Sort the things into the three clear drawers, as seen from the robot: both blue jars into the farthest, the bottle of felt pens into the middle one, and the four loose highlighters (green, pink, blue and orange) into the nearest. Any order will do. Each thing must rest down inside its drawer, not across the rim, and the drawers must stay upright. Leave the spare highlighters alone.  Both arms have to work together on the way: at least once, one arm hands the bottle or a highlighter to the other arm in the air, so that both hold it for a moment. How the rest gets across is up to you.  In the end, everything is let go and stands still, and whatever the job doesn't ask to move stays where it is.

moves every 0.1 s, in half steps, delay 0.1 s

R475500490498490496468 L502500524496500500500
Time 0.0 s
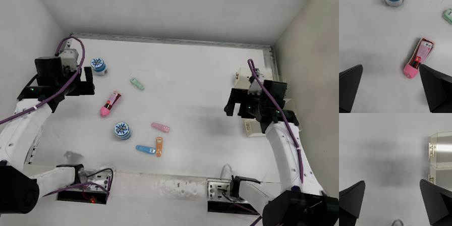C569 R575675322487578561599516500092 L418666342496572569600503503091

R451500482493482490468 L502500548492500499500
R411500464489466485477 L504500586486500499500
R386498454486456479500 L506494614484502497500
R372492445488448475500 L510498632482502497500
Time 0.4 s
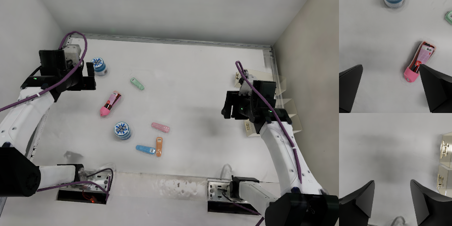C569 R565676319483581555598514510060 L418669350496576564600503502091

R367486444490446473500 L512506635480502495500
R366478446494444474500 L513522627478502496500
R366476452496444476500 L515534615476500496500
R366488454494444478500 L515548589476500496500
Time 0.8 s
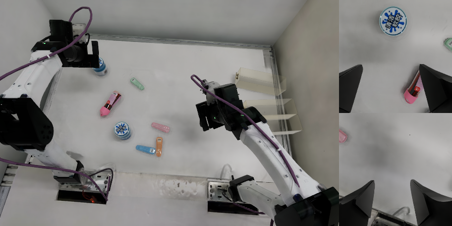C569 R545677309476587544592506539060 L418670371496581558600503502091

R366498452492444479500 L515558569478500496500
R364504452495442482500 L513562539482502495500
R362506452497440486500 L510560525488500495500
R360516454499438492500 L509548511494500494500
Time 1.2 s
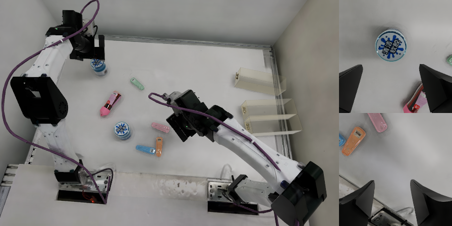C569 R519678299471592528572501570060 L419681386497587548600503501091

R360522454502436494500 L509534511
R363538458502438498500 L509514513
R361546462504440504500 L509508513
R378558471505448510500 L509508509
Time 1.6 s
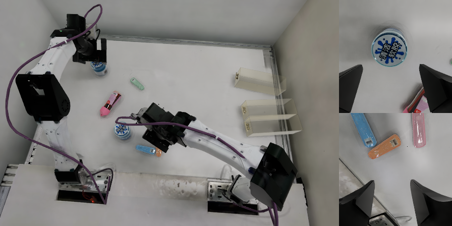C569 R500686290471594516547500588060 L419686387497589546600503501091

R392564480505456512500 L509508507
R417560490505466514500 L509508507
R434560497505474514500 L509508507
R452550498505482512500 L509508507
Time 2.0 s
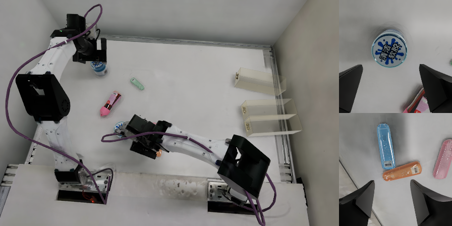C569 R488697287468594509530501595060 L419686387497588547600503501091

R468546496503486510500 L508508505
R475530494502490506500 L509508507
R479516493500490506500 L509508507
R482504495502492506500 L508508505
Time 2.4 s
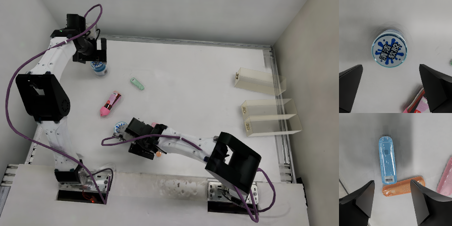C569 R485704287465593509527501596060 L419686387497588547600503501091

R485502493500492504500 L508508505
R489502491500492502500 L508508505
R491504491500492502500 L508508505
R491504491500492502500 L509508507
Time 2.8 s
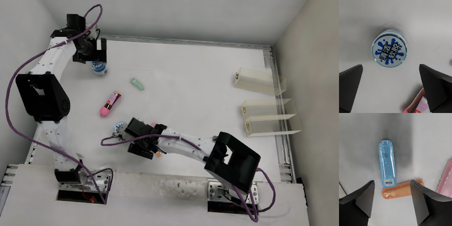C569 R484704287464593510527500596060 L419686387497588547600503501091

R491504491500492502500 L506508506
R493504490500492502500 L506506504
R493504490500492500500 L504504504
R493502490498494500500 L504504502
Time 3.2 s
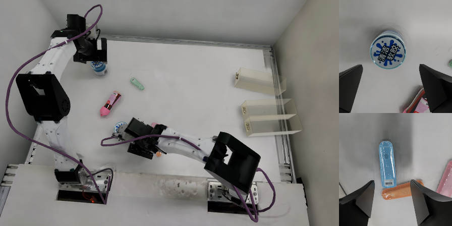C569 R483704287463592510526500597060 L420686388498588547600501501091

R493502492 L504504502
R493502492 L504504502
R495502492 L504504502
R495502492 L504504502
R496502494 L504504502
R496502494 L502504502
R496502494 L502504502
R495502492 L502504502
R495502492
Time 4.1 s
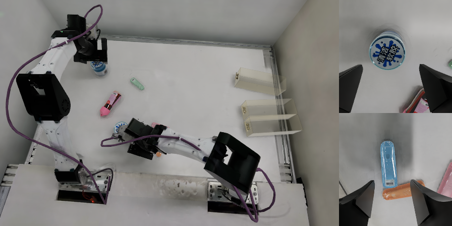C569 R483704287463592509525500597060 L420687388499588547600501502091

R496502494
R496500494
R496502496
R496502496
R496500496
R496500496
R496500496
R496500496
R484508497 L495514514
R474518496500494500500 L492530527
R472526498 L492544527
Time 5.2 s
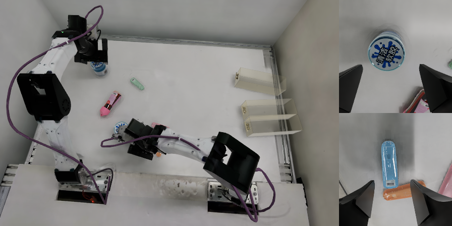C569 R483706286464593508524501597060 L420689388499589546600501501091

R472522502502496504500 L491544521
R473510508505498508500 L493532515
R475504510505500510500 L493522511
R480506507505500508500 L494524506
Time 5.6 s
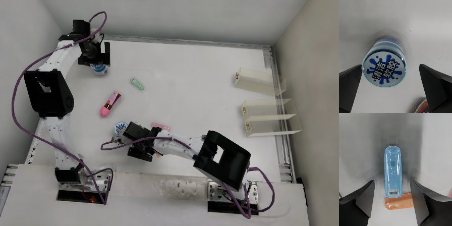C569 R482711286465593507523501597060 L421696391499589546600500501091

R486510505 L494526502
R492512503 L494526500
R496512500 L494520498
R498510498 L494506498
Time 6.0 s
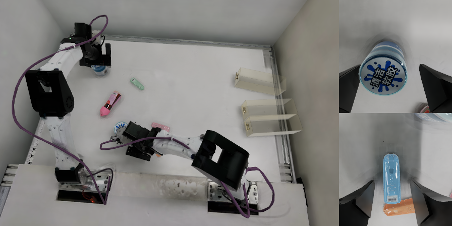C569 R480711287463592508523501597060 L421699391499588547600500501091

R500510498 L494496498
R502510498 L494490498
R502510496500500498460 L494490498498502502460
R502510496500500498460 L494490498498502502460
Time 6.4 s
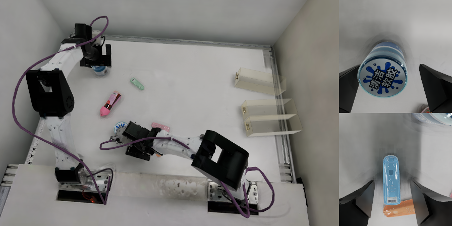C569 R479711287462592509523500597055 L421700391499588547600500501086

R504510496498500498460 L494490498500500502460
R504510494498500498474 L492490499498500500460
R504510494498500498475 L492490499498500500460
R504510494498500498475 L492490499500500502460
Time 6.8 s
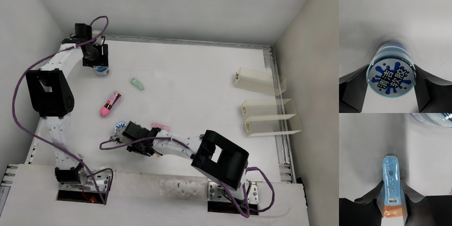C569 R479711287462592509523500597025 L421700391499588547600501501064

R504510494 L494490498
R504510494 L494490498
R504510494 L492490499
R504508494 L492490499
R504508494 L492490499
R504508494 L492490499
R504508496 L494490498
R504508496 L496490498
R504508494 L496490498
R504508494 L496492498
R504508494 L496492498
R504508494 L498492498
R504508494 L496492498
R504508494 L496492498
R504508494 L496492498
R504508494 L496492498
R504508494 L496492498
R504508494 L496492498
R504508494 L498492498
R504508494 L498492498
R504508494 L498492498
R504508494 L498492498
R504508494 L498492498
R504508494 L498492498
R504508496 L498492498
R504480494 L502464496
R504452494 L506436496
R520408497498498496490 L541412483500502498490
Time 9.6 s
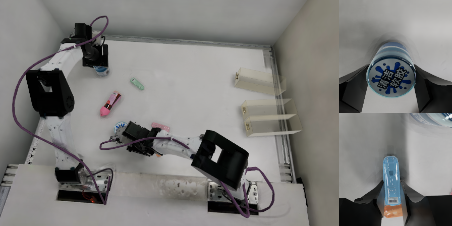C569 R479711287462592509523500597025 L421700390499589545600501501064

R536366501 L574390476506504500490
R569338515502496498490 L617398461510506499490
R597324531506496502490 L655414450512508497490
R631348538506494500490 L670448439510506495490
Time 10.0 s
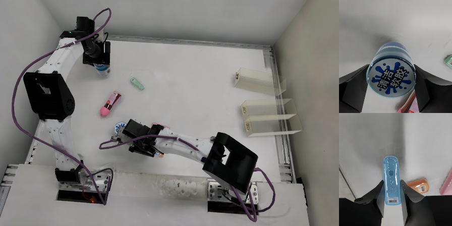C569 R486701285467594505521502598025 L429688385499590544600503497064

R659384538503492492490 L665484432506502496490
R676424527501488486490 L648504437504498498490
R686452514497484482490 L636508446506494498490
R687466510497482482490 L629498456510494497490
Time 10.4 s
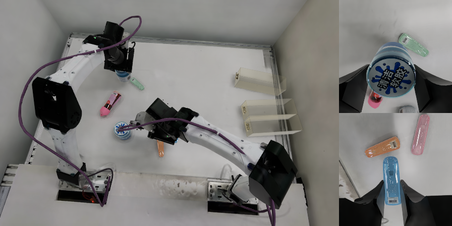C569 R507685294468594508523500597025 L456684372504591542599502487064

R681468513497480484490 L625488461512494495490
R677472513499478486490 L618486463514492495490
R675476511499476488490 L612488464512492495490
R673480509499474488490 L602494468512492495490
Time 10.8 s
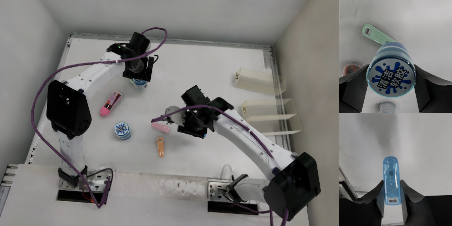C569 R535683299475597505521500598025 L476685363505590542599503483064

R671480509499474488490 L598500471510492495490
R663480508499472488490 L591510479510492495490
R657482506499472488490 L585520486510492495490
R649480505497472488490 L574544493508492497490
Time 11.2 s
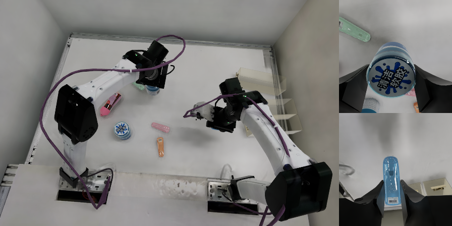C569 R562682303480598504518500598025 L491683355507589544598502481064

R645480509497474488490 L562564495506492500490
R638480516497474488490 L548570504506490498490
R634478520499474486490 L541568513508490495490
R626480517499476486490 L529564516510490495490
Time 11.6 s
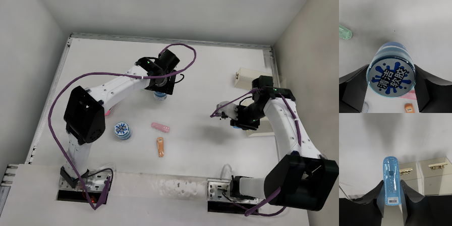C569 R584683306483599501512501599025 L498689351506590544598503480064

R619482513497478486490 L519566517508492497490
R609494510497480486490 L515564515506492498490
R601504509495482488490 L515558515506494498490
R577522504497484490490 L515548513506494498490
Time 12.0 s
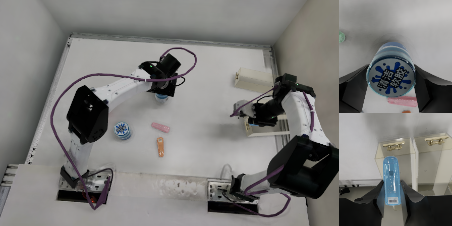C569 R601685309487599500506501600025 L499694351506589544598502482064

R561534508499488490490 L515538513506494498490
R538540505501490490490 L515534513506494498490
R522550498501494492490 L513534511506494498490
R516550493500496494490 L513534511506494498490
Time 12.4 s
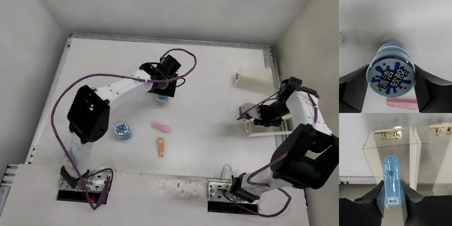C569 R609691311489599499502501600025 L500695352506589545598502482064

R514546495 L513534511506494500490
R516534499 L511534509504494500490
R516528497 L511532509504494500490
R514520497 L513532509504494500490
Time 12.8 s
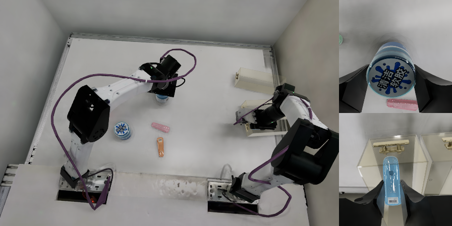C569 R609701310489599499501501600025 L500695352507589545598502482064

R514516495 L513532509504494500490
R514506493 L513532509504494500490
R511498489 L513532509504494498490
R511492489 L513530509506494498490
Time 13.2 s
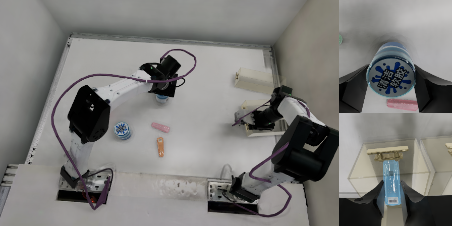C569 R609705311489599500500500600025 L500696352506589545598502482064

R509492485494500496490 L511526509504494498490
R509492485494500496490 L509522507504496500490
R509492485494500496490 L509520507
R509490485494500496490 L509520507
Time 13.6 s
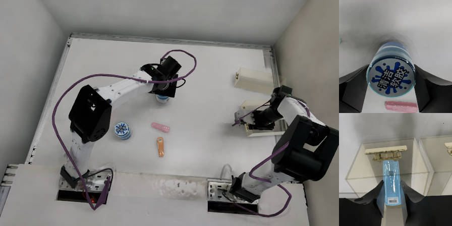C569 R609705311490599501500499600025 L500697352506589545598502483064

R509490485494500498490 L509518507
R509490485494500498490 L509516507
R509490485 L509516507
R507490485 L508514505
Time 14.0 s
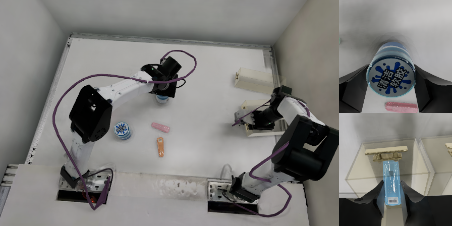C569 R609705311490599500500500600025 L500698352506589546599502483064

R509488485 L506510506
R507488487 L504506504
R507488487 L504504504
R505488488 L504504504
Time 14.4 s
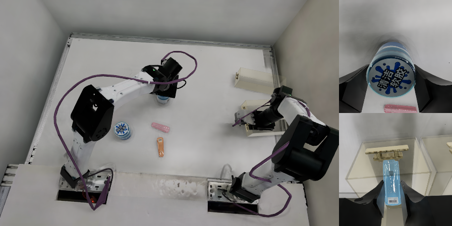C569 R610705311490599500500500600025 L501699352505589546599503483064

R505488488 L502504504
R505488488 L502504504
R505488488 L502504502
R505488488 L502504502
R505490492 L502504502
R506490496 L502504504
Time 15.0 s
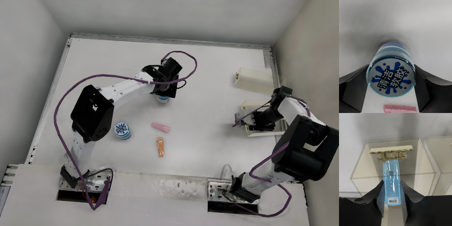C569 R610705310490599498500502600025 L501699353505588546599502484064

R506490502 L502504502
R504490506 L502504502
R504490506 L502504502
R504490506 L502506502
R504490506502500498514 L502506502502498500520
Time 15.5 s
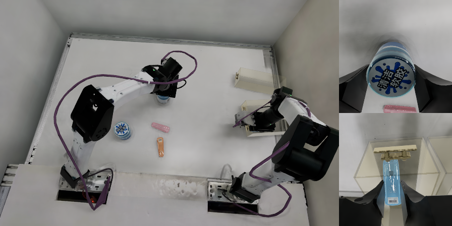C569 R610705309490599497500503600025 L501699353506588547599502484064

R504490506502500498508 L502506502502498500520
R504490506504500498507 L502506502502498500519
R502492504 L500506498
R502492504 L498508496
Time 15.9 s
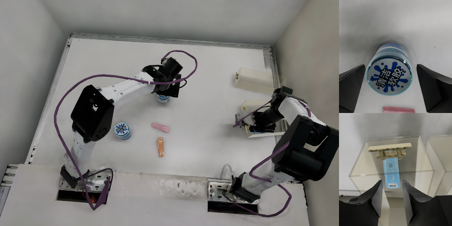C569 R610705309490599497500503600034 L502698354506587548599502484083

R502492504 L496508494
R502492504 L496508494
R502466504 L496484494
R502438504 L495458492
R498396506 L495418492
R497366508504502498500 L498380494
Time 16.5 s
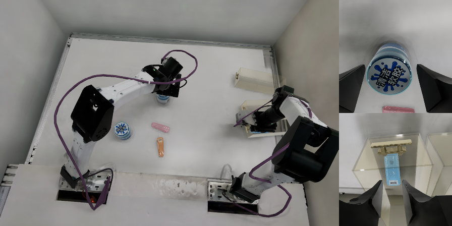C569 R610701309490599497500503600033 L502697354505587548599502485083

R451376518506514502540 L463364489502506498500
R403400521505524508540 L426368475504512498500
R356446529503536514540 L375404461506522498487
R336474538505546518521 L347430463512528495487
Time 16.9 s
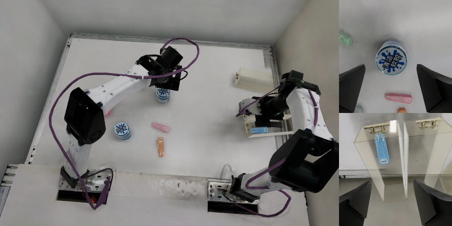C569 R605683315493600503502497600073 L499681353508586551598501483081

R335488546512556521516 L336462474517532491491
R340490556516560521506 L348480485523536486500
R341490568520562523500 L367492492529542484500
R339490576522564524500 L377498495531546484500
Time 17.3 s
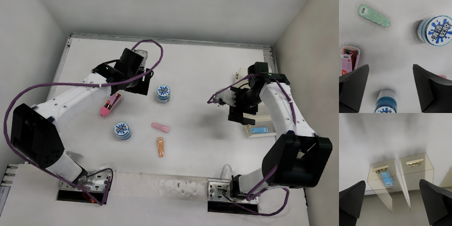C569 R580682319489599505519497598090 L470676346513583554597500476070

R336492582522564526500 L387506496533546486500
R334502584518562529500 L396514498535544485500
R332506585516562529500 L420530498533542488500
R332504585516560529500 L438542499531540488500
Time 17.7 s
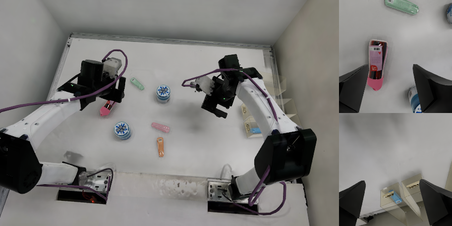C569 R557680328484597516541492591090 L447681343523577560594499465070

R332500585516560531500 L468544504527536490500
R334498586518560531500 L486544507523532490500
R338498584516558531500 L503532512521526492500
R340500584516556531500 L509532513516520493500
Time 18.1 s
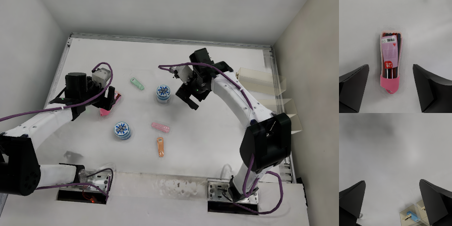C569 R533681337479595524560493579090 L438691341531571563590499456070

R351504577514550529500 L511520509512516495500
R363510572514548529500 L509506507510512495500
R386522563514540525500 L506498504508510495500
R404532555512534521500 L506498500504510494500
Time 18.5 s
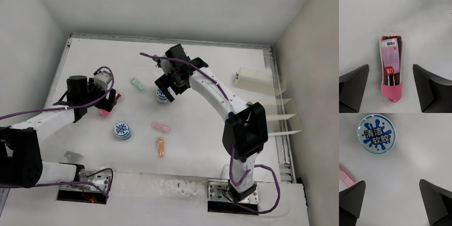C569 R512683345475591532575497566090 L439694343534569564588501453070

R431538545511526517500 L506502496502510494500
R447536540511520515500 L506504494502510494500
R462522535513514513500 L506504494502508496500
R470512528511510511500 L506504494500508496500
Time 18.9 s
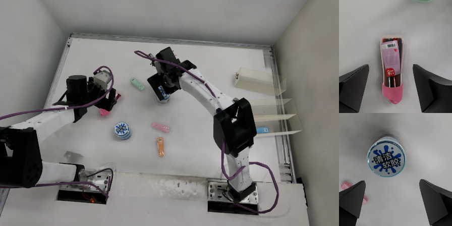C569 R505688348475590536581500558090 L439693343534568565588501452070

R475514520509506507500 L506506494500508496500
R479516514506506506500 L506506494500508496500
R479516514506504506500 L506504494500508496500
R481516511504504506500 L506504494500508496500
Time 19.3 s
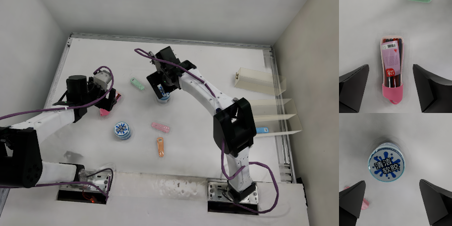C569 R504688350474589538582500557090 L439693343534567565588501452070

R481518511504504504500 L506504494500508496500
R481518511504504504500 L506504494500508496500
R481518511504504504500 L506506494500508496500
R481518509504504504500 L504506494500508496500
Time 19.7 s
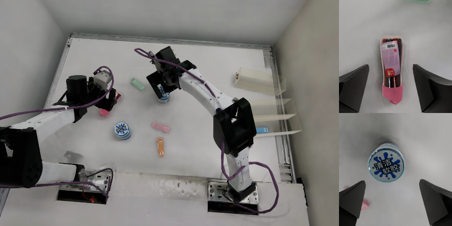C569 R504688350474588539583500556090 L439693343535567565588501452070

R481518509504504504500 L502504494500506496500
R481518511504504504500 L502504496
R481518509504504504500 L502504496
R481518509504504506500 L502506496
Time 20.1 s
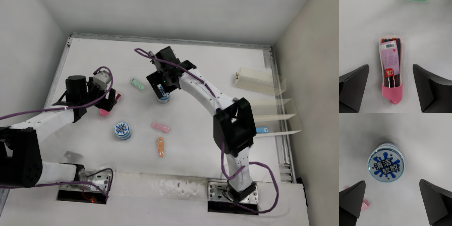C569 R504688350474588539583500556090 L439693343537567565587500450070

R481518509504504506500 L502506496
R481518509504504506500 L502506496
R479516510504504506500 L502506496
R479514512504504506500 L502506496
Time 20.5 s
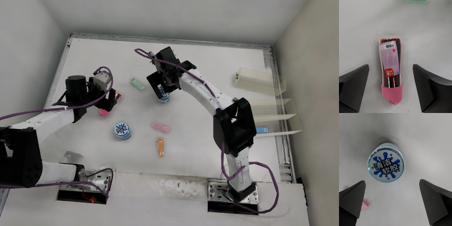C569 R504688350474588539583500556090 L440693343537567565587500450070

R481514509504504504500 L502504496
R483514509
R485512509
R485512509
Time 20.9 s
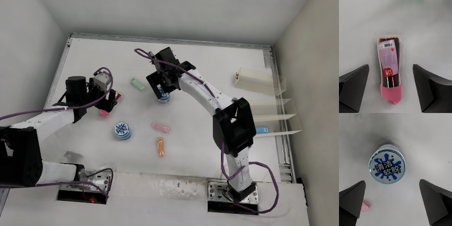C569 R503689350474588539583500555090 L440694342538567564586499449070

R485512511
R487512511
R485512511
R485510511
R485510511
R475524518 L496522496
R464540525 L494542494
R464554525 L494556494
R466552525506502506500 L498552500
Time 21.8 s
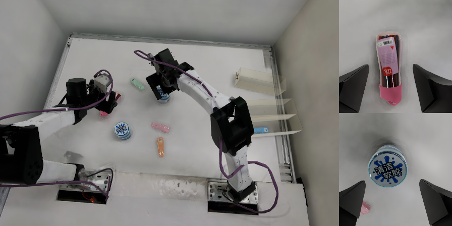C569 R503693350475589538583500555090 L439698341538568563586499449070

R472536524511502507500 L501532510
R478526522511502507500 L501516516508502499500
R481530517508502505500 L501510514508502499500
R485530513506502504500 L501510512506502500500
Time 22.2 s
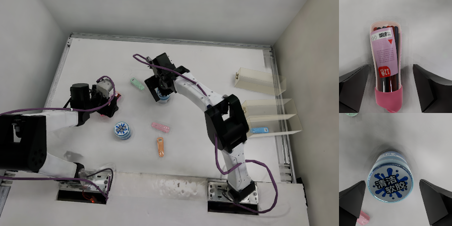C569 R501698351474589538583500556090 L439705340538568562586498449070

R485532511506502504500 L503512508
R487528509 L502508506
R487516509 L500504504
R487504509
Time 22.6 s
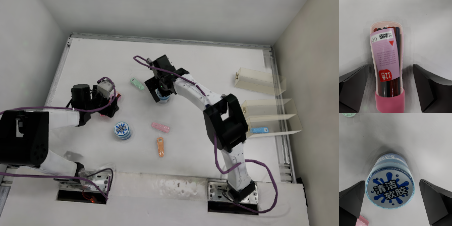C569 R501701352474588539583500556091 L439707341539567563586499449070

R487498509
R487498509504502504460 L500500502500500500460
R487498509504502504460 L502500500500500500460
R487498509504502504460 L502500500500500500460
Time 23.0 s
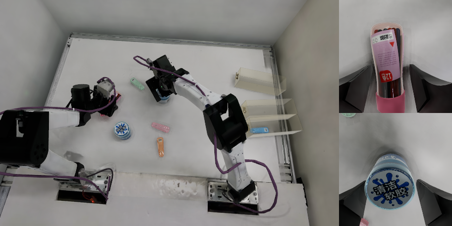C569 R500701352474588539583500556072 L439707341539567564586499449051

R489500509504502504460 L502502500500500500460
R487500509504502504460 L502502500500500500460
R489500509504502504460 L502502500500500500460
R489498509
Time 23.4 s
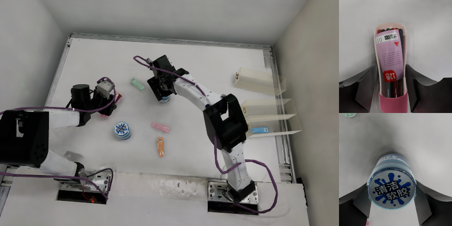C569 R500701352474588539583500555064 L439707341539566564586499449043

R489498509
R489500509
R489500509
R487498509
R489498509
R489500509
R487500509
R489500509
R489498509
R489498509
R487500509
R489500509
R489500509
R487498509
R487500509
R489500509
R489498509
R489500509
R489498509
R489498509
R489498509
R489500509
R487498509
R489500509
R489472509
R491446509
R509406511504504502490
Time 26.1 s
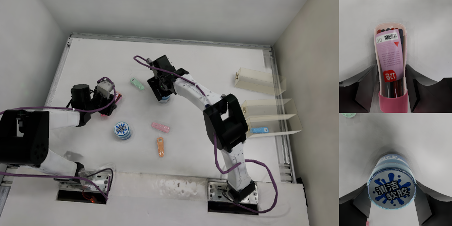C569 R501701351474588539583500555064 L439707342539566564586500449043

R525370516506508504490
R566354521510516503490
R606348520512522503490
R644352521516528503490
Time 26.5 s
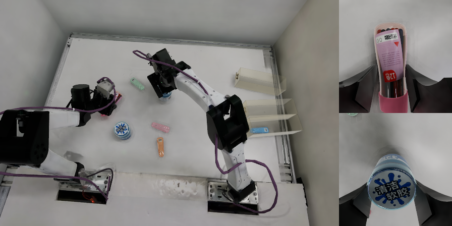C569 R504692351476590537585500553064 L439707342539566564586500449043

R660362526520532503490
R666392520520532501490
R663422512516530499490
R661446510516526497490
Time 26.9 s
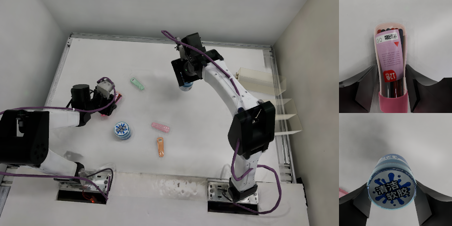C569 R529677356484588545593499536064 L439707342539566564586500449043

R659454512518524497490
R660454518522524498490
R658446526528522500490
R655444533532522500490
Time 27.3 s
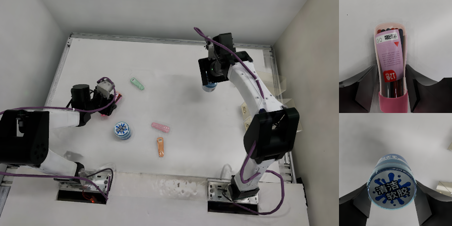C569 R555677355494589546598497519064 L439707342539566564586500449043

R653444533534520499490
R651446535534518501490
R651448535534518501490
R647448535536516501490
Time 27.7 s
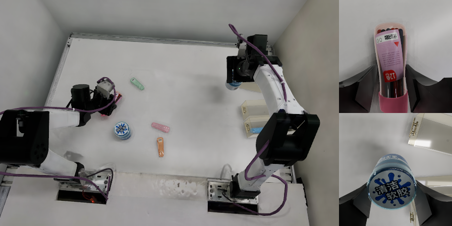C569 R582676357503586551600495501064 L439707342539566564586500449043

R643450536536516499490
R633456536534512499490
R627460537532510498490
R615464540530508498490
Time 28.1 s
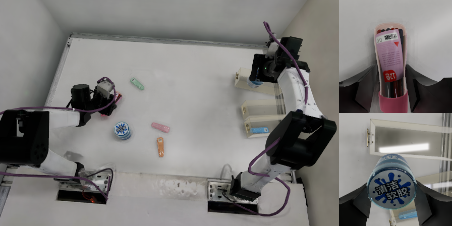C569 R606674358511581558599497486064 L439707342539566564586500449043

R610468544530508498490
R598464549530506498490
R590460550532504496490
R576462549532500494490
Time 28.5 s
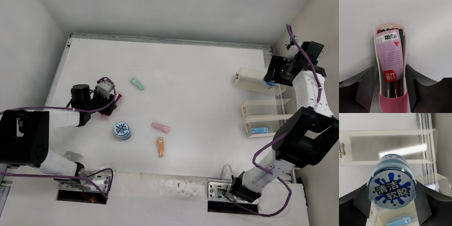C569 R622676358515579560597500476064 L439707342539566564586500449043

R566468547530498494490
R547476545525496492490
R533480544523494492490
R521472541523494492490
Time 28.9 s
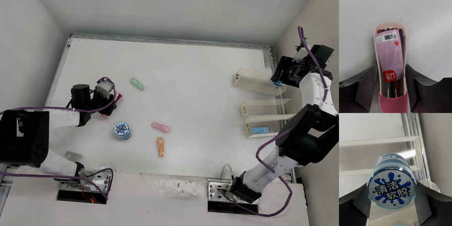C569 R630679359517576562596502472064 L439707342539566564586500449043

R515466537521492492490
R514466531520492493490
R512468527518494493490
R512470525516494493490
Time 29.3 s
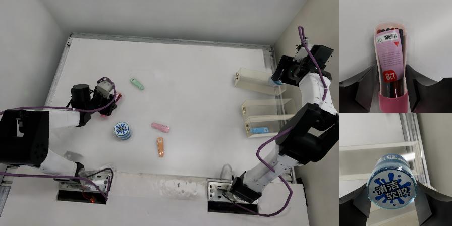C569 R631679361517575564596502472064 L439707342539566564586500449043

R512470525516494493490
R512470525516494493490
R512470525516494493490
R512470525516494493490
R512470525516494493490
R512470525516494493490
R512472523514494495490
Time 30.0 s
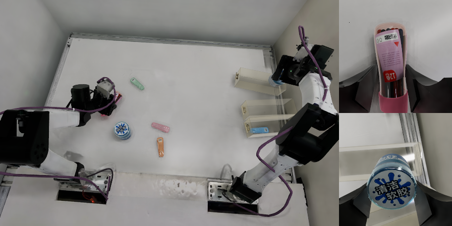C569 R631678361517574565596501473064 L439707342539566564586500449043

R509476517512496495490
R507482514508496497490
R505484510506498498490
R505486508
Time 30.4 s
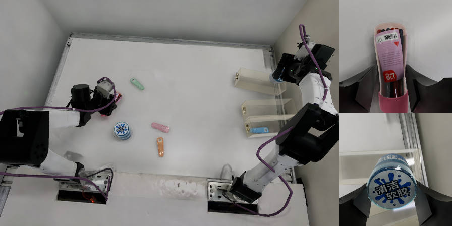C569 R632677363517571568597501475064 L439707342539566564586500449043

R503486508
R505486508
R505486508
R504486506
R504486506
R504486506
R505486508
R505486508
R505486508
R507484512508500495490
R511482515510500495490
R511484517510500495490
R509494513506500498490
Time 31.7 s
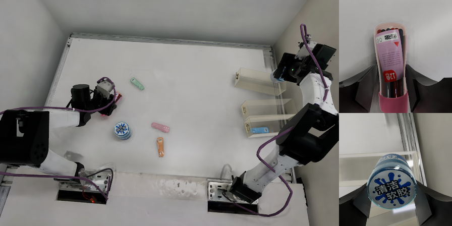C569 R632676364518569570597501475064 L439707342539566564586500449043

R505502510
R504512506500500500490
R502516506
R502520504496500502490
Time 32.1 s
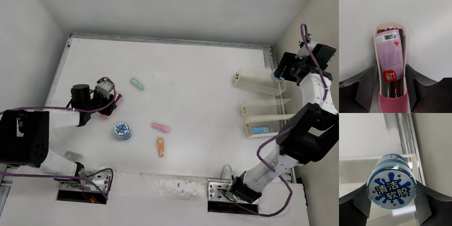C569 R633676365518568571597500475064 L439707342539566564586500449043

R502516502
R500516502
R500514502
R500514502498500502490
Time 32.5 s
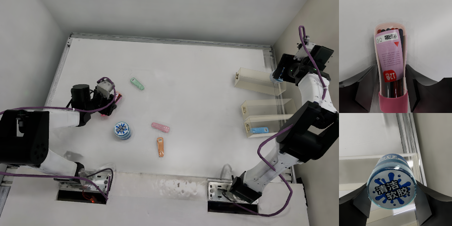C569 R633679365517570570597501475064 L439707342539566564586500449043

R500518502496500502490
R500524500
R500526500494500502490
R500522500
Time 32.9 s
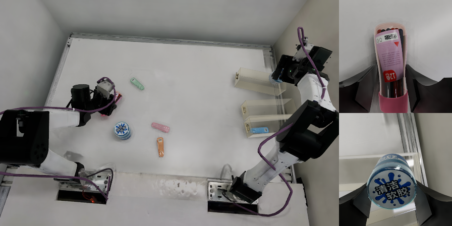C569 R633681365517571569597501475064 L439707342539566564586500449043

R500520500496500502490
R500516500
R500518500496500502490
R498518500
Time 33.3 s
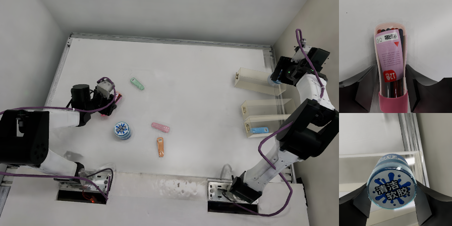C569 R633684365516572568597502475064 L439707342539566564586500449043

R500520500496500502490
R500522500
R498522500494500502490
R498524500
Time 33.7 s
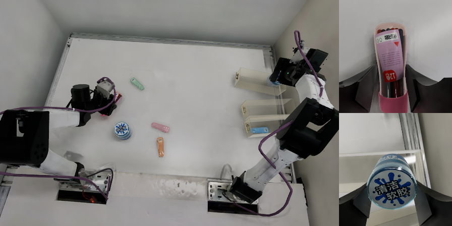C569 R633687365516573566597502475064 L439707342539566564586500449043

R498520498
R498514502492498503490
R498508504488498501490
R496508506482496501490
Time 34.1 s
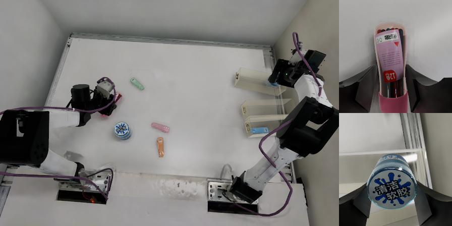C569 R633689365515575565597503475064 L439707342539566564586500449043

R494510500478496502490
R490518497474496502490
R487524493472498504490
R485528489474498504490
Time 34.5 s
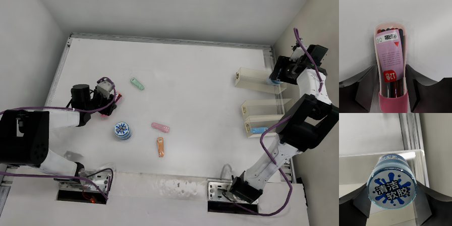C569 R635689368513577562597502476064 L439707342539566564586500449043

R485530487474500504490
R485530485472500504490
R487528489472500504490
R487528487474500504490
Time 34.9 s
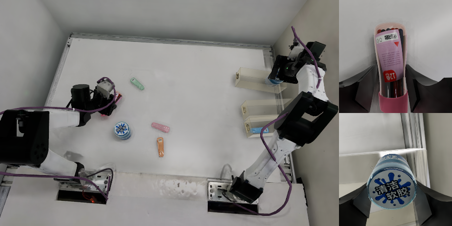C569 R635692369511582555597502477064 L439707342539566564586500449043

R485530483474500504490
R484532479476500504490
R485526481478500504490
R485526481482500501490
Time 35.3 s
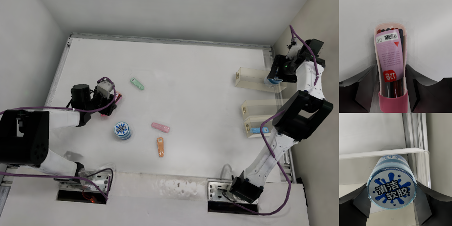C569 R635694370510586550597502477064 L439707342539566564586500449043

R485526481484500501490
R487526483486500501490
R487530483486500501490
R487536483486500501490
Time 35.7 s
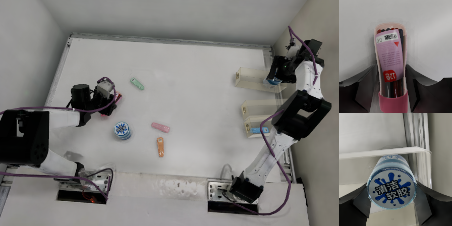C569 R635696370509587549597502477064 L439707342539566564586500449043

R487534485486500501490
R487532485488500499490
R487534487490500499490
R487536487490500499490
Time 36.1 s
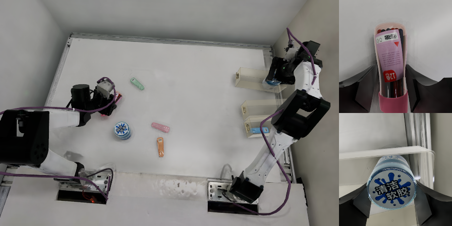C569 R635698370509588547597503477064 L439707342539566564586500449043

R487540485490500501490
R485542483488500501490
R485542483488500501490
R487538481488500501490
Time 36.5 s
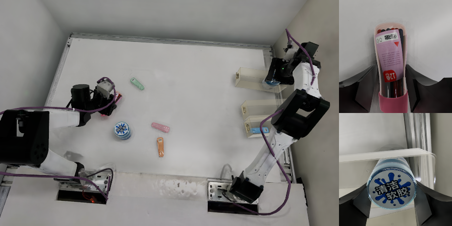C569 R635700370509587548597502477064 L439707342539566564586500449043

R484536479488500501490
R484532479486500501490
R500500500500500500490
hold
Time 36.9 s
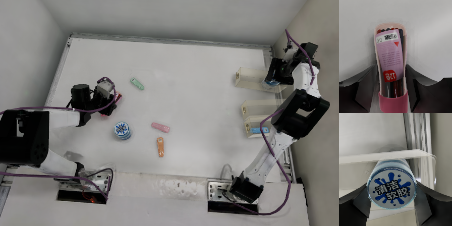C569 R635700371510587549597502477064 L439707342539566564586500449043

hold
R498502496
R498502496
R498504496498500500514
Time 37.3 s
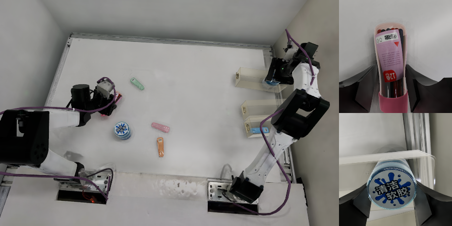C569 R635700371510586549597502477064 L439707342539566564586500449043

R498502496498500500512
R498502496498500500512
R495504492
R495506488494500502500
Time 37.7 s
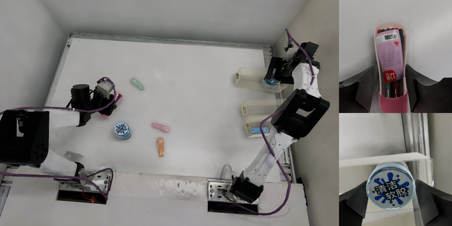C569 R636700372511586551597501477075 L439707342539566564586500449043

R493508488494500502500
R493508486494500502500
R493480486494500502500 L500472500
R493452486492500503500 L502444500
R491408485494500502500 L512402495
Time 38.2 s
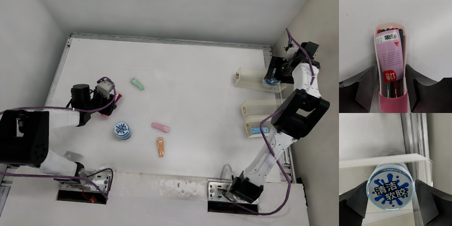C569 R636699373511585551597501477075 L439707341538568563586499449043

R489380481496500502500 L526360498506502500490
R446394452485506511508 L562328503516508499490
R402414425474510522508 L591316505524512498490
R356446402464514531506 L619346487522514496490
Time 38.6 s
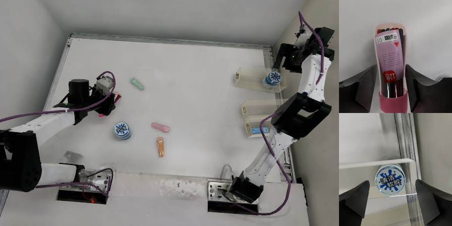C569 R637681375513582556597500477080 L443694336537572558585499447043

R326450397462518533500 L634380470518512497490
R314458391464524533500 L642414463516510497490
R317472389462528531500 L648424469520508495490
R327492386460532531500 L653426479525506492490
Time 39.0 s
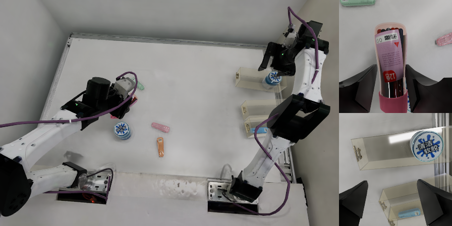C569 R613674365502589545596511474083 L463683326541575552576503435043

R335502386458534527500 L660426488527504488490
R339508384456536525500 L664432492527502484490
R339502384456536523500 L664436490527502482490
R339496386457536521500 L654438495527500480490
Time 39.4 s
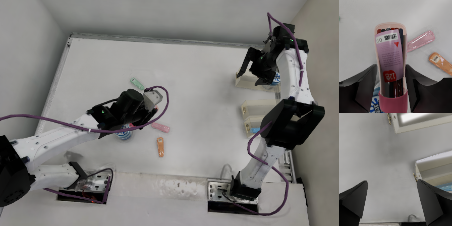C569 R587673354493595532591519463083 L485683316542577549568509427043

R343494383457536521500 L648440499526500476490
R343496381455538519500 L631450508526498472490
R345496379455538519500 L615460514524496470490
R347496381453538517500 L594464523522494466490
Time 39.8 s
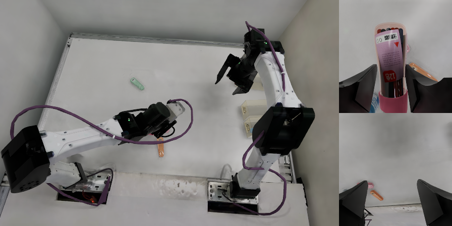C569 R566673345488597521585521452083 L500685310541577548563514423043

R349496381453536517500 L581462532521494464490
R363496388455536515500 L571444537521494462490
R378498391455534511500 L563434537521494462490
R400496401459532509500 L556434532517496465490
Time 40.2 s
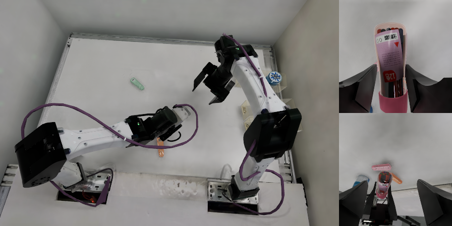C569 R541673334480598509578521441083 L505691308540577550562516424043

R417496410460528505500 L552436528518496467490
R444504420466524502500 L550438526516496469490
R464512426468520498500 L550438526516496469490
R487514437474516496500 L550440524516496469490
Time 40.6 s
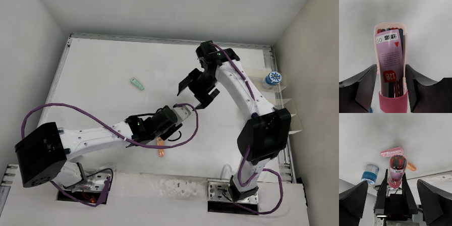C569 R524673327474597501570519431083 L506690309541576551563517424043

R500506448478512496500 L550440524516496469490
R507502455482510495500 L550440524516496469490
R507498457484506495500 L550440524514498469490
R509498457486506495500 L550440524514498469490
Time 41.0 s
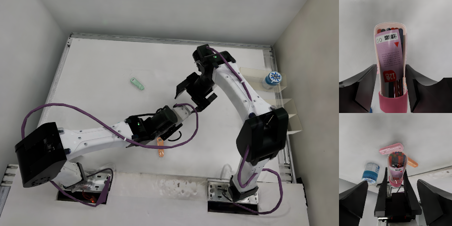C569 R522674325474596498567516428083 L506690309541575551563517425043

R509498457485504493500 L548442523514498471490
R509500457483504493500 L546444523514498471490
R511498455483504493500 L544444523514498473490
R511498455483504493500 L544444523514498473490
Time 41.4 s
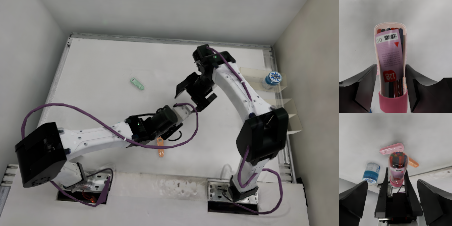C569 R522674325474596498567517427083 L506690310542574552564516425043

R509498455483504493500 L542446521512498473490
R509498457485504493500 L542446521512498473490
R509498457485504493500 L544446521512498473490
R511498457485504493500 L544446521512498473490
R511498455483504493500 L544446521514498473490
R511498455483504493500 L542444521514498473490
R511498455483504493500 L542444521514498473490
R511498455485504493500 L542446521512498473490
R511498457485504493500 L542446521512498473490
R509498461486502495500 L542446521512500473490
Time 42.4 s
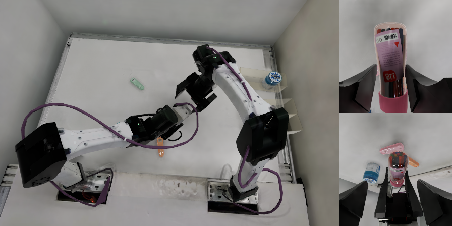C569 R522674324474596498566516427083 L506689310542574552564516425043

R507498463488502495500 L542446521512500473490
R507500463488502495500 L542446521512500473490
R507500463486502495500 L542446521512500473490
R507500463486502495500 L542446521512500473490
R507500463488502495500 L540448519512500475490
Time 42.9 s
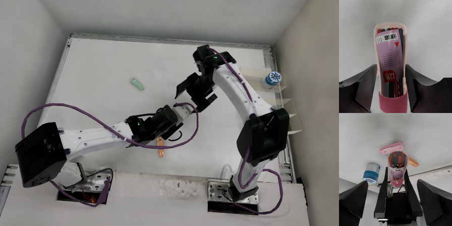C569 R522674324474596498566516427083 L507689310543574552564516425043

R507500463488502495500 L535452517510500477490
R507500463488502495500 L529456514509500481490
R507498465488502495500 L525460512509500483490
R507498465488502495500 L525462510507500485490
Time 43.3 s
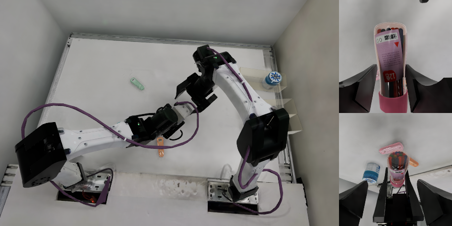C569 R522674324474596497566516426083 L509688311545571554565515425043

R508498467488502495500 L523462510507500483490
R506500471490500495500 L523462510507500485490
R506500471490500495500 L523462510507500485490
R506500473490500495500 L523462510507500485490
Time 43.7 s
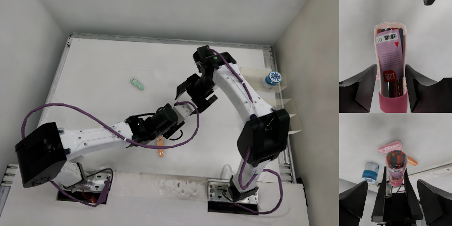C569 R522674323474597497566515426083 L509688311546571554565515426043

R506500473490500495500 L523462510507500485490
R508500475490502495500 L523462510507500485490
R506500475492502495500 L521464510507500485490
R506500477492500495500 L519468509505500488490
R506500477492500497500 L512480505503500492490
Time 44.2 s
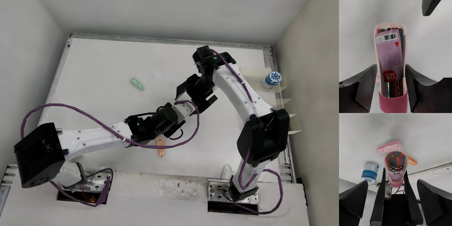C569 R522674323474597496566514426083 L510685312548568555566514426043

R508500477492500497500 L506492504
R508500477492500497500 L504498502
R508500477492500495500
R500518470492502497500
R493534462492502497500
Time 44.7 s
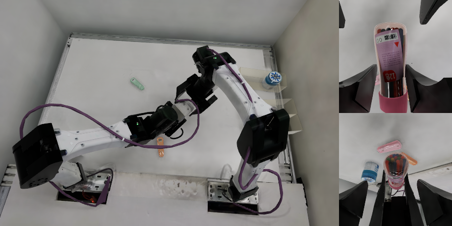C569 R522674323474597496566514426083 L511683312550566556566513426043

R491538463492502497500
R488536473494502496500
R489528487
R493526490
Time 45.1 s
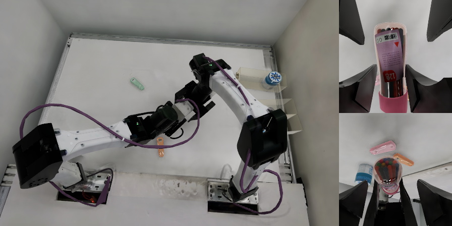C569 R521679318476597492566511426083 L511683312550566556566513426043

R495526488
R497526486
R499524486496502496500
R499524486496502496500
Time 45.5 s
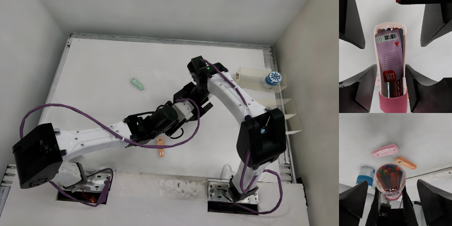C569 R519682318475597494566513426083 L512683312550566556566513426043

R499526486496502496500
R501522486494502496500
R501516486494502496460
R503512486494502496460
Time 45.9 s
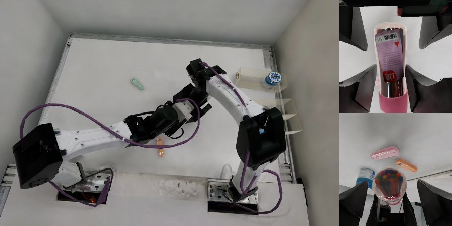C569 R519685318474597495565513425078 L512683312550566556566513426043

R505512484494502496460
R505512482492502495460
R507512481492502495460
R507510483492502495460
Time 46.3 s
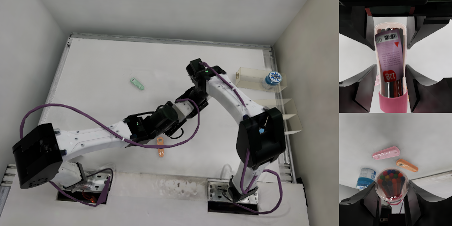C569 R518685319474596495565514425047 L512683312550566556566513426043

R507510481492502495490
R507510481492500495490
R507510481492500495490
R507510483492502495490
R507510483492502495490
R507510483492502495490
R507510483492500495490
R507510481492500495490
R505510484494502494490
R505510486494500494490
R505510486494500494490
R505510486494500494490
R505510486494502494490
R505510486494502494490
R505510486494500496490
R505510486494500496490
R505510486494500496490
R505510486494500496490
R505508486494500496490
R505508486494500496490
R505508486494500496490
R505508486494500494490
R505508486494500494490
R505508486494502496490
R505508486494500496490
R505508486494500496490 L500500500500500500530
R505506486494500496490 L500498500502500500530
R503506486494500496490 L500498500502500500528
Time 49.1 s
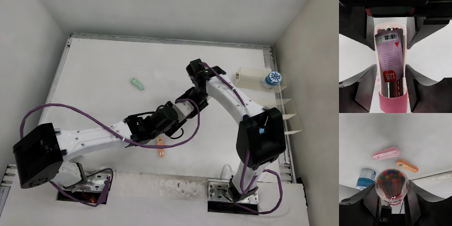C569 R518686318474597495565513425047 L512683312551565556566512426056

R501502490 L492508497
R502500494 L483516491497500508500
R502500496 L481520489495500510500
R502500496 L481520489495500510500
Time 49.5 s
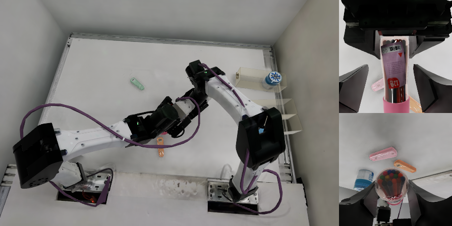C569 R519686317475597494565512425047 L514680314553562558567512427072

L468500474495500510500
L455480461495500510500
L433446441493500511500
L414422424491500513500
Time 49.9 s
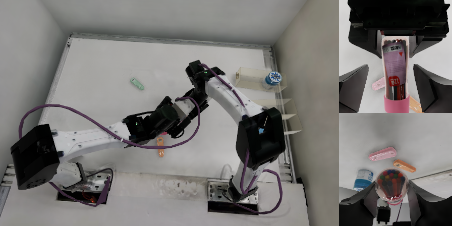C569 R519686317476597493565511425047 L514677313554561559567511427072

L392440454475484514488
L381468489457468517488
R512476503502492498490 L384516531441452522492
R525452506504484498490 L384556553432444525500
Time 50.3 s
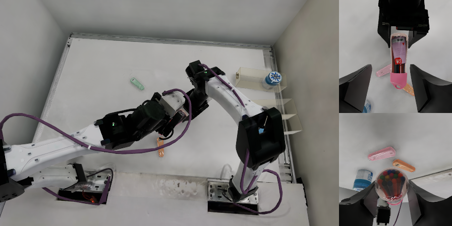C569 R519686316476597493565511425047 L507659308556557560571505429061

R555442512512462495490 L394582554428442523500
R580438522518440493490 L403594547425442522500
R608456520521422488490 L411590545429440517500
R624470517519410485490 L417580546435436513500
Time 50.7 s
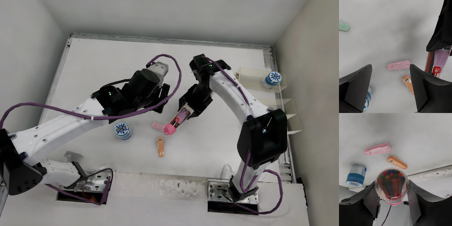C569 R525679318479597493576512436047 L494661327533574559591491460060

R627486513517400485490 L419576546441434510500
R629494513515396483490 L419576546443430512500
R627500515513392483490 L419578546447428512500
R630504519511390481490 L419578546449424514500
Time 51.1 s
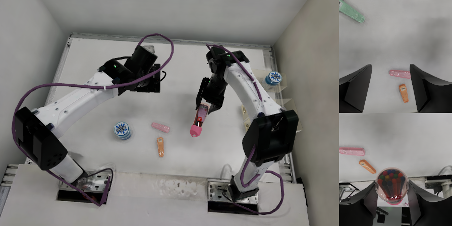C569 R543676320486599495595512471047 L487666343516584552599484494060

R632502522509390481490 L413584545453422517500
R632500524509390479490 L409588545457418519500
R634500526507390479490 L407598541462418523500
R634498526505390480490 L406606537464418525500
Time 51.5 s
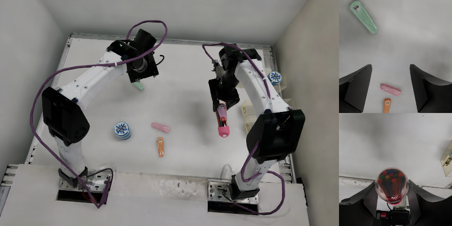C569 R560676322495600495598506517047 L481674360500589545593484532060

R636498526500390478490 L412616525468426524500
R636498526498390478490 L415622514472434524500
R636498528496390476490 L423618492474448524500
R636498528494392476490 L434606481476460522500
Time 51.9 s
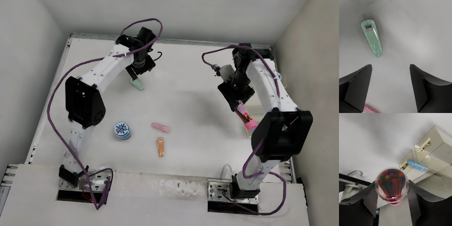C569 R578676325503600495580500560047 L475689373483591537578489562060

R630498526494396476490 L446586470477474518500
R624496527494400476490 L453570465479484516500
R612496526494408476490 L457548465481490513500
R604494526494414476490 L459540461481494513500
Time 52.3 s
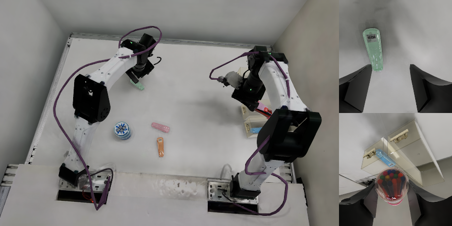C569 R595679327511599494547500588047 L472699375477591533570492571060

R594494527496422478490 L457542455477494516500
R588496526498430478490 L454542451475496516500
R578502524499440480490 L454538451475496516500
R570508523501448480490 L454538449475496516500
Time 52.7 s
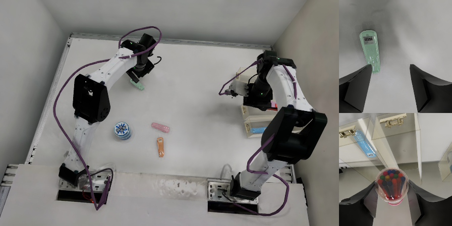C569 R606682328516599494516504599047 L473699376477591535569490572060

R554508522503460482490 L454538449475496516500
R544510521505472484490 L454538449475496516500
R534498520507482485490 L454538449475496516500
R529488518507488487490 L454536449475496516500
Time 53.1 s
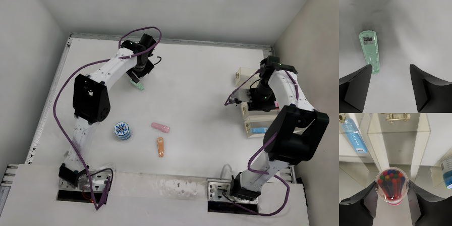C569 R611687329519598495500505600047 L473699376477591535569490572060

R527482514507492487490 L454536449475496518500
R525482510505494488490 L454536449475496518500
R525482508505494488490 L454536449475498516500
R525482506505496488490 L456536447473498516500
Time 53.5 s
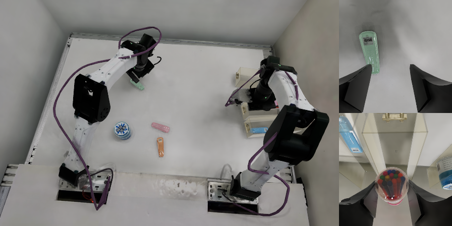C569 R611688330519598497497504600047 L472700376477591535569490572060

R525482506505496488490 L456536447473498516500
R524482504505496488490 L456534447473498516500
R524482504503496488490 L456534447473498516500
R524480504503496488490 L456534447473498516500
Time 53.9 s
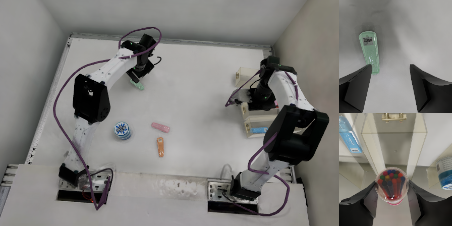C569 R611688331519598497497504600047 L472700376477591535569490572060

R525480506505496488490 L456534447473498516500
R525480506505496488490 L456534447473498516500
R524480504505496488490 L458534449475498516500
R524480504503496488490 L462530451477498514500
R524480504503496488490 L473522460481500511500
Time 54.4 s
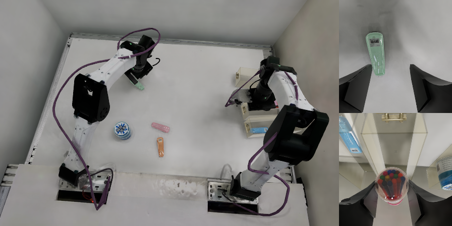C569 R611688331519598497497504600047 L470702374474591531568494573060

R524478504505496488490 L482512469485500509500
R524478504505496488490 L486508473486500507500
R524478504505496488490 L486508475488500507500
R524478504505496488490 L488504477490500507500
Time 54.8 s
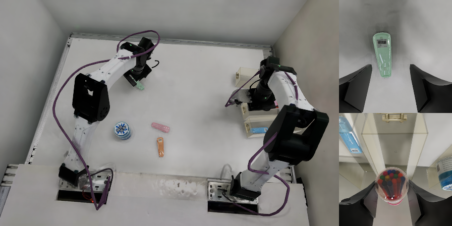C569 R611688330519598497497504600047 L468704373472592528568498573060

R525478506505498488490 L488500479490500507500
R521478507505498490490 L488500479490500507500
R514482505503498492490 L490500479490500505500
R510486505504498494490 L490500479490500505500
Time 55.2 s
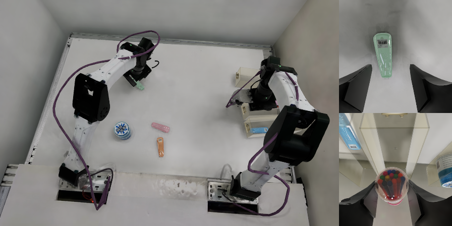C569 R613687331522598498496503600047 L468704373472592528568498573060

R510486505504498496490 L490500479490500505500
R508486505 L490500479490500505500
R508486505 L490500479490500505500
R506486506 L490500479490500505500
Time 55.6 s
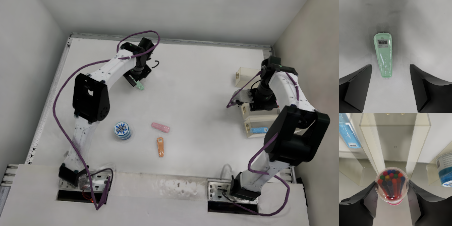C569 R613687331522597497495504600047 L468704372472592528568498573060

R506486506 L491500483492500505500
R506486506 L493500488494500504500
R506486506 L498498494
R506486506
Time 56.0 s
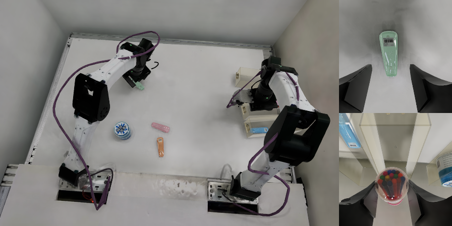C569 R614687331522597497495504600047 L467704370470592525568502573060

R506488506
R506490504 L502496502
R506494504 L502496504
R504496504 L502496504
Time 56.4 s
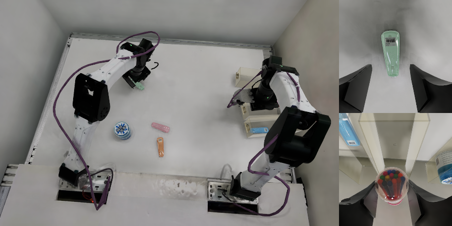C569 R614686331523597499495503600047 L467704370470592524568503573060

R502498504 L502498502
R502498504
R502498504
R500514504500500506490 L502514504
R500532506499500514490 L501530508502496500500
R498548506499500520490 L500542506
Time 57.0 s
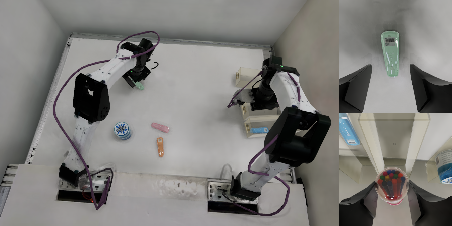C569 R614686331523597499495502600047 L467704370470592524568503573060

R492562507498500528490 L500550504
R490560507498498524490 L500538504
R484570503494496527490 L500526504
R482572503492496525490 L502514506
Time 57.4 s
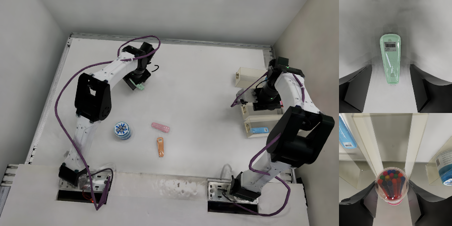C569 R616688331517599501496499600047 L467709370469592523567504574060

R480570501492496525490 L500510506
R482568499492498523490 L500510506
R482564499494498523490 L500510506
R482560499494498523490 L500510504
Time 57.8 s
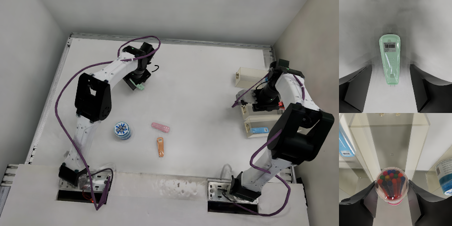C569 R616692332511599501495500600047 L467710370469592523567504574060

R482558497493498521490 L500510504
R482558495491498521490 L500510506
R482558495493498521490 L500510506
R482558495491498521490 L500510504
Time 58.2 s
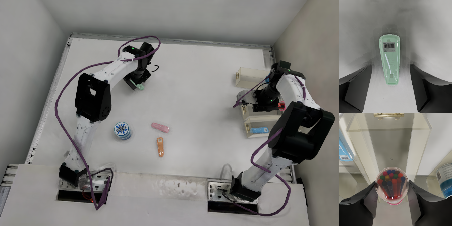C569 R616695332507600501495499600047 L467710370469592523567504574060

R482554495493500517490 L500510502502498498460
R482548495493500515490 L500510500500498500460
R482542497493500513490 L500510500500500500460
R482540497493500513490 L498510500500500500476
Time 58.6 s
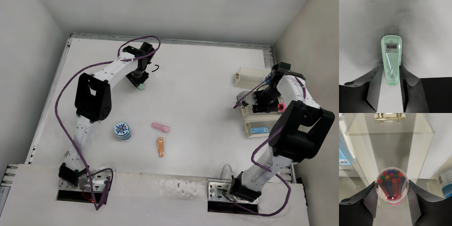C569 R616697332505600501494499600047 L467710371469592524567503574025

R482540495493500513490 L498510500500500500476
R482540495493500513490 L498510500500500500476
R482540495493500513490 L498510500
R482540495493500513490 L500510500
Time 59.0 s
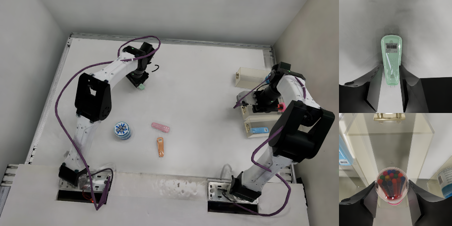C569 R616697332504600501494499600047 L467710371469592524567503574025

R482540495493500513490 L498510500
R484536495493500513490 L500510500
R488524497495500508490 L498510500
R492510499 L498510500
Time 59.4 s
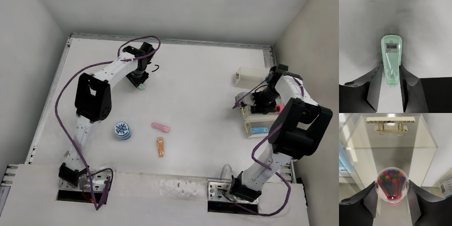C569 R615701332501600499494501600047 L467710371469592524567503574025

L498510500
L500510500
L498510500
L500508500
L500510500
R498498498500500500514 L500510500
R498498498500500500508 L498510500
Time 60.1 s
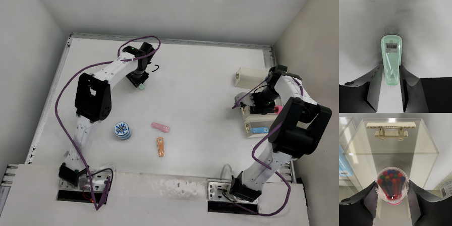C569 R614702331499600498494502600047 L467710371469592524567503574025

R500498498500500500508 L498508500
L500508500
L500510500
L500508500
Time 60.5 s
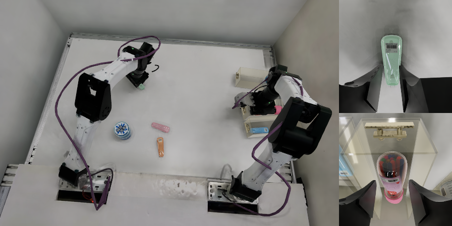C569 R614702331499600498494502600055 L467710371469592524567503574025

R498472498 L498510500
R498446498 L500510500
R488406495500504500500 L500508500
R479370491500508500500 L500508500
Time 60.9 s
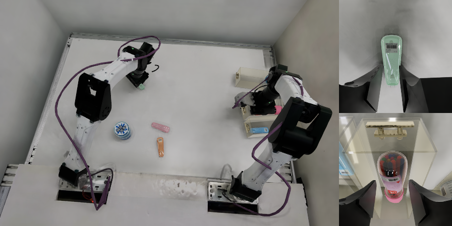C569 R614701331499600497494503600055 L467710371469592524567503574025

R434372475502524500505 L498510500
R388388456502542500505 L498508500
R351430435498556500500 L500508500
R338464422494566502500 L500510500
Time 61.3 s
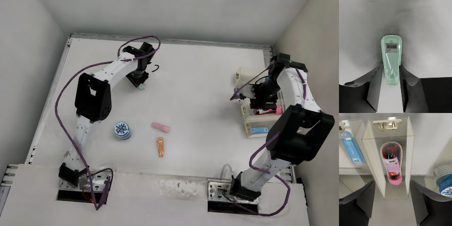C569 R605684331500600500502500600059 L467710371469592524567503574025

R343488417492576503500 L498510500
R352494421496582500500 L498510500
R354492427500584498500 L500508500
R353488431502584498500 L500508500
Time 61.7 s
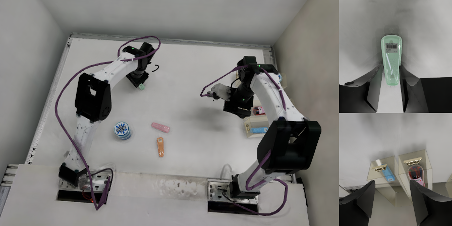C569 R579683320499600496527504596059 L467710371469592524567503574025

R355486436504586498500 L498510500
R355488438504588498500 L500508500
R355492434504588498500 L500508500
R353492435504588498500 L500508500
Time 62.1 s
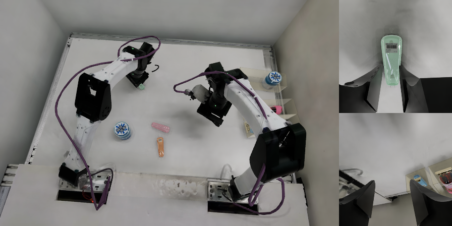C569 R555682311500600496556503583059 L467710371469592524567503574025

R351496437504586498500 L498508500
R351502441504588500500 L498508500
R348512449504586500500 L500508500
R344524455504586500500 L500508500
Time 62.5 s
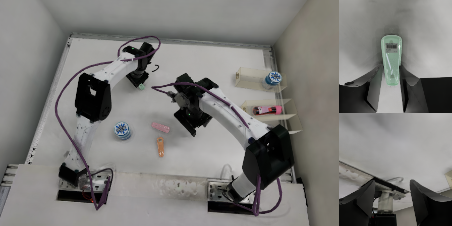C569 R533682300501600496579501561059 L467710371469592524567503574025

R347540461504582500500 L498508500
R351550465504580502500 L500508500
R372562475506570504500 L500510500
R389570484506562506500 L500508500
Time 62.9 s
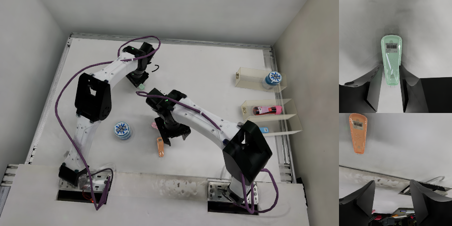C569 R512689290504600495594498534059 L467710371469592524567503574025

R413574496508548505500 L500508500
R434576501506538506500 L498508500
R456568503506526506500 L498508500
R474560502504518504500 L500510500
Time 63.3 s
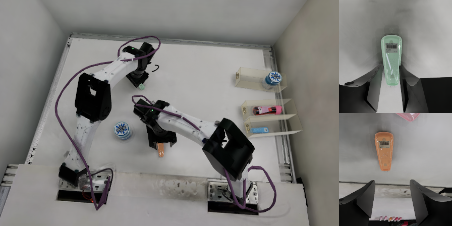C569 R500700288503600496599498515059 L467710371469592524567503574025

R484540503502512502500 L500508500
R486524505502508502500 L500508500
R488514503502506502500 L500508500
R492510501 L500508500
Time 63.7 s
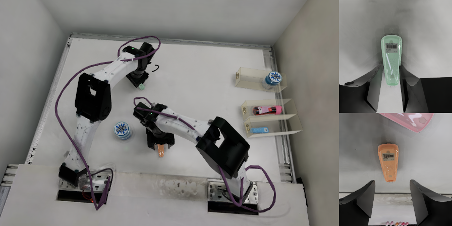C569 R499705288501600497599499510059 L467710371469592524567503574025

R494510498 L500508500
R496510498 L500508500
R496510496 L498508500
R498510496 L500508500
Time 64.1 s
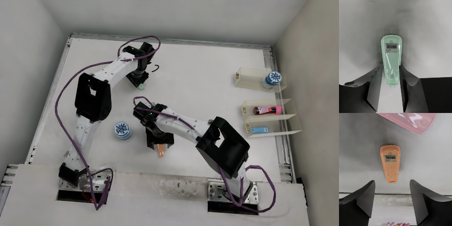C569 R498705289501600498600500510059 L467710371469592524567503574025

R498510496 L500508500
R498510496 L500508500
R498510496 L498508500
R498510496 L498508500
R498510496 L500508500
R500510496 L500508500
R500508496 L500508500
R500504498 L498508500
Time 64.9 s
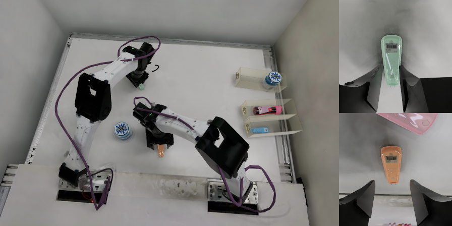C569 R498706289501600498600500509059 L467710371469592524567503574025

L500508500
L500508500
L500510500
R498514498500498500500 L500508500
R496522496500496500500 L500508500
R496528494 L498508500
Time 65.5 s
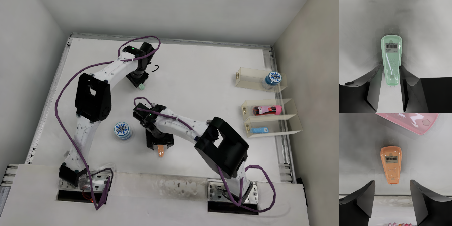C569 R498706288501600498600499508059 L467710371469592524567503574025

R498526494500494498500 L498508500
R498522498 L500508500
R498518502 L500508500
R500518502 L500510500
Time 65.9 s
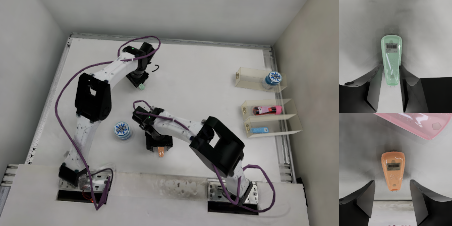C569 R497711287502600497600498510059 L467710371469592524567503574025

R500520502 L498508500
R500516502 L500508500
R500512502502498502460 L500508500
R502510502502498500460 L500508500
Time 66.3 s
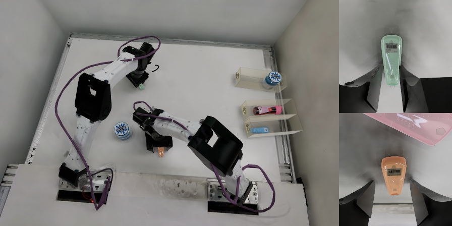C569 R497712287501600497600499510054 L467710371469592524567503574024

R506510500500498498460 L500508500
R508508501502498498475 L498508500
R508508501502498496476 L500508500
R508508501502498496476 L500508500
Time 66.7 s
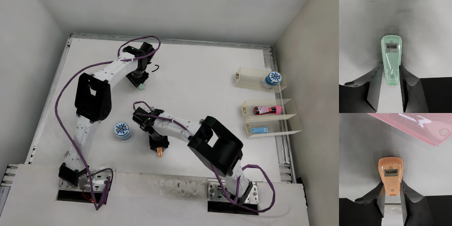C569 R496713287500600497600500510025 L467710371469592524567503574024

R508508501 L498508500
R508508501 L500508500
R508510501 L500508500
R508508501 L500508500
R508508501 L500508500
R508508501 L500508500
R508508501 L500508500
R508510501 L498508500
R508482501 L498508500
R510454501 L500508500
R527414508502490498490 L500508500
R543376513502484500490 L500508500
R574354529506468504490 L500508500
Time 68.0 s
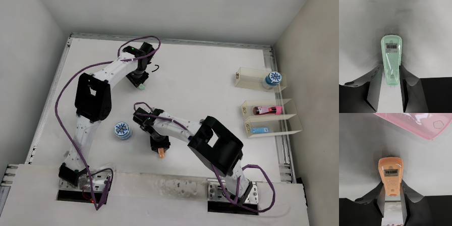C569 R498712286503600495599497510025 L467710371469592524567503574024

R605346538509456507490 L498508500
R641372542506444506490 L500482498
R665402536504436500490 L502456498
R680438525500428494490 L530436478500504500490
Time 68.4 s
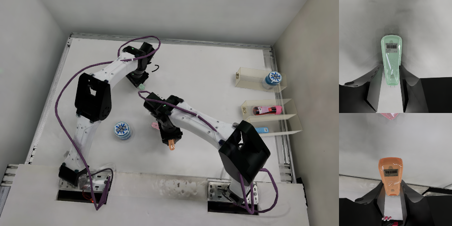C569 R512691292499600498597502526025 L467710371469592524567503574024

R682456523500422494490 L559414460502506498490
R678466525500418496490 L592420437502510498490
R677470529502414498490 L616426419502514498490
R673474531504414500490 L626428417506516496490
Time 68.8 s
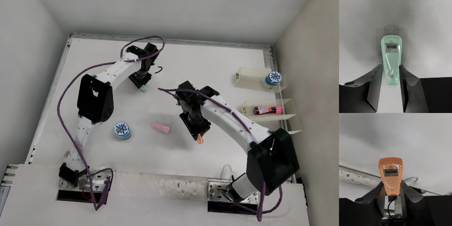C569 R538687296500600496586502550025 L473708366468592522568506573024

R671480532504412500490 L619428423508514495490
R667482530504414500490 L603428432508510493490
R661484530504414500490 L594428439508508493490
R651484529504418498490 L586436446508506495490
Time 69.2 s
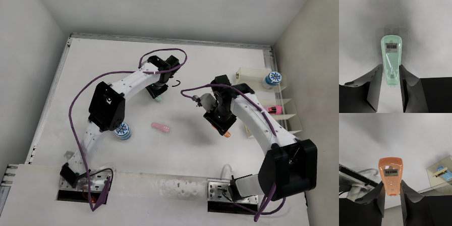C569 R564686301499600496567504574025 L491706353471592525575506565024

R644484527504420498490 L580450444506506498490
R634484526504422498490 L570470443504506500490
R628484527504426498490 L564494439500506502490
R618486529504430498490 L552510442496506504490
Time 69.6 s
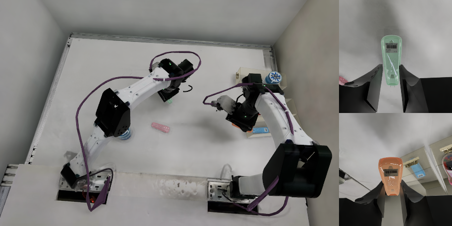C569 R586686304499600496543504590025 L504700347475592530578500563024

R613488534504432498490 L547514454
R603498537504438498490 L534514467
R599504537506442498490 L524516472500502500490
R581520534506450498490 L517514481
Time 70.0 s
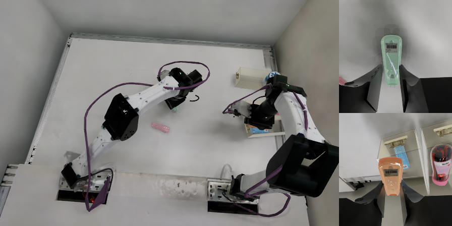C569 R603687307498600496520505598025 L510706341474592529579503561024

R569530533506456498490 L513516485
R544540529508468495490 L513508489
R528546522506476496490 L513506491
R515550513506484496490 L513500491
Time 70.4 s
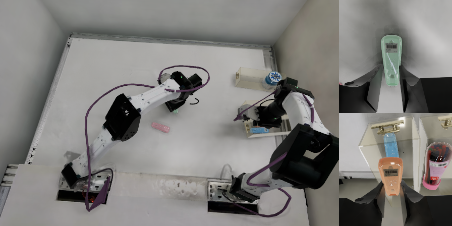C569 R611693310498600497505503600025 L510710340473592529579504561025

R513548509504490498490 L511500491
R513542507504492498490 L511500491
R513536509504494498490 L511498491
R512528505504494498490 L513498491
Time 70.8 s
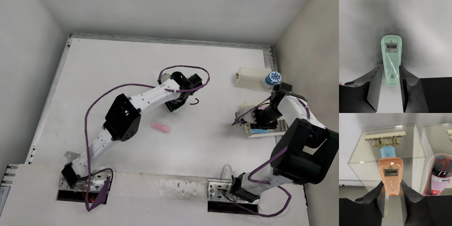C569 R611700310498600497501503600025 L510710340473592529579504561025

R510522503 L513498489
R510512501 L513500489
R510506501 L511498491
R510502499 L511500491
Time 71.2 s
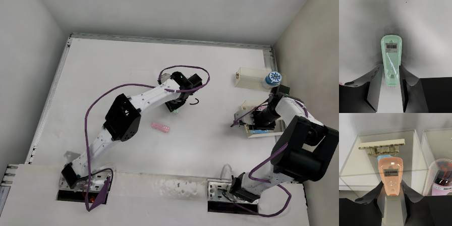C569 R612704311499600498500502600025 L510710340473592529579504561025

R508500497 L513498489
R508500495 L513498491
R508500493 L511500491
R508500493 L513498491
R508500493 L511498489
R508500493 L513498489
R508500493 L511500489
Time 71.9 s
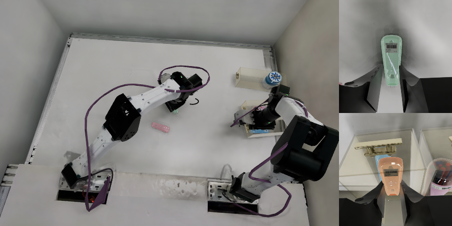C569 R612704312499600499500501600025 L510710340473592529579504561025

R506500494 L511500491
R502500496 L511500489
L513498489
L511498491
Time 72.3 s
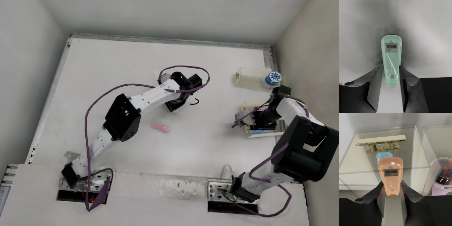C569 R613705311499600499499501600025 L510710340473592529579504561025

L511498491
R498500498498500500514 L513498491500502498520
R498500498498502500508 L513498491500502498520
R498500498498502500507 L513498491500502498519
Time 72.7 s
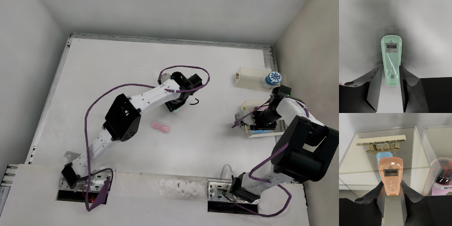C569 R613705311499600499499501600029 L510710340473592529579504561033

L511500489
L511500489
L511500489
L511500489
R500470498 L511472489502502498500
R500440500 L511446489
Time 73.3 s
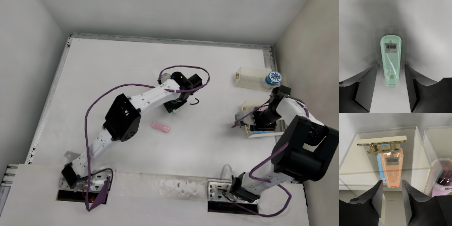C569 R613705311499600498499502600033 L510710340473592530579503561043

R494396504 L503404490506504494500
R493356511506502498500 L498362494507504491500
R442358508508506495527 L467332494508506493500
R390378500506510498527 L444300498510508495500
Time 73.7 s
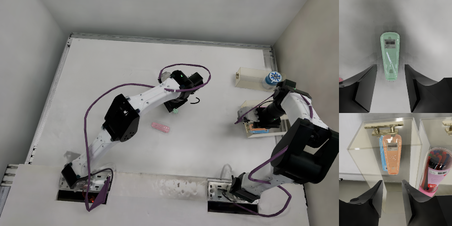C569 R613694312499600497499503600036 L511705339474592530580502560043

R343426488500516500520 L412296500512512497500
R328458485498522502500 L378314505510514501500
R335474488500530502500 L344356505507514508500
R339482490504534500500 L336386510507516510500
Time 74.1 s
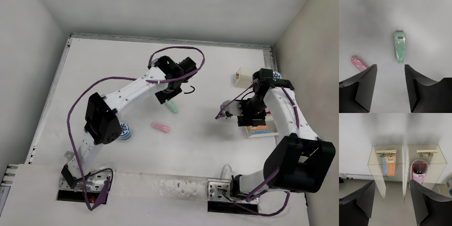C569 R592684313501600497496503600059 L503683340479591535581497558043

R341482492506538500500 L336416512507520510500
R339482496508538499500 L345426517511522507500
R338482502508538501500 L347438521514524505500
R336488508506538502500 L349442523516524503500
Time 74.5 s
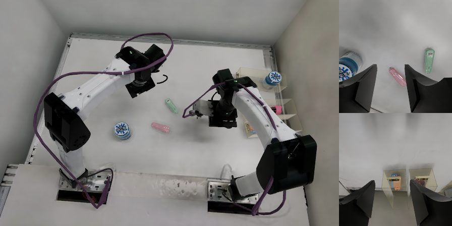C569 R562683311502600496504504600059 L473672340474590535584503555043

R336494508504538502500 L349452525518526503500
R336498506504538502500 L354456527520528503500
R336506506506536504500 L356464529520530501500
R334512504506536504500 L362466528520532499500
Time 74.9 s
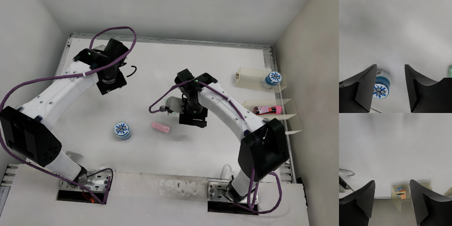C569 R536684311503600496514504599059 L446669342472587540586504551043

R340526504506534504500 L364466532520532499500
R344536505504532504500 L366466532520534501500
R368552504504528504500 L372468533522536500500
R388562506504526504500 L374468533522536502500
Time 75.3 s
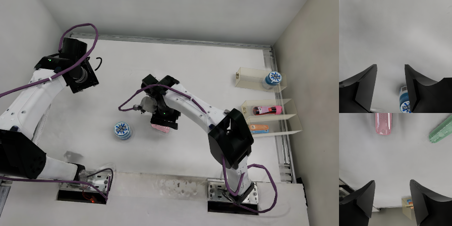C569 R514689311503600496523503597059 L423668344473586544588503548043

R420566506504522504500 L388468532522536502500
R437566513507518508500 L400466533522536504500
R453554515509512509500 L422472532522534502500
R461544519511508511500 L438482531522532502500
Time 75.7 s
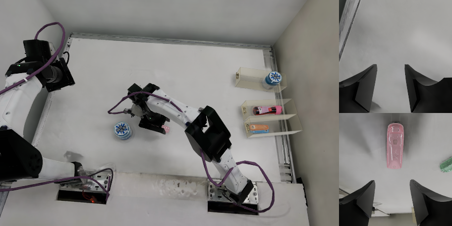C569 R502701309507600493531504595059 L400669345475584548591503542043

R471526516511506511500 L464496529518528503500
R479516512507504508500 L482506527516524501500
R484508507504504506500 L500500526514520501500
R484504507504502506500 L506492526514516499500
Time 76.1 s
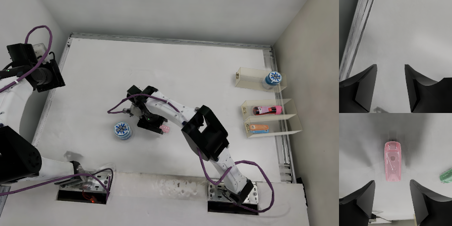C569 R499706311504600496534503594059 L391671346478582553594503535043

R484502507504502506500 L506482524514512499500
R484500507506502506500 L506478522512510499500
R484500507504502506500 L505480518512510499500
R484500507504502506500 L505482516510510497500
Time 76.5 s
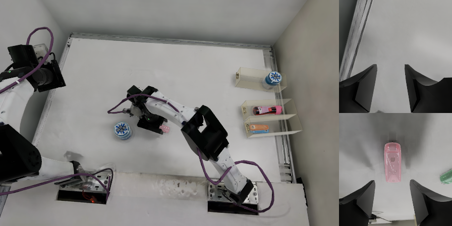C569 R499707311504600496534502594059 L391672347479581554594503533043

R486500507504502506500 L505482516510508497500
R486500507504502506500 L507482516510508497500
R486500507504502506500 L507482516510508497500
R486500507504502506500 L507482516510508497500
R486500505504502506500 L507482516510508497500
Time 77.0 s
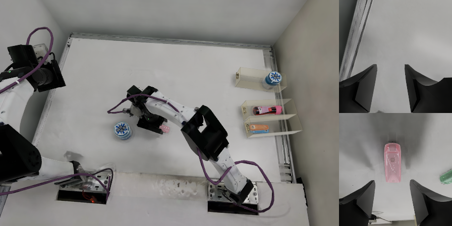C569 R499707311504600496534502594059 L391672347479581555594503533043

R488500505504502504500 L507482516510508497500
R492500503 L507482516510508497500
R494500500 L505482514510508499500
R494498500 L503484512508506499500
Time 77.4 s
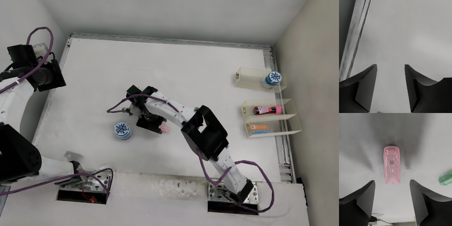C569 R498707312503600497535502594059 L391672348481581556595501531043

R496498500 L501486508506504502500
R496498500 L498488504
R496498502 L498488504
R496498502 L498488504
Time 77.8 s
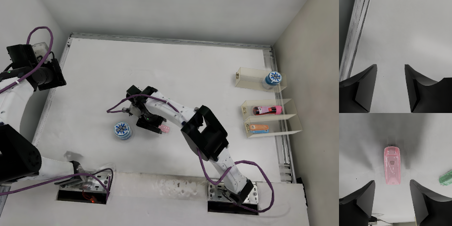C569 R498707311503600497535502594059 L391671349482580557596501529043

R496498502 L498488502
R496498502 L498488502
R496498502 L498488502
R496500502 L498488502
R496500502 L498488502
R496498500 L500488502
L500488504
L500490504
L500490504
L500490502
L500490502
R500512500 L500490502
R500520498 L500490502
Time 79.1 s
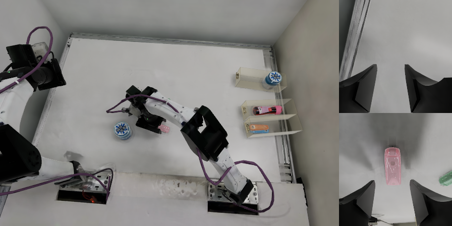C569 R497707312502600498535501594059 L391671349482580558596501529043

R502528496 L500490502
R504530494 L500490502
R504528496 L500490502
R502528498 L500490502
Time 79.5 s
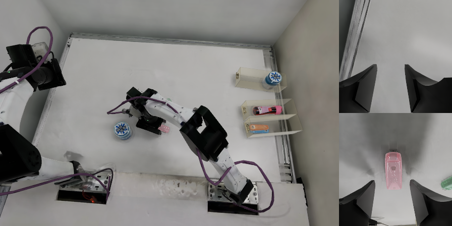C569 R497709311502600498535501594059 L391671349482580558596501529043

R504528500 L500490502
R504530498 L500490502
R504526498 L500492502
R506520498498498498460 L500494502
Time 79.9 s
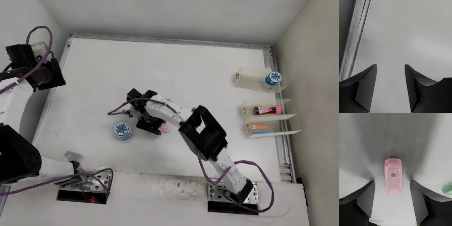C569 R497712311501600499535501594059 L391670349482579558596501529043

R506514498498498498460 L500496502
R506514496498498498460
R506514494496500498474
R505514492496500498475
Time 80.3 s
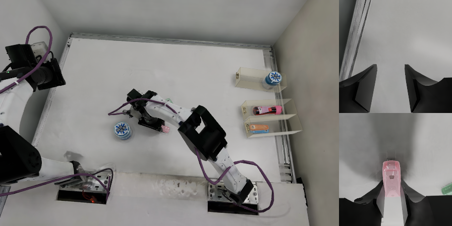C569 R497713312502600500535499594026 L391670349482579558596501529043

R505514492494500498475
R505514492
R505512492
R505512492
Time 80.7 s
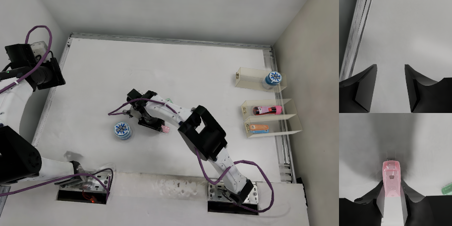C569 R497713312502600500535499594026 L391670349481579559596501529043

R505514492
R505514492
R506514494
R505514492
R505514492
R505512492
R505512492
R505514492
R505514492
R505514492
R505484492
R507456491
R526414494496496500490
R544374495
R582354500500490504490
R617344505503486508490
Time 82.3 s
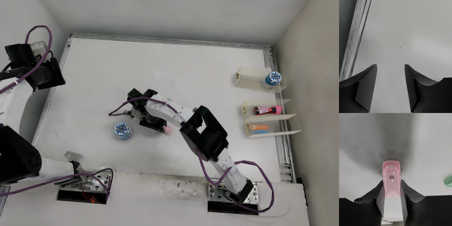C569 R500709310506600497535501594026 L391670349481579559596501529043

R655368503500482506490
R676404495496480502490
R680442491494474500490
R676462489496470500490
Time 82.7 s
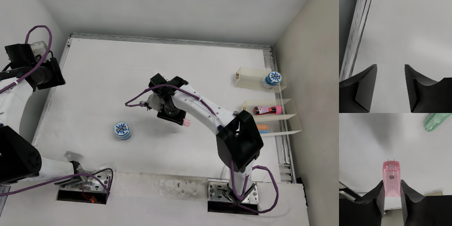C569 R519689312502600500533499595026 L391670349481579559596501529043

R670472492498468502490
R666474496500466504490
R661478502502466506490
R657486503502466506490
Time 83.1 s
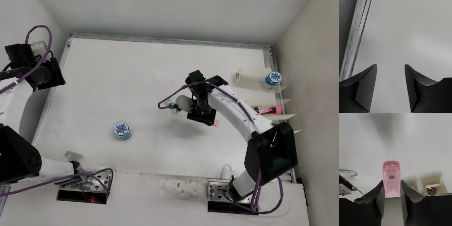C569 R551685310504600497526502597026 L391670349481579559596501529043

R648490501502464504490
R641492502502464504490
R630492500502464504490
R625492503502464504490
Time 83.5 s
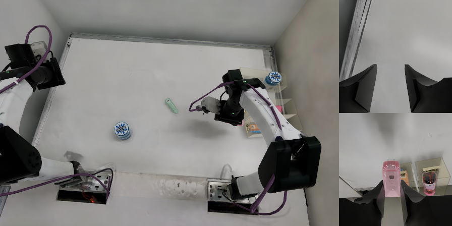C569 R576684310503600496519503598026 L391670349481579559596501529043

R616494499502466504490
R610494500502466504490
R600500501502468504490
R594506501502470504490
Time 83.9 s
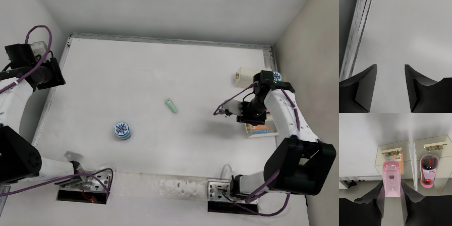C569 R594684310502600497512503599026 L391670349481579559596501529043

R581520506502472504490
R571534509502474504490
R547550511502478504490
R527560510502482504490
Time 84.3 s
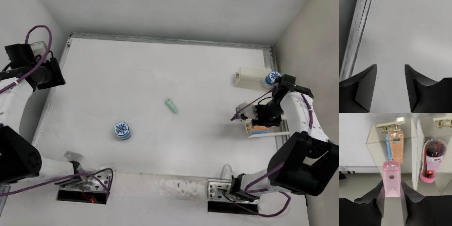C569 R608686309502600497505503600026 L391670349481579559596501529043

R508564505500486504490
R502564504500490504490
R502554504502492504490
R502548504502494504490
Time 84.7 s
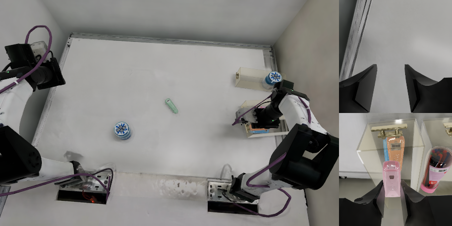C569 R611696310502600497499503600026 L391670349481579559596501529043

R502538504502496504490
R500534502502496504490
R500524498502496504490
R498516496500496506490
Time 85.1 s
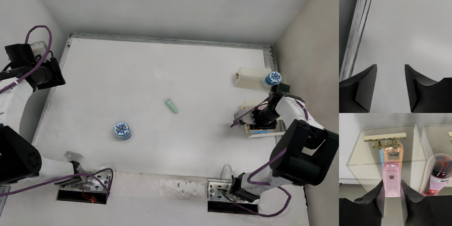C569 R612701310502600498499502600026 L391670349481579559596501529043

R498510496500496506490
R498508496498496506490
R498508494498496506490
R495508492498496506490
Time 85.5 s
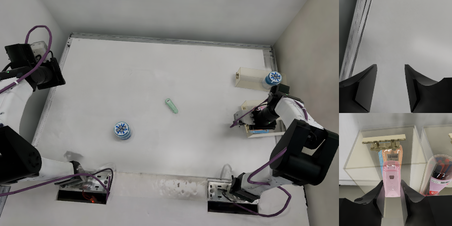C569 R612702311503600499499501600026 L391670349481579559596501529043

R496508494498496506490
R496508494498498506490
R495508492498498506490
R495508492498498506490
R495508492498498506490
R495508492496498506490
R495508490496498506490
R495508492496496506490
R495506492498496506490
R495506492498496506490
R493506492498498506490
R493506492498498506490
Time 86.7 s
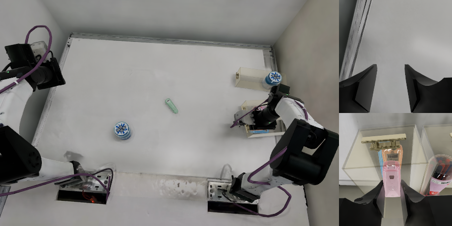C569 R612702311503600499498501600026 L391670349481579559596501529043

R493506492498498506490
R493506492498498506490
R493506492498498506490
R493506492498498506490
R494504494498498504490
R496502496
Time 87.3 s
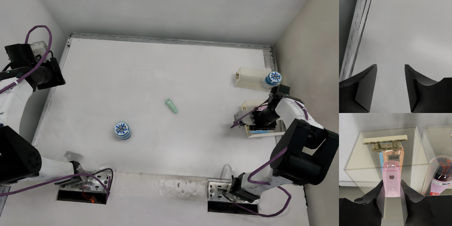C569 R612702310502600499498501600026 L391670349481579559596501529043

R496500498
R496500496
R496502496498498502514
R496500496498498502508
R498500498498498502507
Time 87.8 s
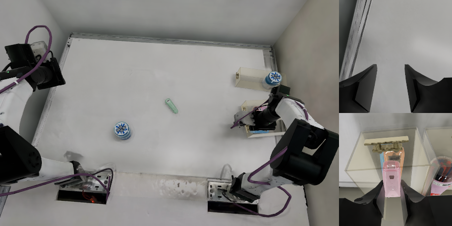C569 R612702310501600499498501600030 L391670349481579559596501529043

hold
hold
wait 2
R498472496
R498442498
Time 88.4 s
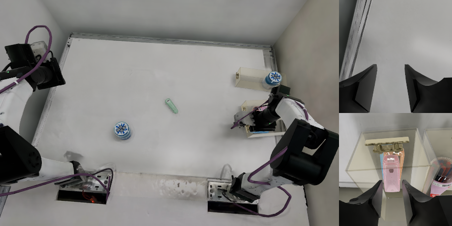C569 R611703310500600499497501600034 L391670349481579559596501529043

R490398505500504500500
R483360515504506498500
R434366525506520498526
R382392529504534498526
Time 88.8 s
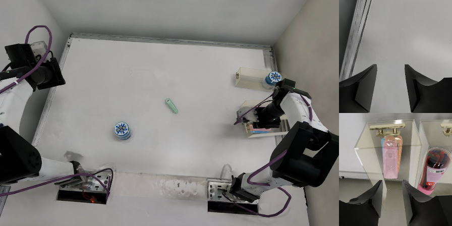C569 R611692312500600497497503600037 L391670349481579559596501529043

R341438526500546500520
R331466526498558500500
R340478530500568500500
R342486538500574498500
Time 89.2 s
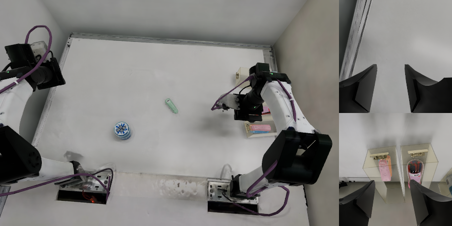C569 R587682318500600497508503600059 L391670349481579559596501529043

R343492542502576498500
R341492542502576498500
R339494542504574498500
R339496542504574498500
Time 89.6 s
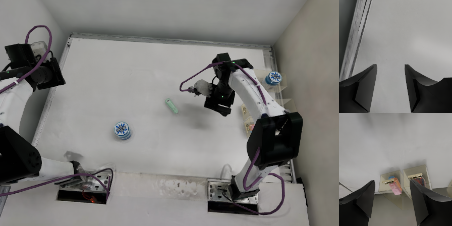C569 R562683325501600496534504594059 L391670349481579559596501529043

R339506540504572498500
R339512540504572498500
R344528538504570498500
R350538535504566498500
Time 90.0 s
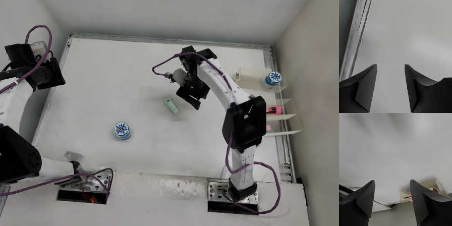C569 R536686333501600496558502582059 L391670349481579559596501529043

R374554527502558498500
R393564522502552498500
R427568513502542498500
R447566510504532500500
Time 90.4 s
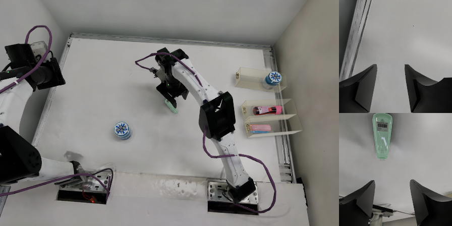C569 R517697337502600495575502566059 L391670349481579559596501529043

R465554509506522502500
R469544516510516503500
R477530514510510503500
R479520510508508501500
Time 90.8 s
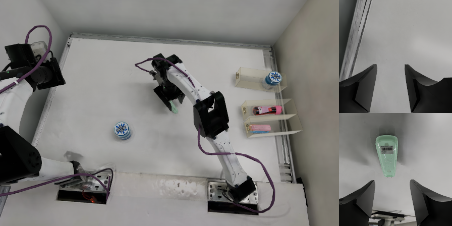C569 R513705337502600494581501559059 L391670349481579559596501529043

R482512507506506502500
R482506507506504502500
R482504507506504502500
R482504507508504501500
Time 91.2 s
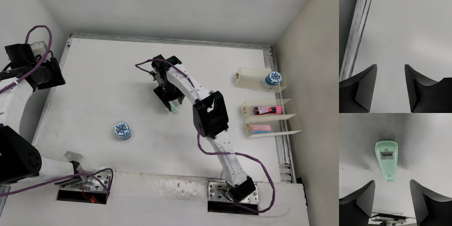C569 R513707338502600494581501558059 L391670349481579559596501529043

R482504507508504501500
R482502507508504501500
R484502505506504502500
R486500505506504502500
R486500505506504502500
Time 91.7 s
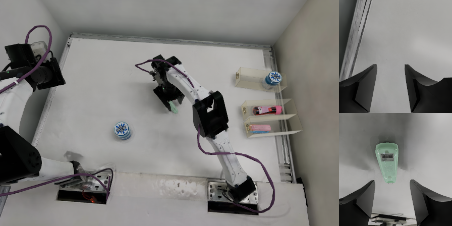C569 R513707338502600495582501558059 L391670349481579559596501529043

R486500505506504502500
R486500505506504502500
R486500505506504502500
R486500505506502502500
R490498503
R494496502
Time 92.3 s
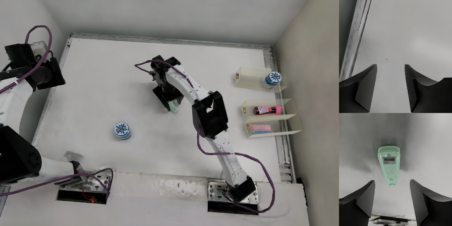C569 R511708338501600496582501557059 L391670349481579559596501529043

R498494504
R498490506
R498488506
R498488506
R498488506
R498488506
R498488506
R498488506
R498488504510500505500
R498490502517498511500
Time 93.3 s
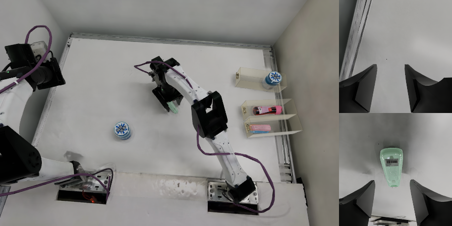C569 R511709338501600496582501557059 L391670349481579559596501529043

R500486500523498514500
R489466515534496522500
R480462528538496525500
R476466534538496525500
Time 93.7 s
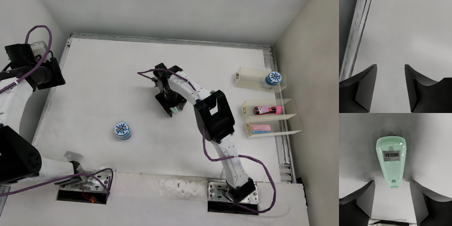C569 R514712332500600499582501557059 L391670349481579559596501529043

R476476534534496524500
R476484530530494520500
R478486528523494516500
R480488528519494515500
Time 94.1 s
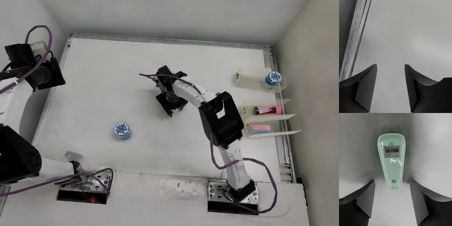C569 R514712333494599509582500557059 L391670349481579559596501529043

R480494528517496511500
R480502526515494511500
R482506525513496509500
R482506525513496509460
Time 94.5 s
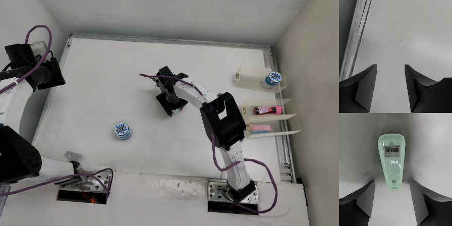C569 R514712333492599511582500557059 L391670349481579559596501529043

R482506525513494509460
R484506521511494507460
R487506513506496506477
R489506513506496506478
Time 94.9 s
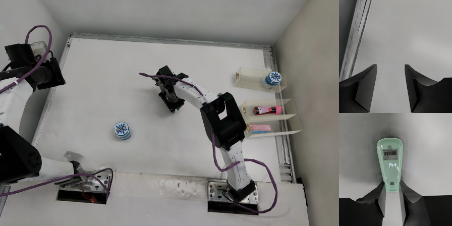C569 R513712335491599514582500557023 L391670349481579559596501529043

R489506513506496506478
R489506513506496506490
R487506513506496506490
R489506513506496506490
R489506513506496506490
R489506513506496506490
R489506513506496506490
R489506513506496506490
R489506513506496506490
R489478513506494506490
R491450513506494506490
R511410509506492504490
R528370504506488504490
R570346501506482502490
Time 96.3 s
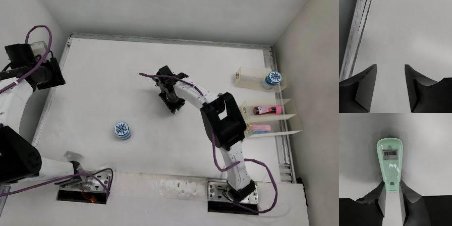C569 R514711333492599512581500558023 L391670349481579559596501529043

R604334500508478501490
R640356494508472499490
R661392482504468494490
R670434463497464490490
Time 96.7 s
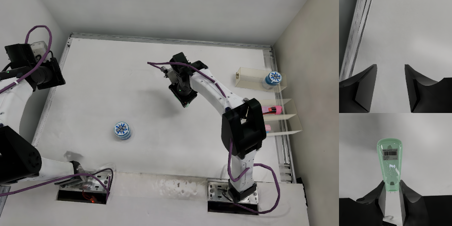C569 R524692334490598514578499562022 L391670349481579559596501529043

R669456457493460488490
R665470458493456490490
R664470464497454492490
R664472466500454494490
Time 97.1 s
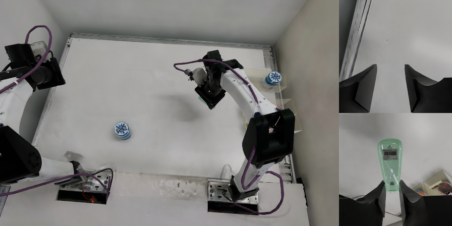C569 R555685329493599509570498571022 L391670349481579559596501529043

R662474468500452494490
R662478466498452494490
R658484466498452494490
R652486465496452494490
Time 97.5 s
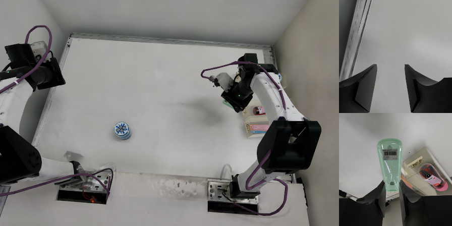C569 R582683324495600506560498580022 L391670349481579559596501529043

R648486465496452494490
R640484468498452494490
R636484470496454494490
R630484474496456494490
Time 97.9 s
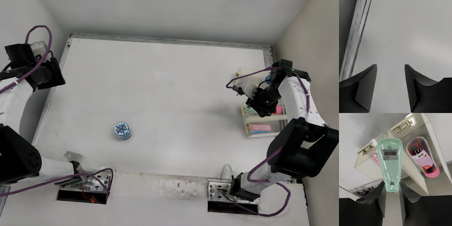C569 R606683319496600503548499588022 L391670349481579559596501529043

R627486481496456494490
R621496483494460494490
R615502482492462495490
R605514480492464495490
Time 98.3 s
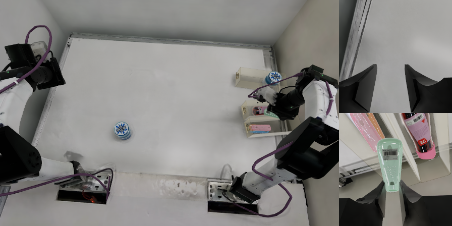C569 R625683315497600502536499593022 L391670349481579559596501529043

R595522483492468495490
R571540487494472494490
R554552498496478494490
R534560503500482494490
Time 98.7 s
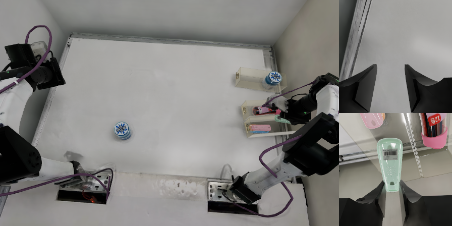C569 R637687312497600499526502596022 L391670349481579559596501529043

R520568501498488496490
R514568497498492498490
R516562499498494498490
R516552499
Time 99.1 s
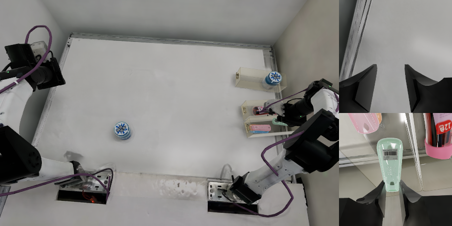C569 R639697312498600499522502598022 L391670349481579559596501529043

R514546497
R512538495
R512534495
R510524493
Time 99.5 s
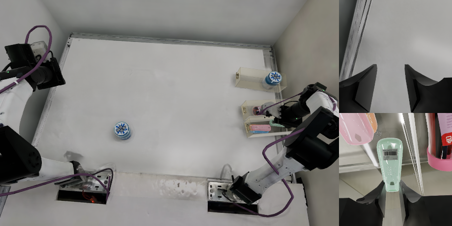C569 R639703313499600499522501598022 L391670349481579559596501529043

R510516493
R507510491
R507508489
R505508490
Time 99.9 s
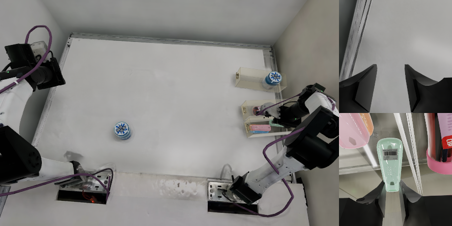C569 R640704314499600500522500598022 L391670349481579559596501529043

R505508490
R505508490
R505508490
R505510488
R505508490
R503506492
R501504492
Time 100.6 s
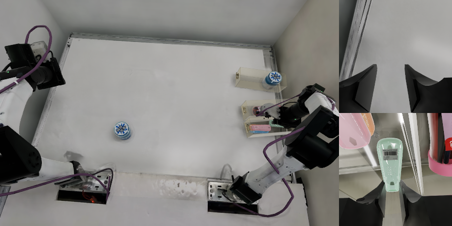C569 R640705313499600499520501598022 L391670349481579559596501529043

R502502494
R502502494
R502502494
R502502494
R502502494
R502502494
R500502494
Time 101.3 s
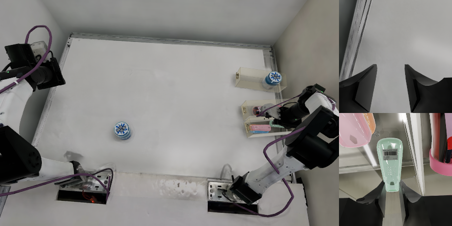C569 R640705313499600499520501598022 L391670349481579559596501529043

R500502496
hold
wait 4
R498500498500500500514
R498500498500500500508
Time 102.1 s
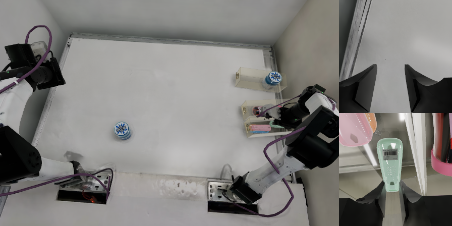C569 R641705313499600499520502598023 L391670349481579559596501529043

R498500498500500500507
hold
hold
hold
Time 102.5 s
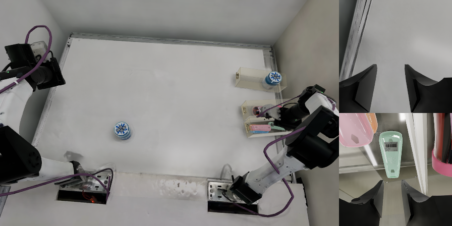C569 R641705312499600498520502598030 L391670349481579559596501529043

hold
R500470502
R500442502
R498398502
R496356506
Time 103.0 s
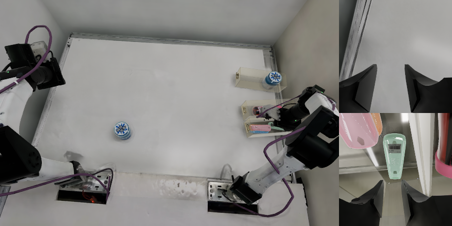C569 R640705311497600496520504598030 L391670349481579559596501529043

R452350506508502499540
R402364499510506503540
R347410491509508509540
R321450489507510516524
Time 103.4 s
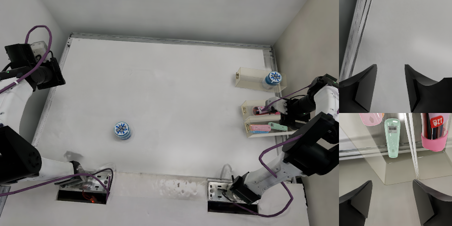C569 R635687313500600499519501598070 L391670349481579559596501529043

R313480488505514520519
R321488491507520520509
R325488495511522519500
R325484499513524519500
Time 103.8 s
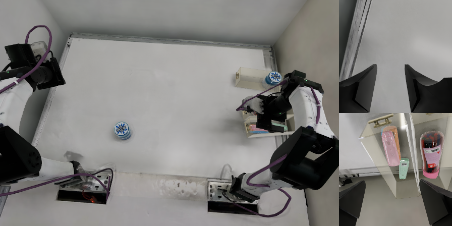C569 R611684311495600498518503598090 L391670349481579559596501529043

R326484503515526519500
R326484507515526519500
R324488505516528521500
R324488505514528521500
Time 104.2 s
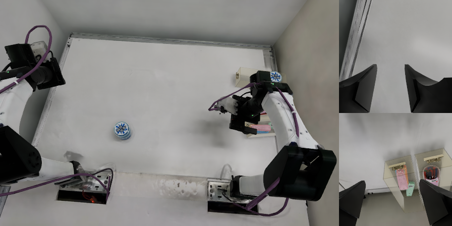C569 R581683309489599501521501598090 L391670349481579559596501529043

R324488505514528523500
R324488505514528523500
R322488505514528525500
R320488505512530525500
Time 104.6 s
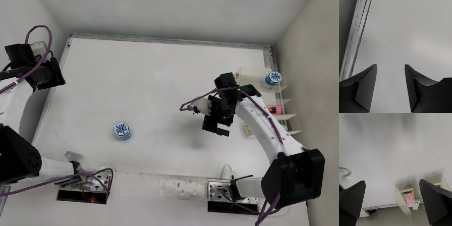C569 R559683308485599504524500597090 L391670349481579559596501529043

R318488507512528527500
R315488514510528527500
R311484522512528527500
R309480526514528527500
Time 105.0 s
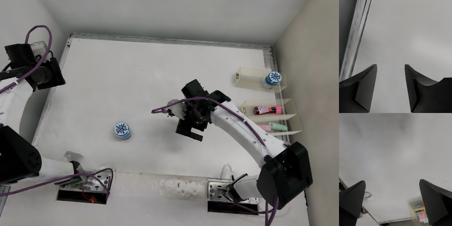C569 R531684304479598507530500596090 L391670349481579559596501529043

R307478526514526527500
R309478524514526527500
R307476522512524527500
R307476520512524527500
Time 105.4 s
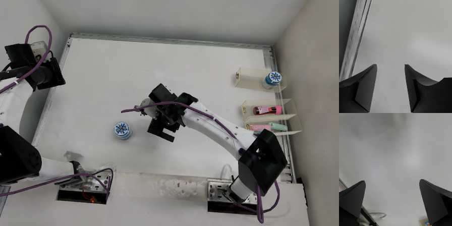C569 R505685304473596511535499594090 L391670349481579559596501529043

R309476518512522527500
R313476516510522527500
R328480513510520527500
R342484512508518525500
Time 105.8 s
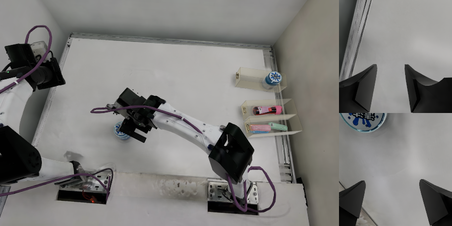C569 R478686304468593515540499592090 L391670349481579559596501529043

R370498510508516521500
R386506510507514520500
R418516508505512518500
R437516511507510518500
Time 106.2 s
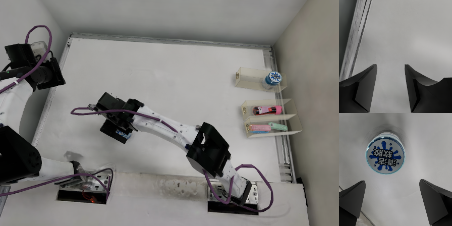C569 R462690304465592518544500590090 L391670349481579559596501529043

R451500512507508518500
R457488513507508518500
R465488509507506514500
R468490506505506512500
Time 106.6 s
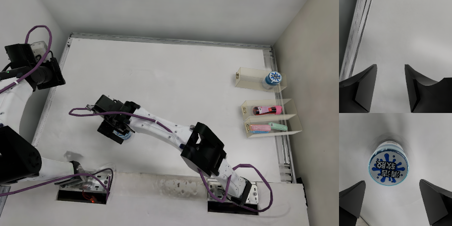C569 R459692305463591519546500589090 L391670349481579559596501529043

R470490506505504512500
R468490504505504512500
R468490504505504512500
R470490504505504512500
R468490504505504512500
R468490504505504512500
R470492504505504512500
R470490504505504512500
R470492504505504512500
R470492504505504512500
R470492502505502512500
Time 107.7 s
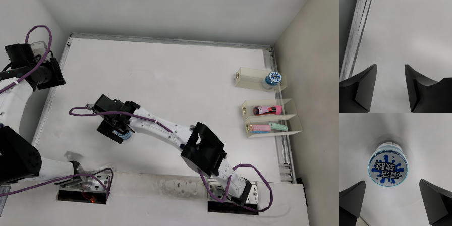C569 R459692305463591520546499589090 L391670349481579559596501529043

R472492502503502510500
R472492502503502510500
R472492502503502510500
R472492502503502510500
R472492502503502510500
R472492502503502510500
R474490502503502510500
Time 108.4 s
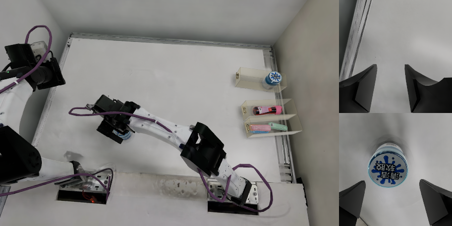C569 R459692305463591520547500589090 L391670349481579559596501529043

R476488504505502510500
R480484503505502510500
R484486505503502508500
R490486505502502506500
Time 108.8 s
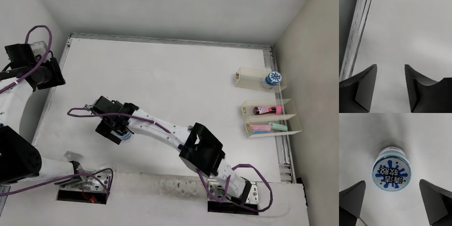C569 R457692305461590521547500588090 L391670349481579559596501529043

R492488505
R492488505
R486506503
R482524503
R482538503
R488546501
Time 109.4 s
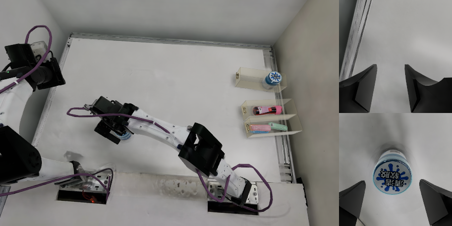C569 R455693305459589521547500588090 L391670349481579559596501529043

R496544500
R498536500
R496528502
R498524502
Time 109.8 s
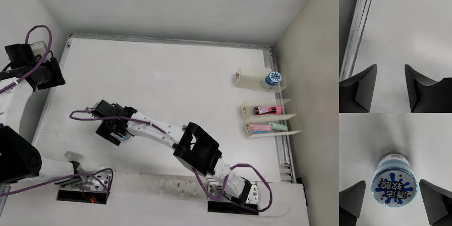C569 R455699305460589521547501588090 L391670349482579559596501529043

R500524500
R502512500
R500500500
R500496500500502500460
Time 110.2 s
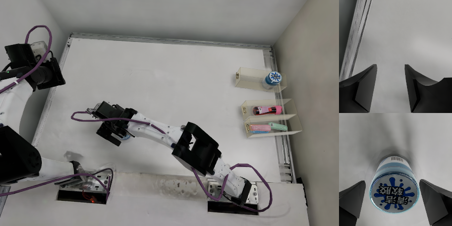C569 R454702305459589521547501588090 L391670349482579559596501529043

R500496500502502500460
R500496500502502500460
R500496498500500500460
R500496498500500500460
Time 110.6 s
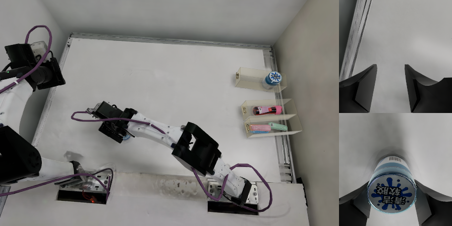C569 R454702305459589522547500588064 L391670349482579559596501529043

R500496498500500500460
R500496498
R500496498
R500496500
R500496500
R500496500
hold
R500496500
R500496498
R500496500
hold
R500496498
hold
hold
hold
R500496500
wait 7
R498496500
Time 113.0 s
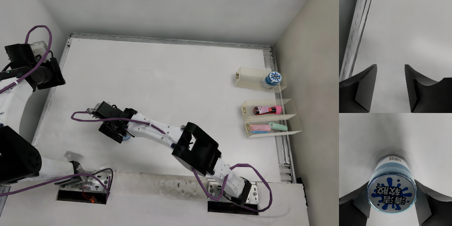C569 R454702305459589522548500588064 L391670349482579559596501529043

hold
hold
R498496502
R498496502
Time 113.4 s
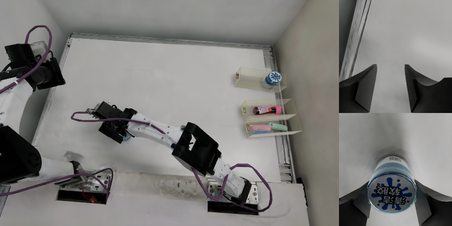C569 R455702305460589522547500588064 L391670349482579559596501529043

R498468502
R500440504
R519400513502506502490
R536368525504510504490
R579360542504520502490
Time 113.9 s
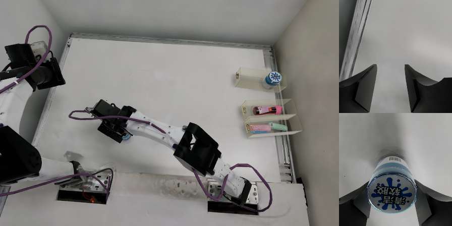C569 R456697304462590520548500588064 L391670349482579559596501529044

R615348560506530504490
R644356578510538505490
R661378586512542503490
R672422578510542499490
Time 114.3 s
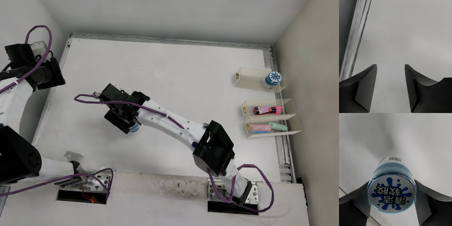C569 R470680312466590525558499582064 L391670349482579559596501529044

R672454570508540495490
R669476564508538495490
R665478566510538499490
R662472572514538503490
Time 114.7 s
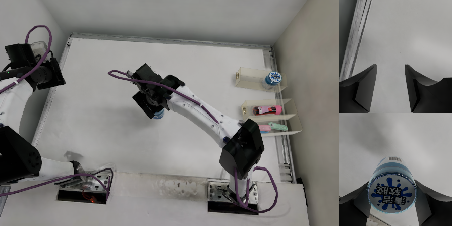C569 R496675323476591532574496567064 L391670349482579559596501529044

R658468579520538505490
R655468583525536506490
R655472583526532504490
R654476581526530504490
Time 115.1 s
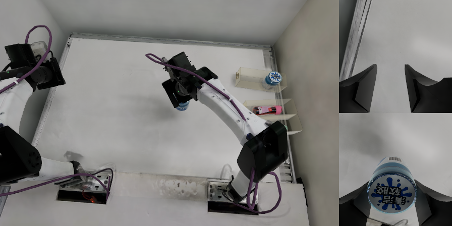C569 R522674333485591539588494547064 L391670349482579559596501529044

R654476581526530504490
R654476581528528504490
R652474581528528504490
R650472581531526506490
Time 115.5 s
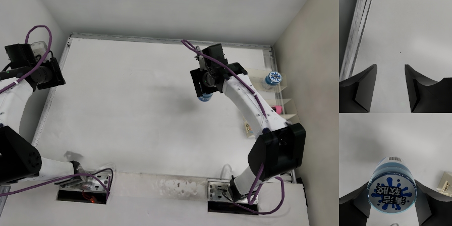C569 R548674343494588546596492527064 L391670349482579559596501529044

R648472581533524506490
R647476583533524508490
R645480586533522506490
R637486586531520506490
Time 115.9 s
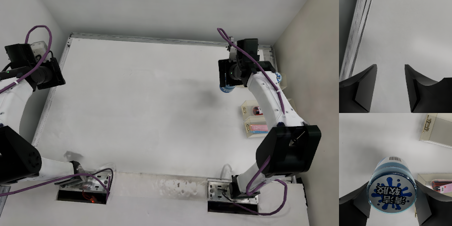C569 R573672352503583555599492507064 L391670349482579559596501529044

R631488591531518506490
R619478590533516506490
R611470588534514505490
R598466581534510503490
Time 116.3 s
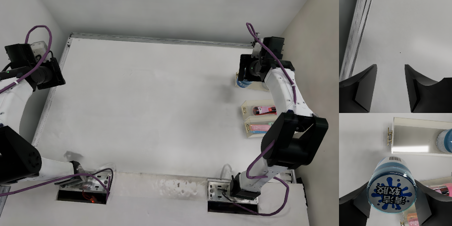C569 R593675360509581559600495492064 L391670349482579559596501529044

R590468578532510504490
R575480567530508502490
R565488561528506502490
R546496549524502500490
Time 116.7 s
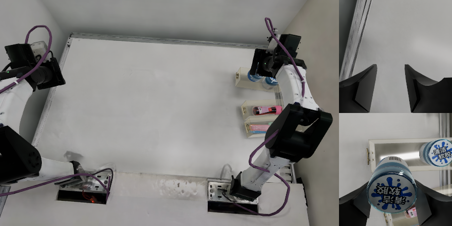C569 R605675367512577563599498484064 L391670349482579559596501529044

R533498544524500500490
R521486539522500500490
R515478535522498498490
R512480529518498499490
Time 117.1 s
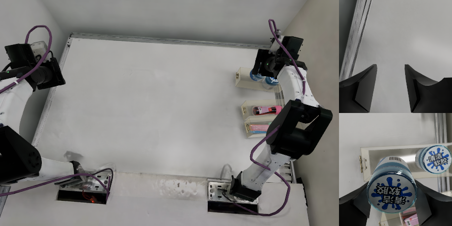C569 R610678370513575565598499482064 L391670349482579559596501529044

R512484525516498499490
R512484523516498501490
R512484523516498501490
R512484523516498501490
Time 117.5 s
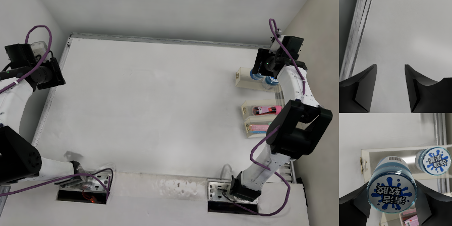C569 R610678370513574566598499482064 L391670349482579559596501529044

R512486521514498499490
R514486521514500499490
R511486519514500499490
R509488517512500499490
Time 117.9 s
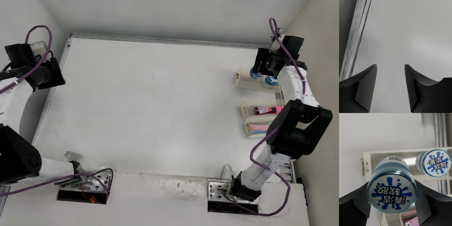C569 R610678371512573567598499483064 L391670349482579559596501529044

R509490515512500499490
R509490515510500499490
R509492513510500499490
R509492513510500499490
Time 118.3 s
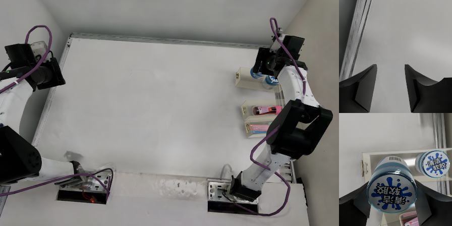C569 R610677371513572568598499482064 L391670349482579559596501529044

R509492513510500499490
R509492513510500499490
R509492513510500499490
R509492513510500499490
R507494512508498499490
R505498508
hold
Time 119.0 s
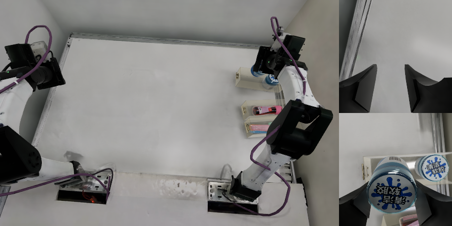C569 R611676373513570570598500483064 L391670349482579559596501529044

hold
hold
R500504500
R500504500
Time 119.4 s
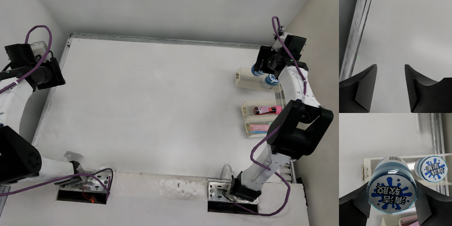C569 R611676373512569571598500483064 L391670349482579559596501529044

R500504498
R498504498
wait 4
R500508498
R500512498498500500490
R500516498496500502490
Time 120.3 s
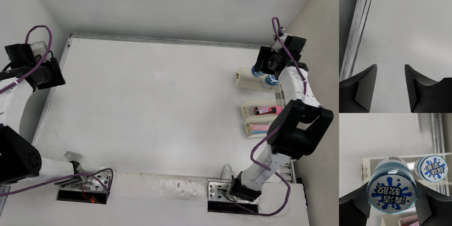C569 R612677373512570571598500482064 L391670349482579559596501529044

R500518500
R500520498494500502490
R500514498
R500514498
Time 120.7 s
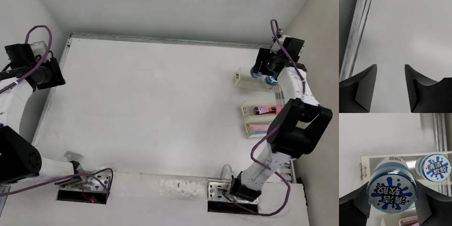C569 R611679373512571569598501483064 L391670349482579559596501529044

R500514498496500500490
R500518498494500500490
R500522498494500500490
R500524498494500502490
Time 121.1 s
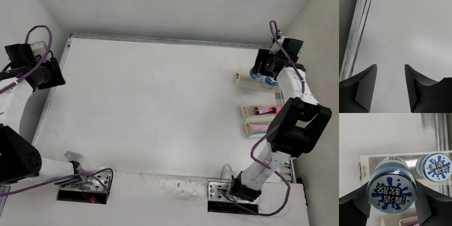C569 R611681373511572568598501483064 L391670349482579559596501529044

R500522498494500502490
R500518498
R500520498494500500490
R500514498
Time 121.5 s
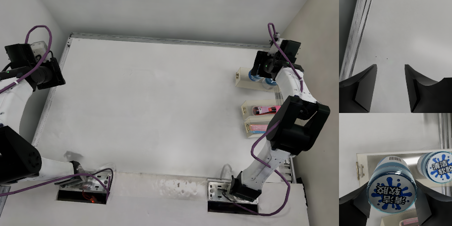C569 R611685372511574567598501483064 L391670349482579559596501529044

R500516498
R500516498496500500490
R500518498494500500490
R500520498494500502490
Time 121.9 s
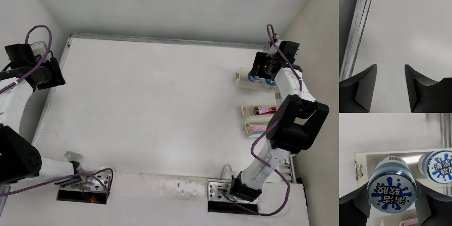C569 R611687372510575566598502483064 L391670349482579559596501529044

R500524496492500503490
R500518496494500502490
R500512498490498501490
R500504500488496501490
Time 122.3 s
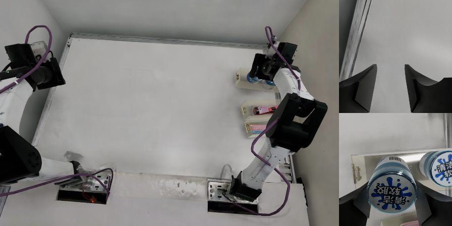C569 R611690372510576565598502483064 L391670349482579559596501529044

R500500502484494499490
R500496502482492499490
R498494500480494499490
R498498500478494500490
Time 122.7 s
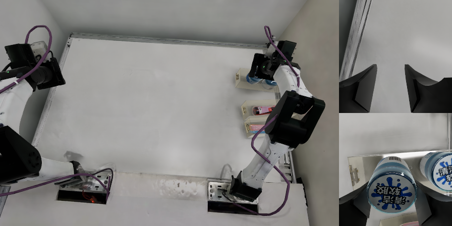C569 R612692373508579560599502484064 L391670349482579559596501529044

R496502496480496499490
R496508496480496499490
R496510494480496499490
R496508496478496498490
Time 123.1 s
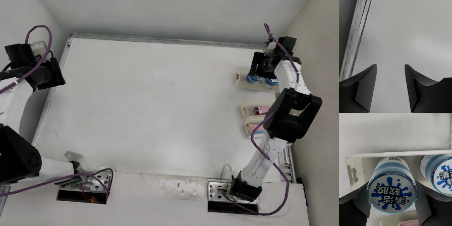C569 R612693374507583555599503484064 L391670349482579559596501529044

R494508496480496497490
R492508495480496497490
R491508493482496497490
R493504492484496497490
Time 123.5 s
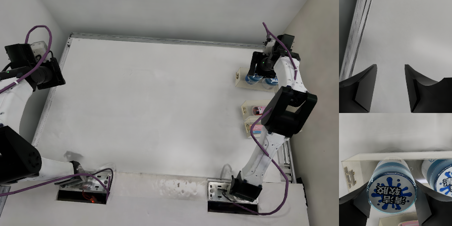C569 R612696376505587549599503484064 L391670349482579559596501529044

R493506490488496497490
R495506490490496495490
R495508490492496495490
R495510492492498495490
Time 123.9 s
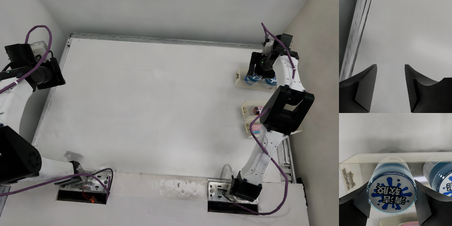C569 R612698376504589546599503485064 L391670349482579559596501529044

R495516492492498497490
R495516492492498497490
R496518494492498497490
R496516494494496494490
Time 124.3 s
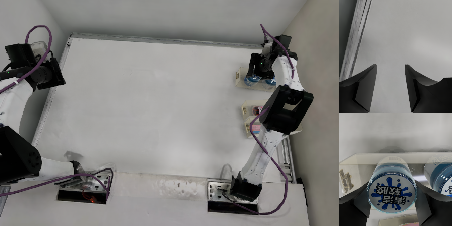C569 R612700376504589545599503485064 L391670349482579559596501529044

R496518494494496494490
R496518494496498494490
R493524490494498494490
R493526490492498497490
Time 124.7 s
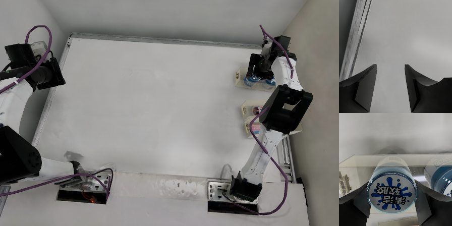C569 R612701376504589546599503485064 L391670349482579559596501529044

R500500500500500500490
hold
hold
hold
R500500500500500498514
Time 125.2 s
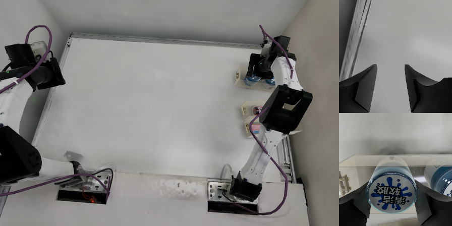C569 R613701377505589546599502485064 L391670349482579559596501529044

R500502500500500500512
R500502500500500500511
R499504492
R497508486492500501500
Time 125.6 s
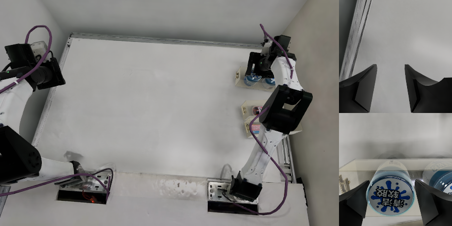C569 R613701379506587549599502485075 L391670349482579559596501529044

R495508482492500501500
R495508482492500503500
R495480482490500503500
R495452480490500503500
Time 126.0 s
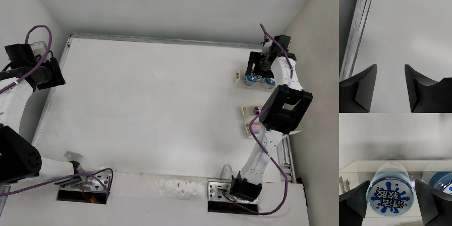C569 R613700379506587550599502485075 L391670349482579559596501529044

R494412476490500503500
R492386475492500501500
R487394453488500503500
R481410431486500503500
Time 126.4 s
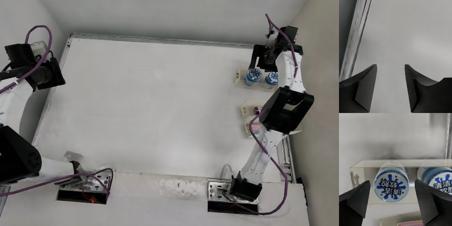C569 R614688381507585552599501485075 L391670349482579559596501529044

R478434419482500503500
R478432421486500503500
R486438441492500501500
R488454453494500500500
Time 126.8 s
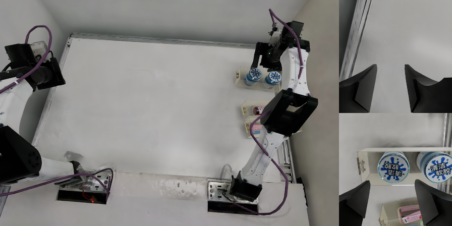C569 R612682376506587548599502485075 L391670349482579559596501529044

R491470463492500501500
R494482466490500503500
R494482468492500501500
R494480470492500501500
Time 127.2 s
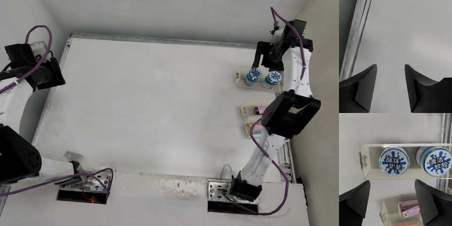C569 R611678374506587549599502485075 L391670349482579559596501529044

R494480472494500500500
R496480472494500500500
R496480472494500500500
R494480472494500500500
R494480472494500500500
R494480472494500500500
R496480472494500500500
R494480472494500500500
R496480474
R496478476
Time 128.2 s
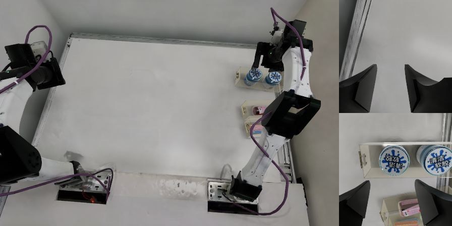C569 R611679373505588548599502485075 L391670349482579559596501529044

R496478478
R496478478
R496478478
R497478480
R497478480
R497476480
R497478480
R497478480
R497476480
R497476480
R497478480
R497476480
R497476480
R497476480
R497476480
R497476480
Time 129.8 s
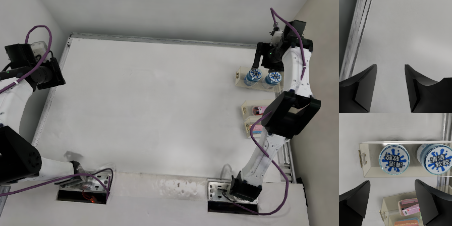C569 R611679373505588547599502485075 L391670349482579559596501529044

R497478482
R499482486
R499486486
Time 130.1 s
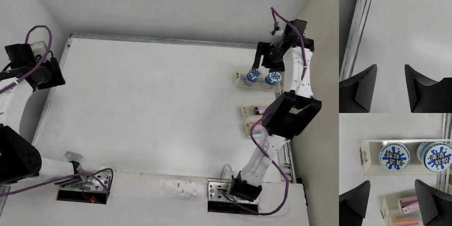C569 R611678372505588547599502485075 L391670349482579559596501529044

done
